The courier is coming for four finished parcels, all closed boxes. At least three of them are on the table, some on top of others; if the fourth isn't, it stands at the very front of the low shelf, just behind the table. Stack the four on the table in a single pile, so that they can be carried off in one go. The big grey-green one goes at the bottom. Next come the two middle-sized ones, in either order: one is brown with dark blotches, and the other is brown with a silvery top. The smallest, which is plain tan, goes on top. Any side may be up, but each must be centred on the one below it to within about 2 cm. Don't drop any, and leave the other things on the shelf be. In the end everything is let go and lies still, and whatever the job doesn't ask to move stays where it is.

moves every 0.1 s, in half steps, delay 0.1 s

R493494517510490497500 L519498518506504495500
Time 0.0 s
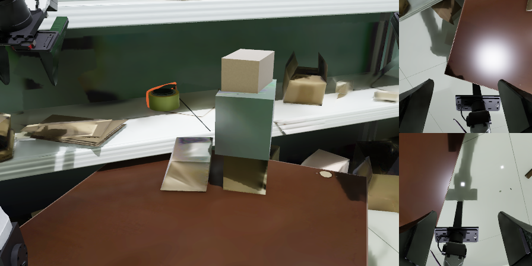C523 R600540397504588547600498494087 L421538409503588548600502491087

R485488535521480494500 L537496533513508487500
R468486550531466490500 L560496547520514482500
R453478554541456487500 L580494555522520478500
R437470557547448486493 L601494562526524476486
R431462563554444482493 L613490567528528472486
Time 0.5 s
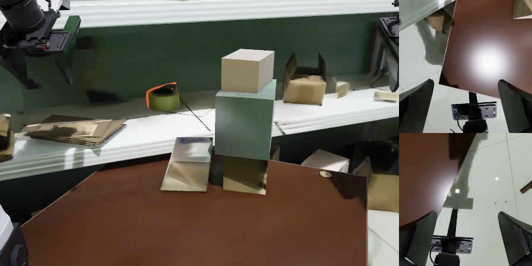C523 R596542403500584555600494508086 L429539415511584553599497485085

R424462568556442482486 L626496575526530472471
R420466570554442482490 L630494579527530470479
R418466572556440482482 L636496583527530470463
R416462571556440482488 L638498584527530470475
R416460567557440485484 L636494581527530470467
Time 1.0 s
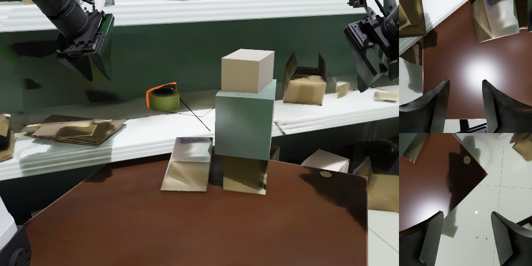C523 R581543413485569570590480539064 L451541427532575558593487465037

R417454563559440485491 L636488579529532470481
R413458563559438485490 L634486575529532470484
R408458565559438485495 L637486571529534470494
R404462564559436485500 L639476568531534468492
R402470564557436485500 L639466568533536469500
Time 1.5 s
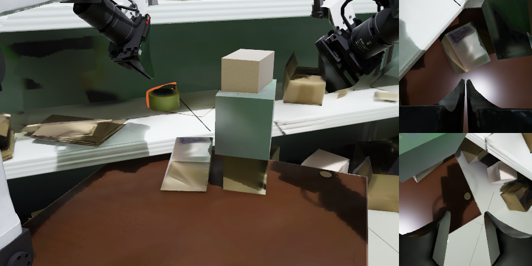C523 R568545423466556576571462560048 L473543438551563559583482448003

R409478559553438486500 L635466569533534469500
R415486553551438486500 L631464571533534469500
R430486542547446488500 L617466568531530470500
R439482537543452489500 L605468561528528474500
R445478532535464493500 L591470544524520480500
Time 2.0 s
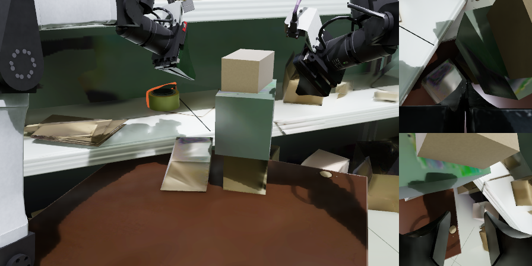C523 R552547433443541571542440569048 L498547452570548553568478430000

R449480530528474496500 L582472529519516484500
R458482521518482499500 L563470509515512487500
R465482515512488501500 L550468500511510489500
R475482510510492501500 L532466501511506491500
R481476508510494501500 L522468504509504491500
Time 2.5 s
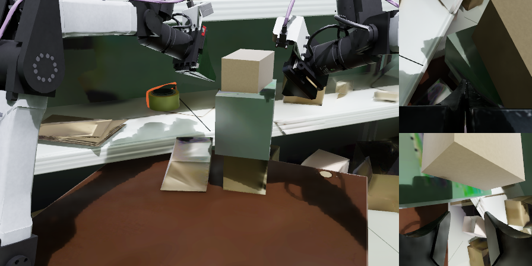C523 R546549437436538567532434568048 L508549454575542550562479425000

R487470507512496503500 L517470507509504493500
R491470509512496503500 L515470507509502493500
R491472507512496503500 L515470507509502493500
R491472507510496503500 L515472507509504493500
R492476505508496503500 L514476505507504493500
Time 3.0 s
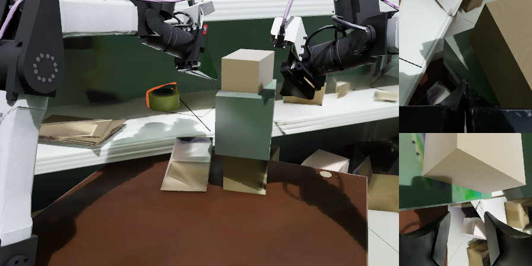C523 R545548437435537567531433567048 L509547455576541551562479424000

R492480503506496500500 L510484505504502494500
R494482503506498500500 L508494501
R494486503 L506500498
R498494502
hold
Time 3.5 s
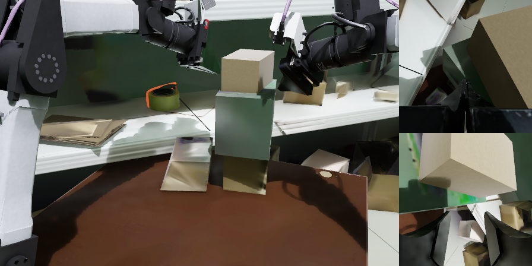C523 R544546438434534567531431565048 L511545455577537551561480423000

hold
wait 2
R497498508498502500500 L496508496494496505500
R493496515496504498500 L495512490489492509500
R484492523496504500500 L505506486489492507500
R482496523496506500500 L511508487491492507500
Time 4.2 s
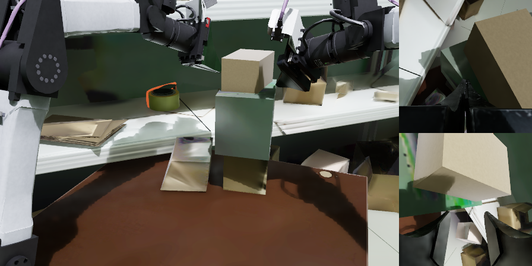C523 R542543440433533567531430564048 L512543455578537550560479423000

R478504520496508502500 L517510487494494505500
R474506518496508504500 L521512488496494506500
R475500512498504504500 L521512484494496503500
R479492508500500504500 L520510482494500502500
R476486502502496506500 L527506470492508499500
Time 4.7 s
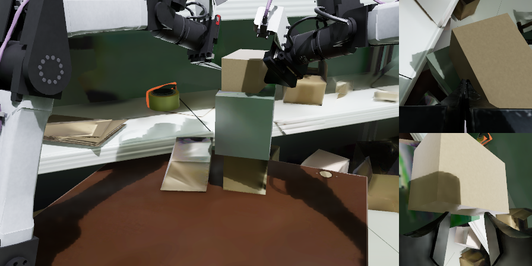C523 R537543443433533567530430565048 L517542452578537550560479423000

R468484495503492506500 L540504457492514497500
R473490492498494506500 L536506455490514499500
R475498486494494503500 L532508454488514501500
R477494484490496503500 L532498452488514501500
R479492482488496503500 L532490452486514503500
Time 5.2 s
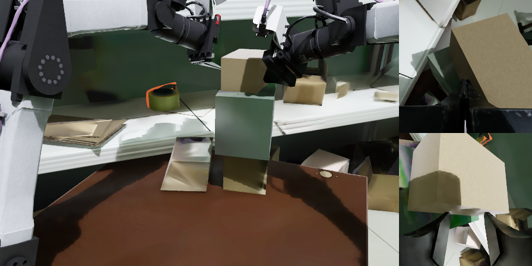C523 R537543443433533567530430565048 L517542452578538550560479423000

R476470476492500503500 L519454435492518497500
R473452468496502504500 L507422420498522494500
R451444442496506504500 L475434394496526496500
R432426420502508506500 L447434369496528496500
R412422400505510508500 L424434347497530494500
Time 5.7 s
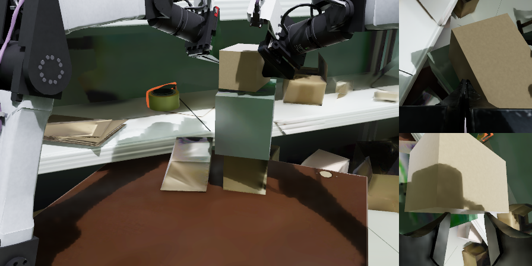C523 R534538440437537568531432566048 L514538449577540549560478423000

R410426394505512508500 L419442339497532492500
R412444398503514510500 L421462339495532492500
R414458403501516510500 L423484343493534493500
R409482410501516512500 L428502350493534493500
R404496418501516512500 L432510354495534492500
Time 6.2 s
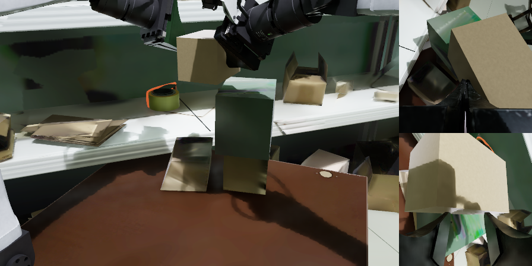C523 R513529420438535571532430563048 L494528429580537547556479420000

R405520432503512516500 L444522373503534488500
R406544448503512518500 L455530392511536487500
R412582469501512516500 L461564413509536487500
R417602481501512516500 L466588423509536487500
R423616484499510516500 L470604427507536487500
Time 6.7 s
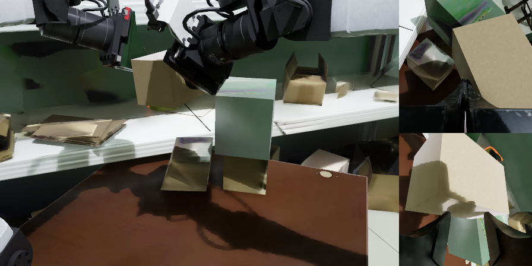C523 R495537405440535572534429562048 L477538416583535544553479418000

R425616486501508518500 L472604429507534487500
R427610486503508518500 L473598432509532487500
R429608484502508520500 L474598430509532485500
R429608480501508518500 L472602427507530483500
R430610476501506518500 L472608425503528482500
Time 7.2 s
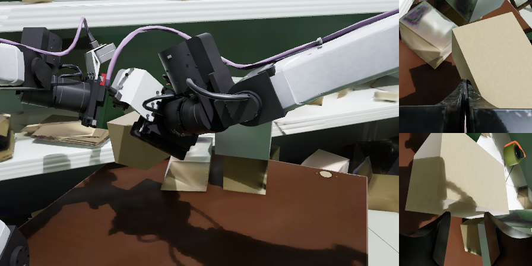C523 R482564400443538573534430562048 L465566412584535541550478416000

R434606475501506516500 L476602426501524482500
R440604473499504516500 L482600428498522480500
R454590476499502514500 L491586433496518480500
R464578479499500514500 L501570438494516477500
R479558484499500512500 L515548441492514477500
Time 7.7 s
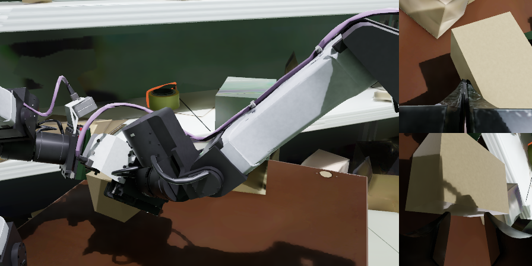C523 R472587395445539574534430563048 L454588407584536540549478416000

R487546487497500508500 L523532444488512477500
R493526491497500508500 L528514446488512477500
R495516492497500510500 L530502448488512477500
R497510492497500510500 L530496448488512477500
R497508492497500510500 L530496448486512477500
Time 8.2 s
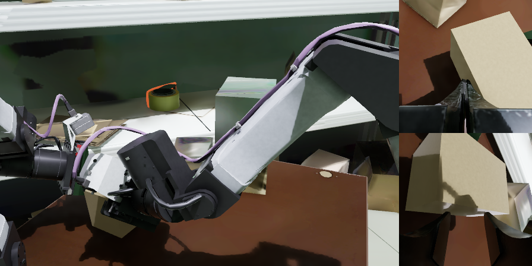C523 R470594394445539574534430563048 L452594406584535540549479415000

R497510492497500508500 L530496446484512477500
R497510492497500508500 L530496446484512477500
R495508494499500508500 L528494450484510477500
R496506496500500506500 L528494452484510477500
R496506496500498506500 L528494450484510477500
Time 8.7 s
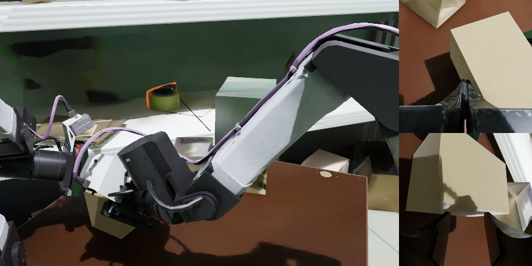C523 R470594394445539574535430563048 L452595406585535540549480415000

R496506496500498506500 L530494452484510477500
R496506496500498506500 L530494452484510477500
R496504496500498506500 L528492454484510479500
R494502496500498506500 L528492454484510479500
R494502496500498506500 L528492454484510479500
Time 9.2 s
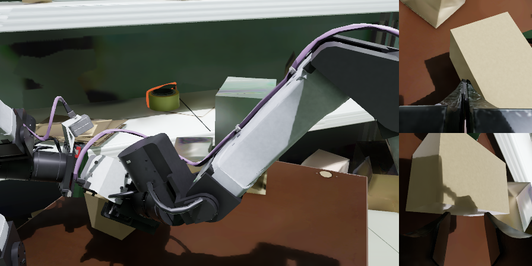C523 R470594394445539574535430563048 L452595405585534540548480415000

R495510494499498508500 L530500452484510479500
R495516494499498512500 L530508450486510481500
R497528494499498510500 L530518450486510481500
R497536494497498510500 L530526450486510481500
R497536494497498508500 L530528452484510481500
R497534494498500506500 L528528454483510483500
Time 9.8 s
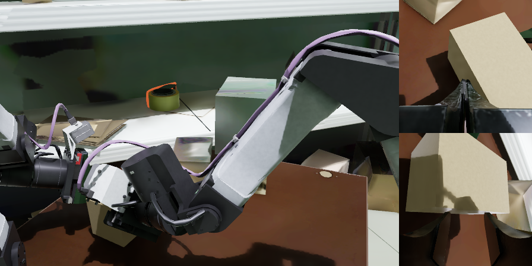C523 R471599394445538574535430563048 L453599404585534540548480415000

R504532494498500502500 L523518460485508485500
R514532495496502496500 L517512463489506489500
R523522494498504496500 L511502467489506491500
R533520493498506494500 L504500470489506493500
R543510483498504496500 L490496479489506491500
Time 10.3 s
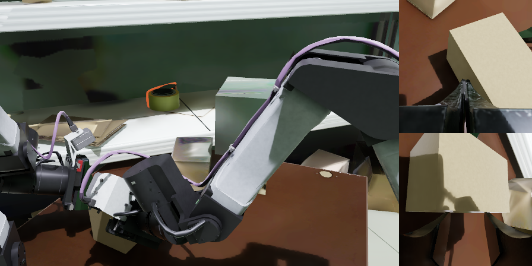C523 R471602393445539574535431563048 L453601404585534540548479415000

R550496476498502500500 L477492490489504491500
R560488479492502503500 L465488515497502494514
R559474485487500507500 L464486527504502498507
R576460504479504510488 L481476555520510504513
R597460516469508510488 L497464580533516509506
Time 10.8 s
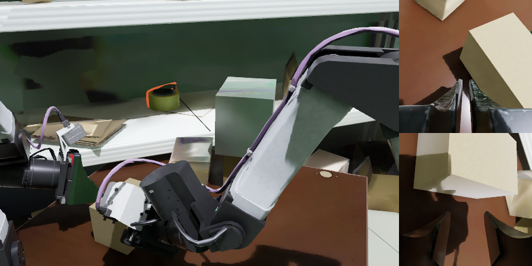C523 R478604388442542570533433567046 L448600409587532538545481413009

R619446538464514517482 L519454592539520511521
R625436546462518523489 L534450595543522514515
R632444535462516527484 L543450588543520516522
R635460523462512527491 L545454586541516517514
R646490502460508525487 L550454576541514517519
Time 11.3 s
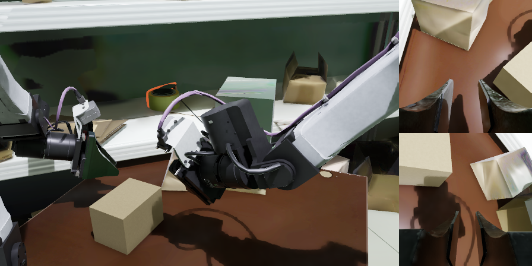C523 R497586399440540569552453572020 L453591426590529533533508406038

R649508490460506525493 L554458573539512519511
R650522480460504527493 L559458563541510519514
R644526476460504529500 L563458559543510520508
R628516484461504531500 L570460556547510520509
R611504495463504535500 L572460556551512520505
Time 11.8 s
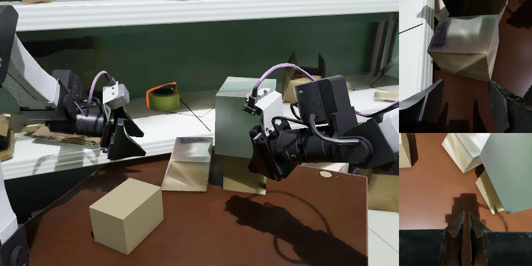C523 R527581404438537569566478572006 L469581436593527527517535408060

R588482527463506541495 L578464555553514520500
R572468552462508545495 L582466553555514521500
R557446589468510548500 L580472549552516522500
R549430614476512550500 L579480545548518524500
R543446614478514544500 L568474550549516520500
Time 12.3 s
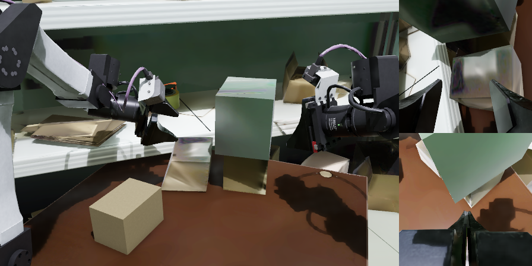C523 R547574419437532571576507564000 L489574442595527518498562421064

R535460609479514540500 L558476547545512518500
R519476590483512531500 L549482538535506515500
R508484577486512523500 L548484532527502512500
R494492546489508513500 L538494521515500509500
R488496525493504507500 L529500514507496509500
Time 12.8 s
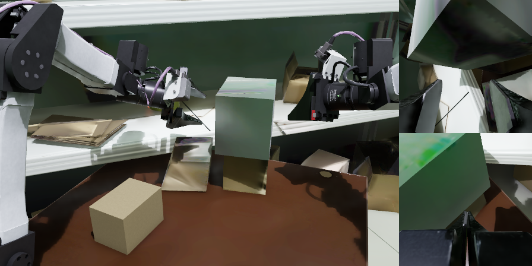C523 R551569439437527573578527557000 L502567448596526513487579440064

R493498511496504504500 L509508515503492508500
R498500504496504502500 L497508518501490508500
R504500504496506502500 L492508519502490506500
R506498504496506502500 L490508519502490506500
R506498504496506502500 L490508519502490506500
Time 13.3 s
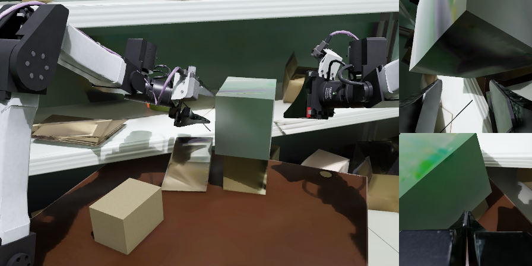C523 R549569442436526573577531556000 L507566447596526511485580442064

R506498504496506500500 L490508519502490506500
R506500504496506500500 L493506517502492506500
R506504502496504500500 L493504511502494504500
R504508498 L494504505
R502508496 L496506500
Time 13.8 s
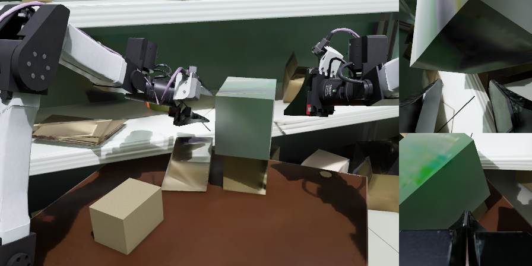C523 R550567443438525574578531555000 L506566450595528515485581443064

R502508496 L498504498
R502506496 L498504496
R500504498 L498502496
hold
L500502496
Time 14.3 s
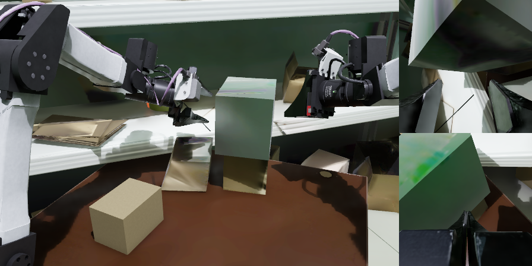C523 R550568443438527574578532554000 L506567450595529516485581443064

hold
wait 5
R488498505502504500500 L514496499500498498500
R473494510502506500500 L528490502500496498500
R459494511 L536490499
R455494512504500502500 L545490496502498498500
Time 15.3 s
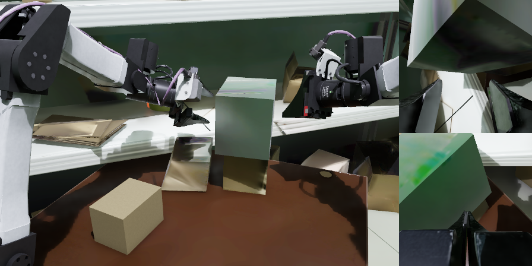C523 R548569443439528574579532553000 L507567449594529515485580442064

R461490509506496502500 L543486491504502494500
R467484505508494505500 L539482491505506492500
R466476499509490507500 L537480485505510492500
R456470492509484509500 L542480473503516490500
R459474489505486506500 L538482473501516492500
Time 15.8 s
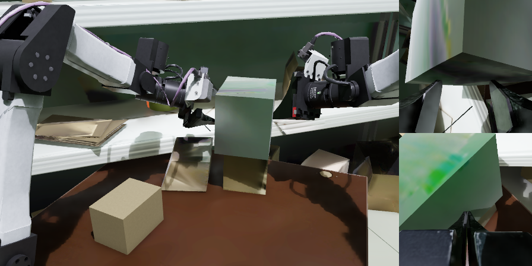C523 R543570443438529573578533553000 L512566447595529514484580442064

R463478485502486506500 L536484471496514496500
R463464481502486506500 L533468469496512496500
R464450475500484506500 L531452466496512496500
R461436459503480506500 L528438454498508496500
R461424443505476506500 L525428442500504494500
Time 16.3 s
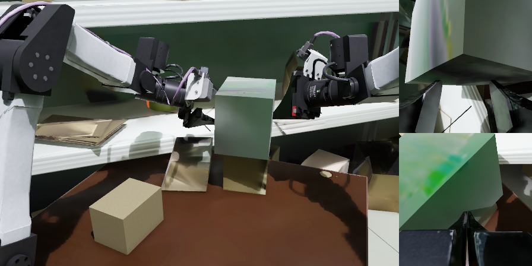C523 R543570443438531572578534552000 L512566447595530513483579441064

R462426403507470509500 L525408418507498491500
R462434372505464508500 L522394397515492487500
R468448351505462506500 L520408377513486489500
R471464343506462504500 L519424369511484489500
R471480343504462504500 L515440371509480489500
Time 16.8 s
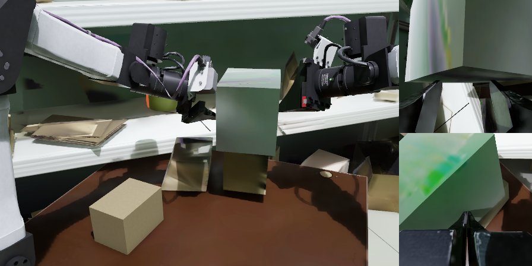C523 R542560428434530568575535557000 L512557431593531520487580441064

R469488345503460506500 L510450376507476489500
R464496357507460507500 L503462384507472485500
R459504364511458509500 L499470388507470483500
R453508390519454510500 L493482409508470481500
R447506413529452510500 L494490427508468477500
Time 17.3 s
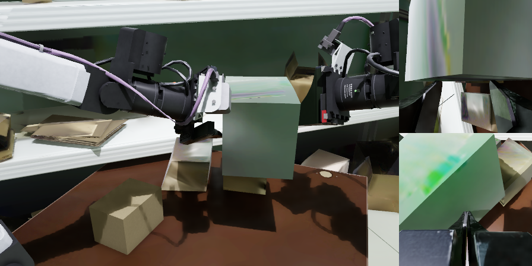C523 R542560405426529561567534566000 L511557404588532534494581441064

R440528445527450510500 L489506459508464475500
R437548463525446510500 L488516477508462473500
R440564469521446510500 L493532483506462474500
R444572467519448510500 L501540482504466474500
R457562458517456509500 L516532475502474474500
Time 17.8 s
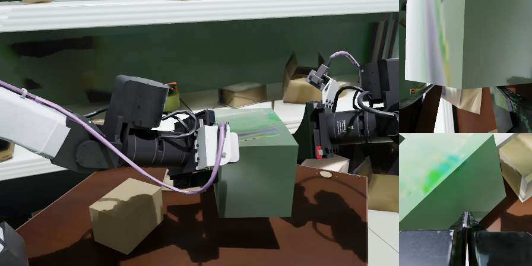C523 R536575399416528547555535576000 L506573394578534552504581442064

R464548453515460509500 L522520472502480474500
R470526453513466511500 L528502472502492476500
R474516456511470511500 L532494475502500478500
R475500460511474511500 L532478483502504478500
R475490462511476511500 L531468487502506476500
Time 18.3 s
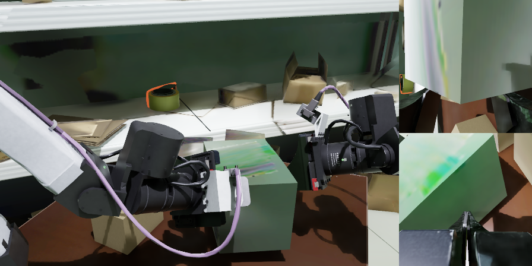C523 R534588396413530539548536580000 L505586389571537560507581442064

R475482466511476511500 L533462489502508476500
R477484466509476511500 L533460489502508476500
R477486464509478511500 L533462489502508476500
R477486464507478511500 L533462489502508478500
R477486466505478510500 L533462489502510478500
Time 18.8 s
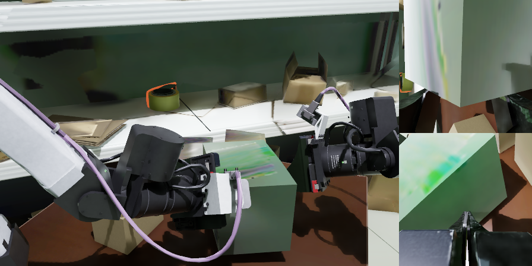C523 R534589396413528539547534581000 L505587389570537561508581442064

R477484466505478508500 L533460491502510478500
R477484466505478508500 L533460491502510478500
R478492470505478508500 L537462489502508474500
R480498474507478511500 L541464485500508472500
R480510474507480511500 L541472485500508472500
R482516472507480511500 L543476485502510472500
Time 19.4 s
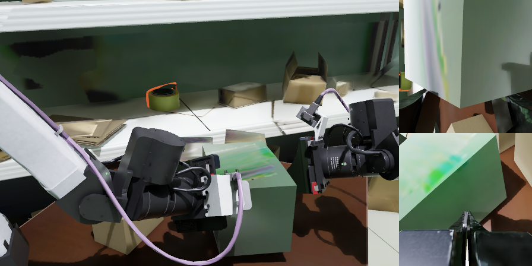C523 R534590396412528539547534582000 L505589389570537562509581442064

R484516471505482508500 L541480485502512472500
R484514473503482508500 L539482489502510474500
R490508477503486506500 L525484492501506482500
R495508482502490504500 L512492495501502490500
R506508480498492502500 L500496494500502494500
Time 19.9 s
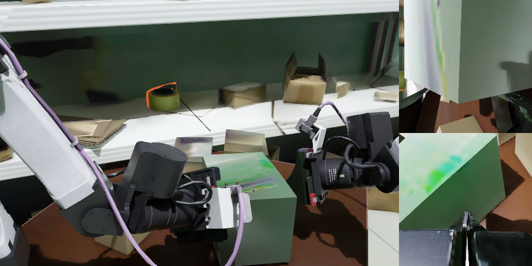C523 R534596396412528539547534582000 L505594389569537562509580441064

R516514481494496500500 L488502495500500498500
R529510486496494502500 L471512488496504504500
R543504493496494502500 L457514482496506506500
R550502508502494498514 L451512484491510507500
R549500518508494497507 L451512488487512509500
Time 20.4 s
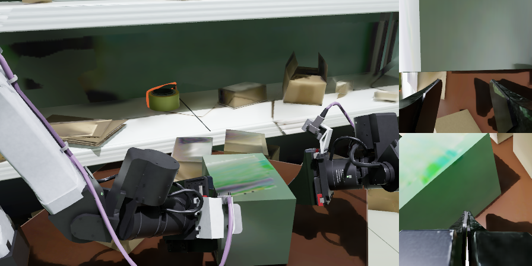C523 R538596397411527538546534582001 L501597385570541558504579439064

R537502533523490490514 L462498517481512510482
R531512543530490482506 L473488536477514512482
R518516556540486473523 L481482563467514515466
R515518565549484468517 L490470577461514515477
R520518570555482468523 L490462592459514511471
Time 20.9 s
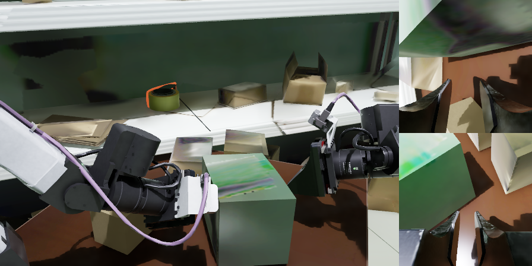C523 R543595407412527538543514589026 L493595394569552550499570428031

R526518570555480468513 L489470589455514512484
R528518571555480468514 L499480584455514512487
R528514573555482466506 L512480579455514510500
R527516568555482466505 L528484577455516508494
R523518568553482466500 L532488577455514506500
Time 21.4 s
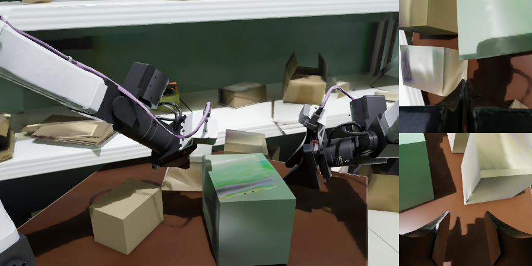C523 R546595423412529538531473591049 L495587418567565535496551414001

R525520566549482466500 L530492577457514505500
R529520565547484468500 L524494576460514503500
R525516556540488471500 L516496572466510501500
R524516550534492475500 L513498565474508502500
R511514541526494480500 L512504549480506502500
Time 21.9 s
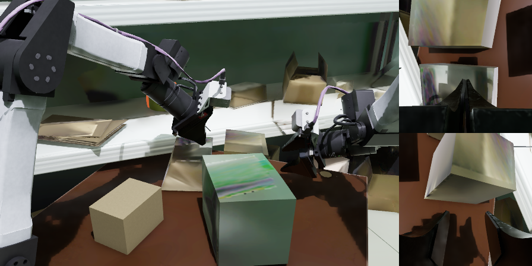C523 R547595437413531538513440579050 L503584440569570519490534406000

R499512536519496486500 L517508541486504501500
R488514519509498491500 L514514525490502501500
R483514509502498494500 L513516515494502502500
R488510505 L506510504
R498508506 L502502502
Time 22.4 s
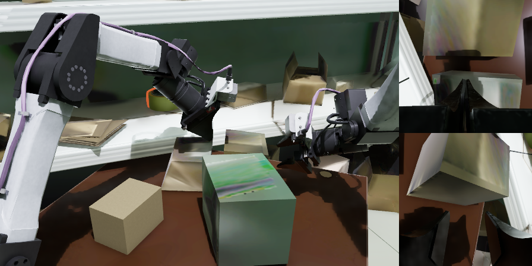C523 R545595441413532538506432573050 L507586448569571514489530405000

R505508508 L498498502
R507508507 L498498502
R507510507 L498498502
R507510507 L498498502
R508508505
R506504502 L498504498
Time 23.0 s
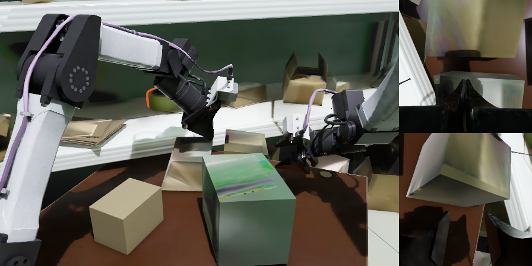C523 R545596442414533538506432573050 L508586448568571514489530405000

R504502502 L498504498
hold
hold
hold
hold
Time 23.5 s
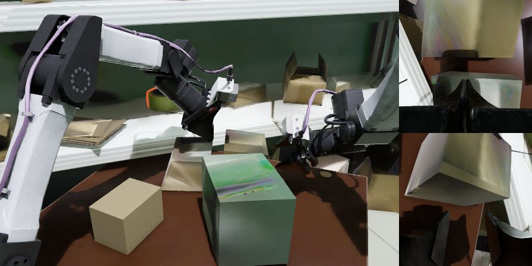C523 R545596442414533538506431572050 L508586448568572513488528405000

R500502502 L509498509504498496500
R498500506 L517498515508498497500
R495500510500502500500 L521510516506496497500
R493500509 L523522516506494498500
R489500509 L523540510504494500500
R481498508 L522552504502492504500
R467496505 L526552502502492504500
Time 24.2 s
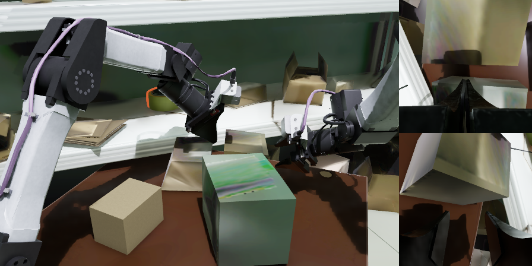C523 R545597444415534539506431572050 L511589448569571513488529405000

R460496503 L530548502502492504500
R460492499500498506500 L534526503504496500500
R462488495499494508500 L538506503506498495500
R467486489501490508500 L540490499507502491500
R457482482501484510500 L553482494509508485500
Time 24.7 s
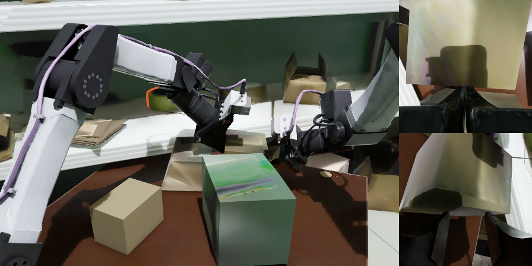C523 R539597444414534539505431572050 L515594447569571511487527405000

R462480479497486508500 L545480490505506488500
R464480475495486508500 L537478487503506492500
R462464469493484507500 L535464485503504492500
R463448463493482507500 L532448483501504492500
R474428450493478509500 L543408483509502485500
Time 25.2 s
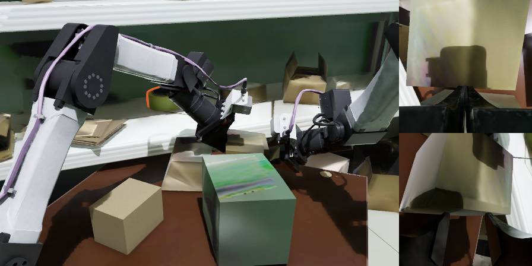C523 R539597444414534538505432573050 L516593446569572511487527405000

R485408439497474512500 L553370484518500479500
R495386437497474512500 L562350477522498472500
R501374440497476510500 L567332469527498466500
R478360446497476508500 L537324465523500468500
R456358450496476506500 L509332461514500471500
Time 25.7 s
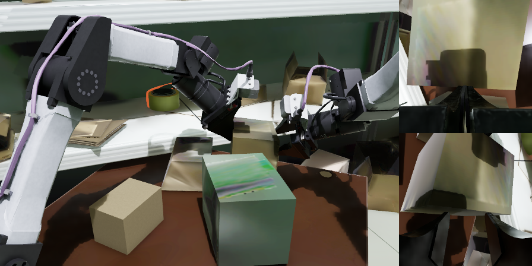C523 R543584441414536535503434575050 L520581443572568513490529405000

R436360451494478503500 L485338469514500471500
R424364448494478502500 L468342469514498471500
R425370434498478502500 L473344468521498468500
R432376420500478504500 L483346464527496466500
R449410389496478504500 L499364442529492468500
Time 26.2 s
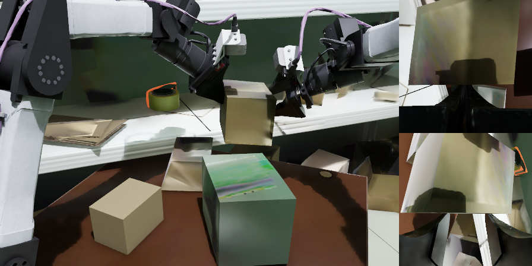C523 R537562441413538531497432574050 L514559441577560521497537407000

R462434371494478502500 L510374429533490469500
R470454351492480501500 L514396403533488469500
R475470339494480502500 L515408387533488467500
R473490335494482503500 L508432380529488468500
R471500341494484505500 L503444384527488466500
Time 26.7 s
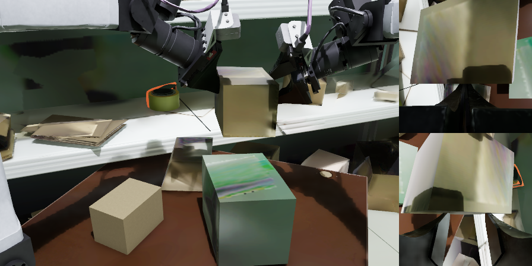C523 R534549421412539526491432573050 L511547419581550530505545411000

R469506359500486506500 L501458394525488468500
R466504375503486508500 L498466402523488468500
R468508395505488508500 L502470422521490470500
R471510409505488508500 L503472436521492470500
R475510434503488510500 L509474461516494473500
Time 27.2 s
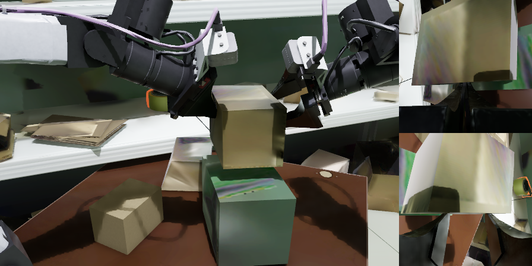C523 R531552399412541522487432572050 L508550396583546533508549413000

R476510448501488510500 L512474475514496475500
R479498466503488510500 L515464493514496475500
R480490472503490510500 L514456501514496475500
R480480476505490512500 L516446505514496473500
R480480476505488512500 L516444505514496473500
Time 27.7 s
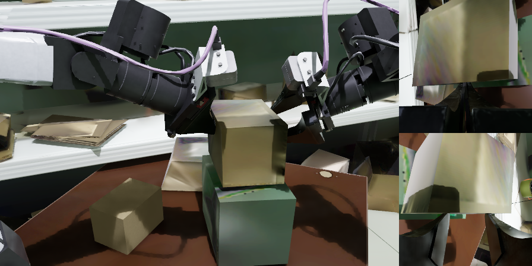C523 R530557393412542521485433573050 L507555390582545534508550414000

R480480474505488512500 L516446503514498473500
R480480474505488512500 L516446503514498473500
R482482476505488510500 L516446503512498475500
R484484481503490510500 L517450507512498477500
R485490485499490508500 L519456510512500481500
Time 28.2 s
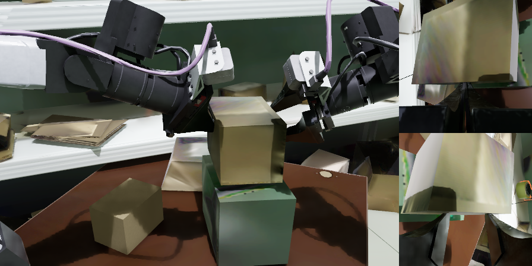C523 R529555392411540522486430570050 L507553389584542536511551415000

R485496485498490506500 L519462510511500483500
R487496485498490506500 L521462508511502483500
R487496485498490506500 L521462508511502483500
R487510485491486507500 L529472510503506482500
R489522487483482507500 L537484513498510480500
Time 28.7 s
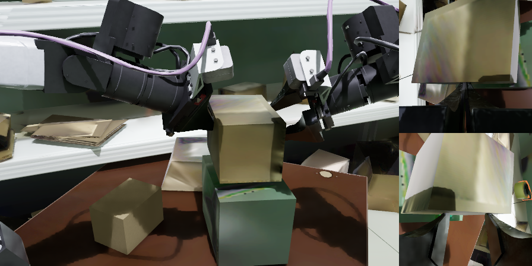C523 R529555392411539523487430570050 L506553389583541537512552415000

R489530493487484507500 L537496517498510480500
R488536499491486507500 L535504519502508480500
R489534491495486508500 L531504513503508482500
R489532489497488508500 L527502508505508484500
R495528492496492504500 L519502510503506488500
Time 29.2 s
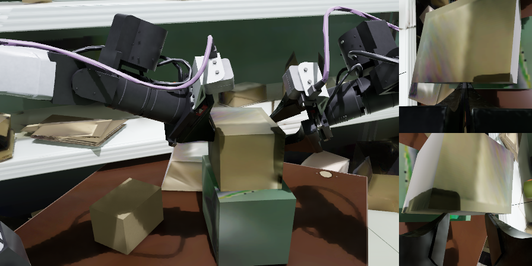C523 R530561393411540520487434574050 L507559390583543535513547413000

R502526494494496498500 L509506511502502494500
R511526489490496495500 L498510506500502500500
R519534484487496491500 L486518503498502504500
R533522487488496495500 L468522495498504506500
R543510491490496497500 L451524484497508508500
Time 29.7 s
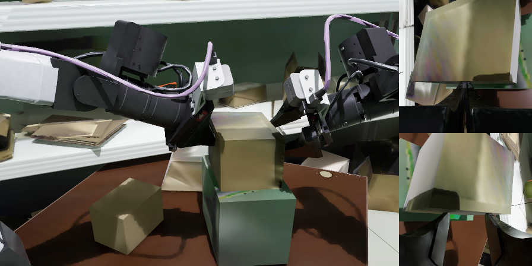C523 R530563393410540519486433573050 L507561390583543535512547412000

R553506512486504501500 L443520491503510508514
R557502537486512503500 L440514503507510509507
R546504572477524510485 L449524532511512515512
R534508595471534516485 L459536555512514519505
R521522616460542521474 L463544583518516524520
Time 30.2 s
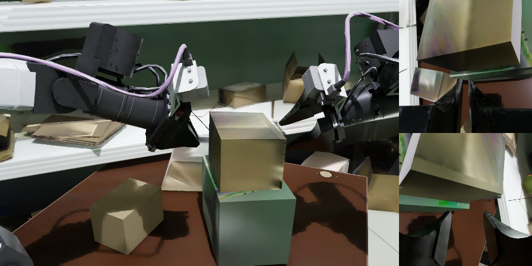C523 R537563398409535520492437577041 L499561392585542533509550414011

R517530632452550524483 L468544602522518524515
R516540642448554528479 L455546607522520524520
R520544646448558528489 L445544604520522524512
R500546644447558530491 L435542607520520524513
R483544639449556534500 L433542609518520524506
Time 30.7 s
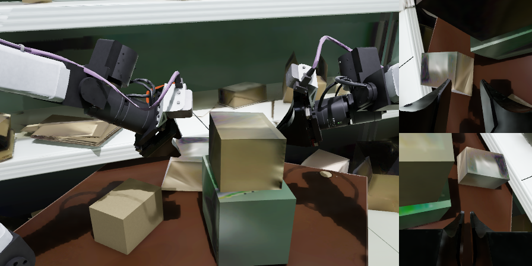C523 R535573418409529529518465592007 L489573412579552532496557418040

R461550631449556536494 L437542611518520524505
R448554624449554540500 L439542613518520522500
R452562620449554540500 L443556614520520522500
R460568619449554538500 L445568614522518520500
R475570610453552534500 L450584598517514517500
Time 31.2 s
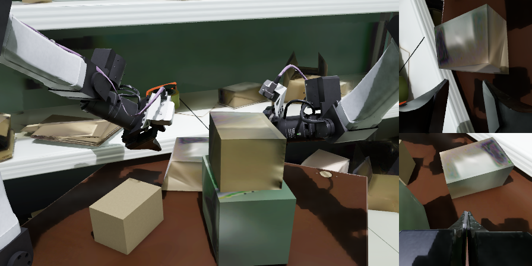C523 R522588434411522539541506591000 L477582437574558534483565426046

R482570601458548529500 L455588589515512515500
R487562585466542521500 L470578570511508513500
R486558575473538516500 L483568555505506510500
R489542559483530507500 L498546530502504506500
R492532550490524501500 L507532517500504504500
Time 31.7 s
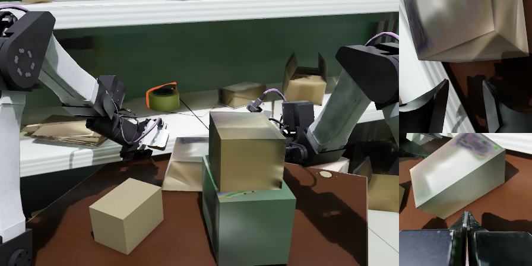C523 R513601444414520547551533579000 L473599449571563532474565428046

R507524543496522498500 L501518510
R518522544498520496500 L497514510
R527526540496520496500 L493516507
R529528540496520496500 L491516509
R529528538496520496500 L491516507
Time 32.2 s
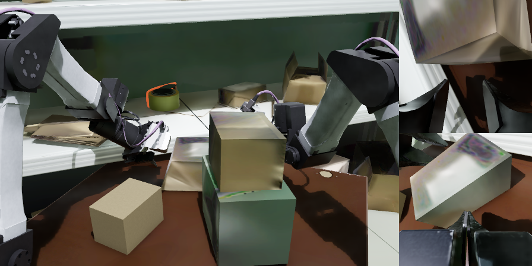C523 R510601445414519547551535579000 L474600450571563531474565429046

R529528538497520494500 L492514505
R523524532496518496500 L492510503
R522516526496514496500 L494504502
R517510517498510498500 L494504500
R511506509498506498500 L496504498
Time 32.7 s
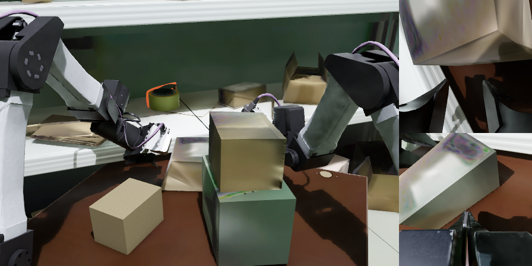C523 R512604449417520552556535575000 L474601451571563531472566430046

R504506500 L496506496
R500506496 L496506496
R498506496 L496506496
R498506496 L496506496
R498504496 L496504498
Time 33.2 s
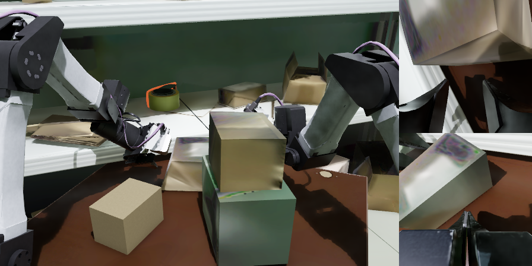C523 R513604450419521555558535573000 L474602451571564531472565430046

R498504496 L498502498
hold
hold
hold
R486510497492500497500 L512502501498494500500
R474518496486502497500 L526502504498490500500
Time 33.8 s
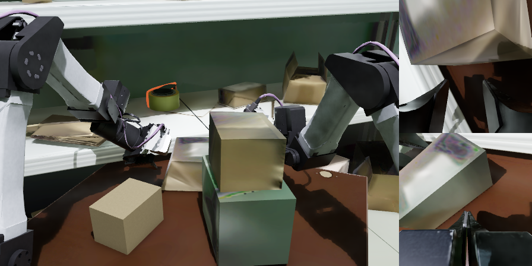C523 R513605450419522554558535573000 L474602450570564530472564429046

R462514499490500497500 L540500501500494498500
R452506498494498500500 L552496500
R454496492498494502500 L552490498505504492500
R461488491502494504500 L548484498505508490500
R465480487504492504500 L547480494505512486500
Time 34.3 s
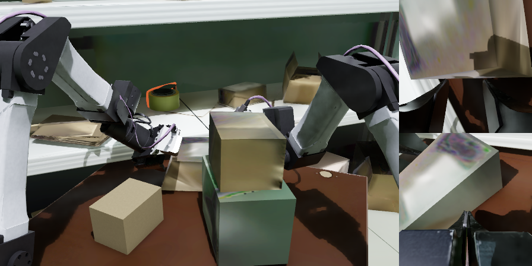C523 R507606449418525552558538573000 L479603449570565530472563427046

R463476485505488506500 L553474490505516484500
R467468487505490506500 L547474488503514486500
R471460490505492506500 L541472483499512488500
R471436490507492507500 L538454479499512488500
R471412490509492507500 L534436473497512488500
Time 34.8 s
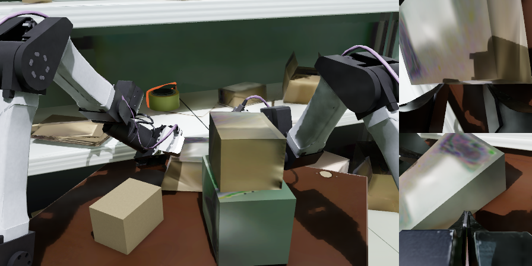C523 R506606449418525552557538573000 L480603448570566529471562427046

R473394486508492505500 L535416469497510488500
R475376482506492504500 L533396467497510488500
R479342482507492507500 L533362467497510488500
R482322480507492507500 L533342465497510488500
R484310473507490507500 L531330458497510488500
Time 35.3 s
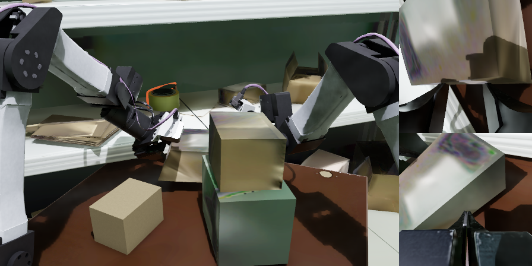C523 R505597447418528550557540572000 L480593447569567526471559425046

R487308467506490504500 L532328450497508490500
R490314455506488504500 L535332443497508490500
R492320445504486504500 L537338435495506490500
R497326434506484504500 L540342427495506490500
R500328424506482504500 L540344423497504490500
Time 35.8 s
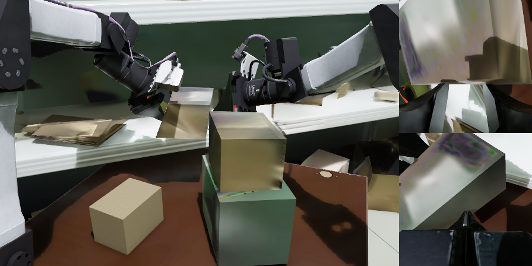C523 R506568446418527550557540572000 L481564445569566528472560425046

R505332410508480505500 L543346413499502490500
R510334399510478505500 L546350407501500490500
R519356385510476505500 L551360398505496488500
R526376374508476505500 L553368394507494487500
R534406360506476504500 L559396388509490485500
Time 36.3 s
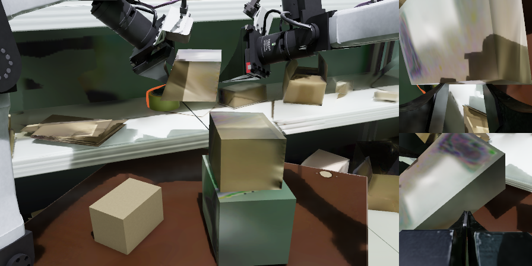C523 R511544435417527549556539573000 L487540434568566531475561425046

R536428352506476504500 L565414391510488481500
R536456348506474504500 L567436389510486479500
R534472350504472502500 L567448395510484477500
R527484370504470502500 L563458415510480473500
R521488385506468502500 L558462430510478471500
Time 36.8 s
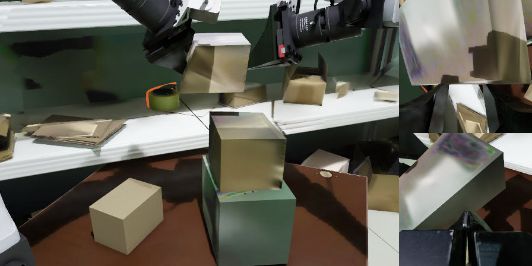C523 R521534414414526544552538577000 L497530411567565537480563425046

R519500395506468502500 L555470436509474467500
R518508397506466502500 L558476432507474464500
R520506401506472502500 L564476433507482464500
R521500409508478503500 L567472437509492465500
R514496425510484505500 L560474453507500468500
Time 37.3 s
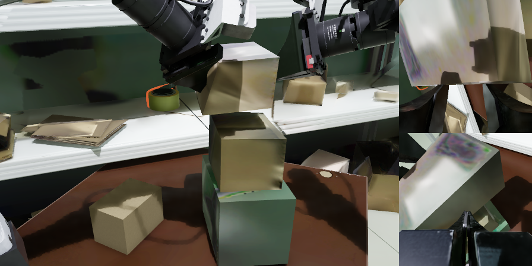C523 R527536402412529537546538580000 L503534396563564544490563423046

R507496440511486507500 L553478464506506470500
R496492454509484507500 L542472479506506472500
R491488461509484509500 L537466487506506472500
R489480467509482509500 L535458491508506473500
R487480467509482509500 L535458491508506473500
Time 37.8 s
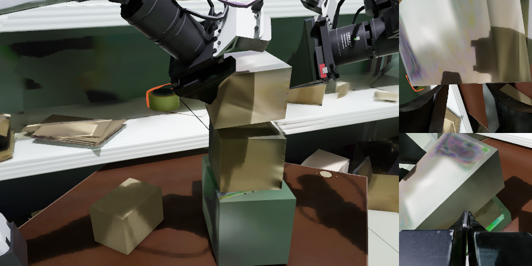C523 R531539396412530538547537580000 L507537390563563545492563423046

R487478467509484509500 L535458491508506473500
R487480467509484509500 L533458491506506472500
R488480471509484507500 L533456493506506472500
R488482477509486507500 L534458499506506474500
R489488485506490504500 L534464503506506476500
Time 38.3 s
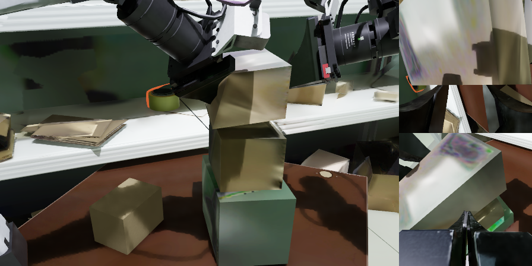C523 R531537394411527536544536583000 L507536389565561545493564424046

R491494489502492504500 L536468505506506480500
R491496489500494502500 L536470505506506480500
R493498489500494502500 L536468505506506480500
R493498489500494502500 L536468505506506480500
R494502502506494504500 L544474508506506480500
R493506511513492507500 L551478510506506478500
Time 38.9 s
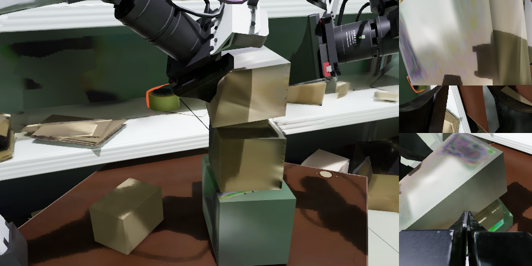C523 R531537394410526535543534584000 L507536389566560545494564424046

R495520512512494505500 L551486510506506476500
R495530508508494505500 L550492508508506477500
R496532502504496502500 L544498508508506479500
R494528498 L540498503506506480500
R498516502502500500500 L526494504505504484500
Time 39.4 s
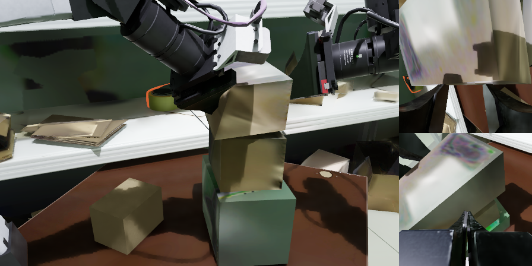C523 R531544395410524535542533585000 L507542389565561546494564423046

R503508506502504498500 L514494503505502490500
R512508505498504496500 L502498502502500496500
R518514505497506494500 L488506499500500504500
R534512505494504496500 L471514492496504506500
R546510504490504495500 L453520484493506507500
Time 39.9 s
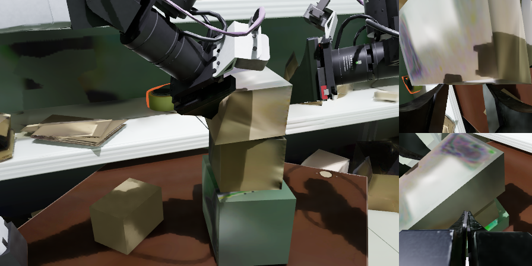C523 R532545395409523535541531586000 L507543389565560546494564423046

R558514497493506491514 L445520483490506503500
R561514489495508486506 L443516487488502501500
R562540457496510472508 L442520503480496494490
R562562427497514460500 L445528510473494488490
R547570397502512452514 L446540522467490483484
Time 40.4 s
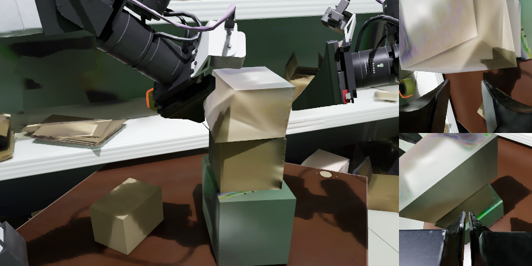C523 R540547392410527535542528586007 L501545386571559539495559420040

R538582385502514446511 L454538528466490477490
R526584404500520450514 L458538529468490477487
R522578430500528454508 L458538525470492479492
R511564467507534460511 L454538520471494482489
R499548492515540467507 L450538518473496484493
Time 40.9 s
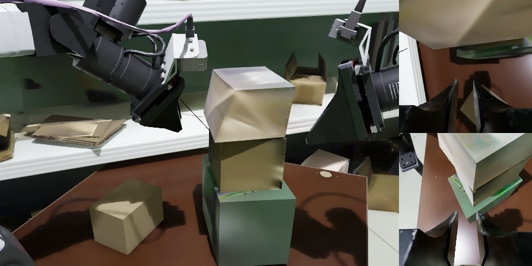C523 R539551369415538537542505590027 L491554393574559534508542409019

R483548507514538471509 L446540518475498486492
R474546520516540475505 L445542516479500486500
R455540530520540480507 L441550511475500488500
R439536535523538484500 L439558507473500490500
R408536545525536484506 L436562503467500487500
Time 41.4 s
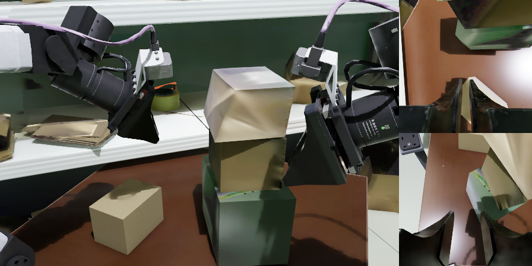C523 R529559358418546536536493593038 L481562398577557530517527405009

R388534549527534486500 L430572496461500487500
R371528554531532488500 L432570498461498487500
R363516555535528493500 L438562495463498487500
R360504563537526495500 L444550497467498485491
R356490570540522501500 L446542500467498483491
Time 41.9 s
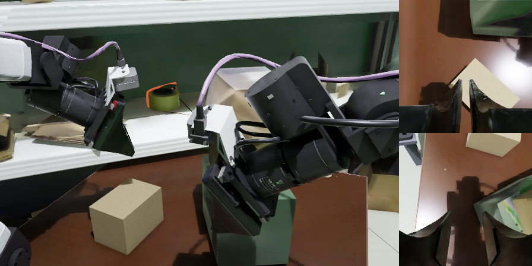C523 R502576356429558540532476592043 L466573405580554527526509404006

R361502577542522497500 L446538502467496481500
R373522580543522493500 L447532506468496479500
R398526588545522492500 L450530504470494477500
R422524596547522492500 L454534500468494477500
R467534608549524490500 L456544492464492475500
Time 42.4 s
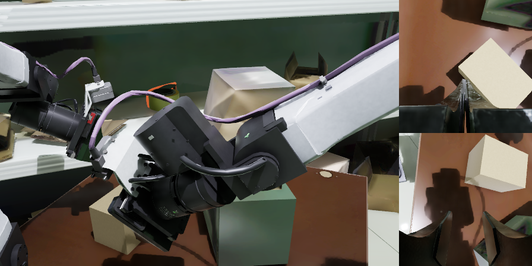C523 R475585363432554549530459586043 L455582410583550524532493405000

R500548616551524488500 L459548491462490475500
R536554625549526488500 L463554487460488475500
R560562625547526486500 L467558485462488477500
R563560610540524483500 L482552480466490479500
R556550595533522485500 L492544477469490481500
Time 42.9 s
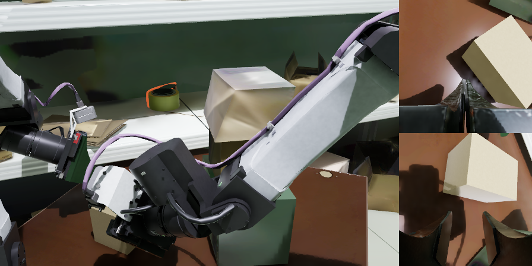C523 R474597378436546562529440575043 L447596412586546521536473411000

R538534575525522488500 L504524472475494486500
R527526560517522489500 L515516465477496488500
R524518548513522491500 L513508465477496488500
R525512542511522491500 L511504469479496488500
R525504540511522493500 L506498474481496490500
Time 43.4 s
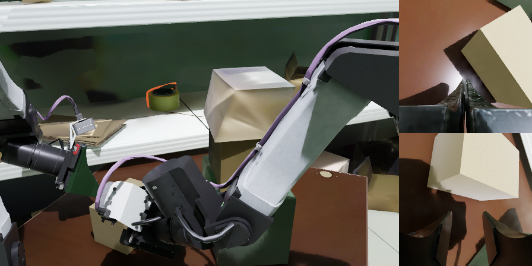C523 R476603384438543565527434570043 L447601411587545520537468413000

R525504540511522493500 L506498474481496490500
R525504540511522493500 L506498472481496490500
R525504540511522493500 L506498472481496490500
R523502536510520495500 L506498474483498491500
R520498526508516497500 L506498476483498491500
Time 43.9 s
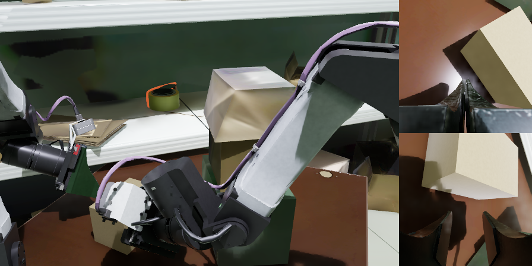C523 R477604387441543568529432568043 L447601410587544520538466414000

R515494515506512498500 L506498478485498493500
R507494509504508498500 L503500482488500495500
R504496504 L501500488492500497500
L501500492
R502504498
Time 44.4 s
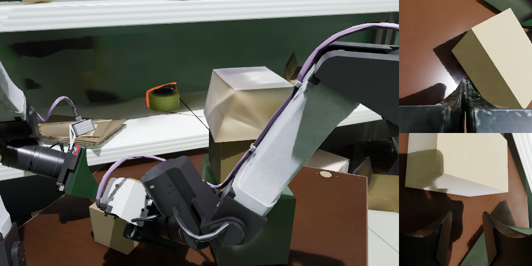C523 R479602390446541573533430563043 L448601408589543518536459416000

R502506496
R502506496 L498500504
R502506496 L498500504
R502506496 L498500504
R502506496 L498500504
R502506496 L498500504
R502506496
R502506496
R502506496
R502506498
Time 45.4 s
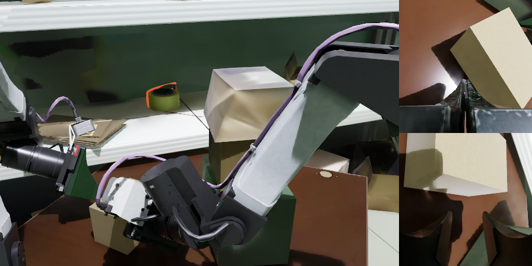C523 R479602390446541574533430563043 L448601407589542517536458417000

R502506498
R500504498
R500504498
R490516505497500494500 L510504503504500500500
R481526514497500488500 L520506502
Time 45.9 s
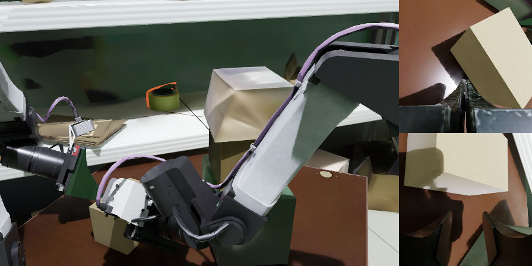C523 R480603390446542573532429563043 L448601407589542517536458417000

R464520521497500490500 L533506493
R454502524498498498500 L540498483
R456480520501498508500 L540488481500500496500
R460470517503496514500 L531480485500500494500
R465466511503496516500 L525480484495500492500
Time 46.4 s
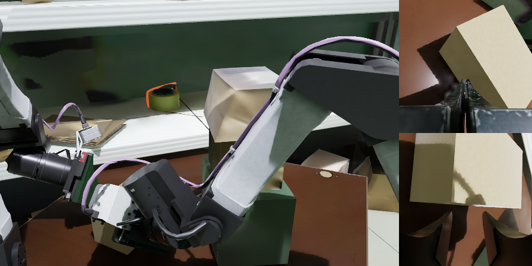C523 R474606392447545572528430565043 L453603403589542516536456418000

R461458511504496520500 L526482476491502489500
R467452513505498518500 L524478476491502491500
R473448512505498516500 L520474474489502493500
R475428512505498516500 L520458476487502493500
R475410510505498518500 L520444476485502493500
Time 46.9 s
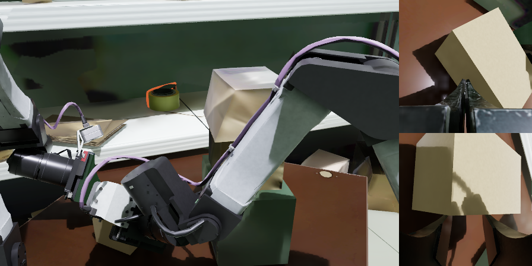C523 R473606392446545571528430566043 L454602402590541516535453419000

R475390506505496516500 L520422478485502493500
R478370502503494516500 L520406480485500493500
R480344498503490514500 L522380480487498493500
R484330497501488512500 L524360478485498493500
R492320497501484512500 L528348478486496495500
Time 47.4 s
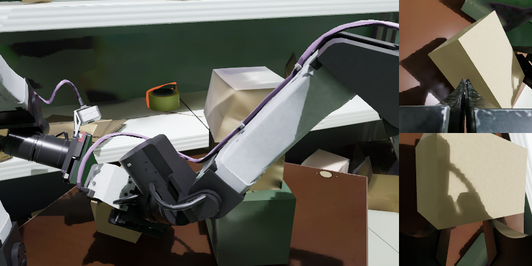C523 R473595392446546571527430566043 L454589402590541515536450421000

R498318496501482512500 L532346479486494495500
R506320495501478510500 L534352475484490497500
R511322493501476510500 L536356475484488499500
R515326489501472510500 L538360477484486501500
R517328485501470510500 L538362479486484503500
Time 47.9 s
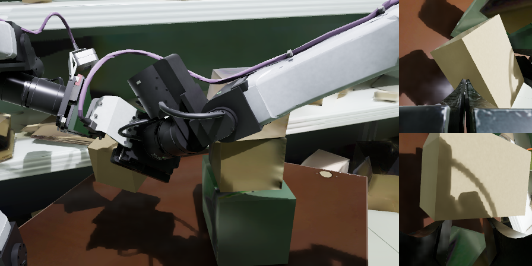C523 R476568394442546567523431568043 L457562403589541521540453422000

R522330482501466510500 L541362485490480501500
R524332480501462510500 L543360491494478500500
R528334476501458512500 L549356494500474498500
R530336472501454514500 L550352500504472498500
R533336467503448516500 L554354502506468497500
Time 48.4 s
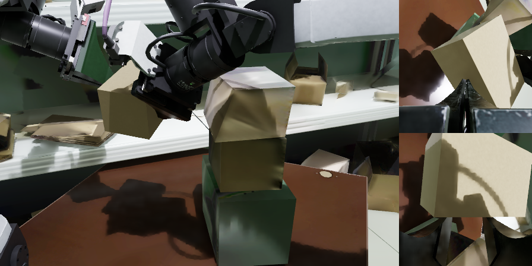C523 R484543395434548558514432572043 L464537403585544529549452427000

R535334463503444518500 L556354505508464495500
R538346455504440520500 L560366507511460493500
R536356447506436523500 L559372513515456489500
R543382437508430523500 L567388516519452486500
R548398432510426525500 L573396518522448480500
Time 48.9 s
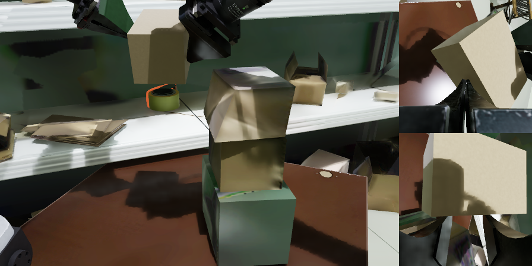C523 R496521397422546543503434575043 L475516402578545543562454436000

R560432429506426525500 L589420515522450478500
R566452429504426526500 L599432514522450474500
R570464431506434527500 L612448509520460472500
R570474433506442527500 L620464506516466471500
R559476441510456525500 L612472503514478473500
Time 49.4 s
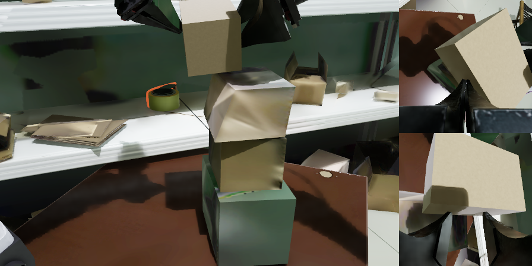C523 R515517395411541520489438577043 L494514397569545556572457446000

R551474446512468523500 L606476501512486473500
R528474452514476521500 L584482503510492475500
R513474461515480517500 L566482499510496477500
R497470466513482517500 L550470502510498475500
R490470469511482515500 L542456507512498473500
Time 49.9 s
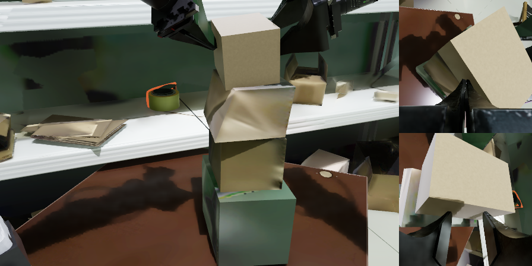C523 R527519393408537515487438577044 L506521394566547559575459448000

R488470471511484513500 L539446509512498471500
R488470473511484513500 L538442507512498471500
R488470473511486513500 L538442507512498471500
R488470473509486513500 L538442507512498471500
R488472475509486511500 L537442509512498471500
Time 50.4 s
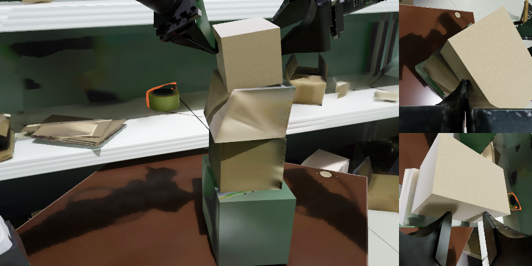C523 R527519392407535514487436576044 L506522393566547558575458449000

R488476481507488511500 L535442511514498473500
R487482487505490508500 L533444511514500473500
R487484489503490506500 L533442511514500473500
R489486491503492506500 L533442511514502473500
R489488491503492506500 L533442511514502473500
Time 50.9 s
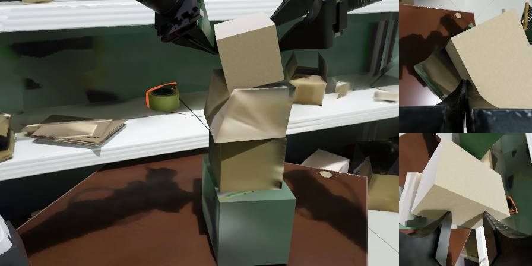C523 R527517390407533513487435574044 L507522393565547559576458450000

R489488491503492506500 L533442511514502473500
R491494493505496506500 L534458505512506479500
R492498497507502507500 L534476501507508483500
R496506502509504507500 L536474501510510481500
R499512508510508505500 L538468501512512477500
R501516512506508500500 L534466501512512479500
R503522514502510498500 L528462498512512479500
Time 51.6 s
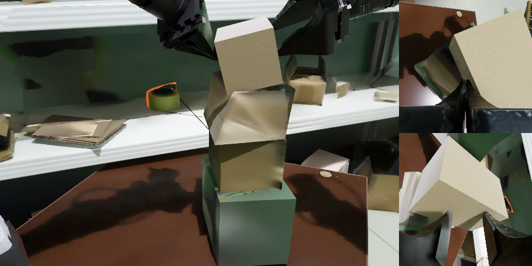C523 R528518389406530516490430571044 L507525394565548559576458450000

R503524512496510496500 L520460500512510481500
R505526510493510493500 L512466499511508485500
R510528501489504493500 L500472498509506489500
R513534489485500493500 L488478499508506495500
R525526488486498495500 L470482494506506497500
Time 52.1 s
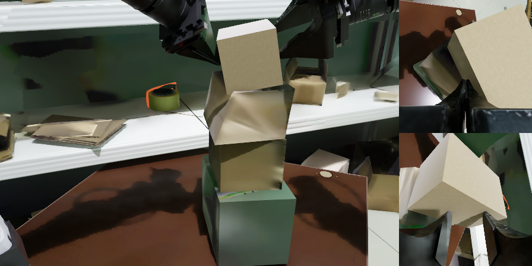C523 R528519390407530519491428569044 L508526394565548558576458450000

R538518483486494497500 L451488488504508498500
R551512494486500499500 L433488486504504500500
R556504505488506499500 L423482490506500500500
R552494502490514497500 L431476490508500499514
R548486498492522497500 L439478491508500499506
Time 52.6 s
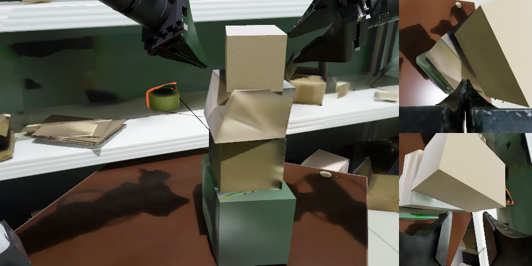C523 R536521392407531520492431572044 L501526391568550555574457448001

R546490500496526496514 L447476492508498497522
R550496506498530494514 L450472492510498497516
R548500502496530496538 L452468492510498495540
R544504502494528496529 L454466494513498493540
R536508505494522498520 L460466499513496493540
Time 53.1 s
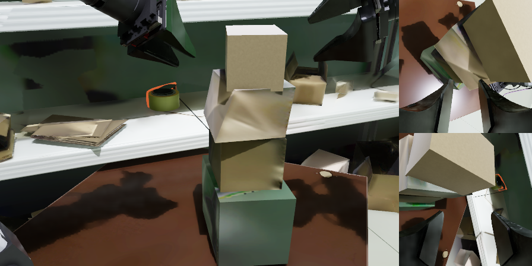C523 R544518392410531531500429571077 L493524389569548555573455448044

R531506509494520498500 L468468501512496495532
R523508508494516498500 L476476504512496497520
R518510505494512498500 L480480504510496499508
R514510503494510498500 L482478505512496497500
R514510503494510498500 L481478507512496497500
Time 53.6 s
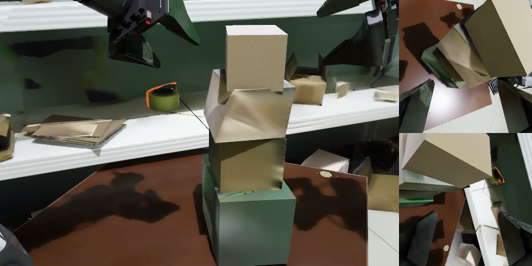C523 R547518393412531536504429571086 L491522388569546555572454448086

R514508503494510498500 L481478507512496497500
R514508503494510498500 L481478507512496497500
R512508503494508498500 L486480505510498497500
R508508501496506498500 L492486505508498499500
R504506500 L498494506
R502504498 L502496506
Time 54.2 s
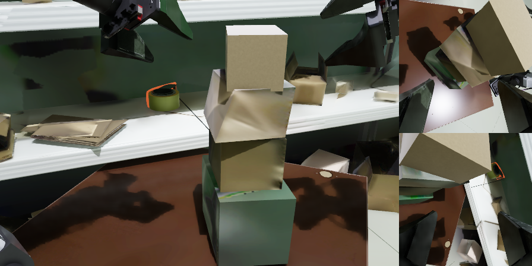C523 R548519393414532539506430571086 L488520388569543558572455447086

L502496506
L502496506
L502496506
L502498506
L502498504
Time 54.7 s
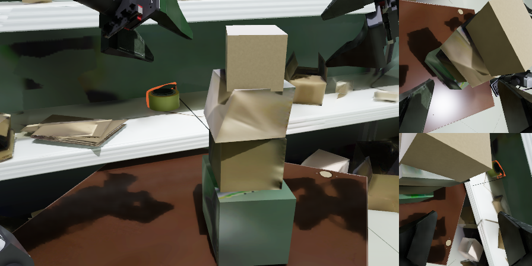C523 R549519393414533539506430572086 L488519388569543558572456447086

hold
hold
hold
hold
hold
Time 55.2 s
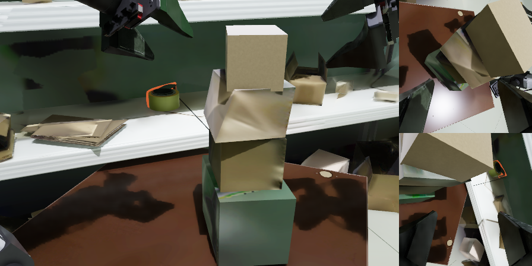C523 R549519393414533539506431572086 L488519388569542558572456446086

hold
hold
hold
hold
hold
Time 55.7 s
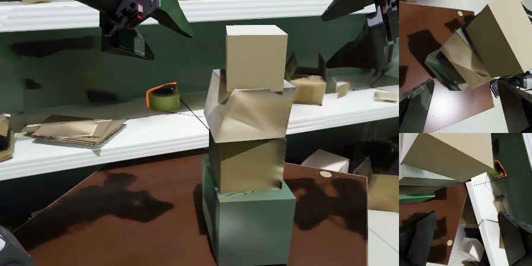C523 R549519393414533539506431572086 L488519388569542558572456446086

hold
hold
hold
hold
hold
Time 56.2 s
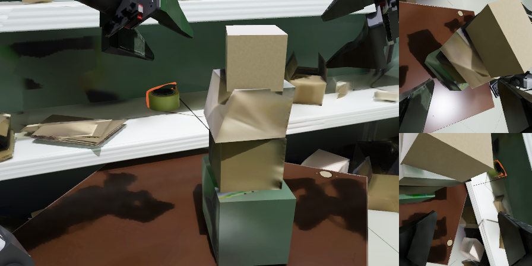C523 R549519393414533539506431572087 L488519388569542558572456446086

done
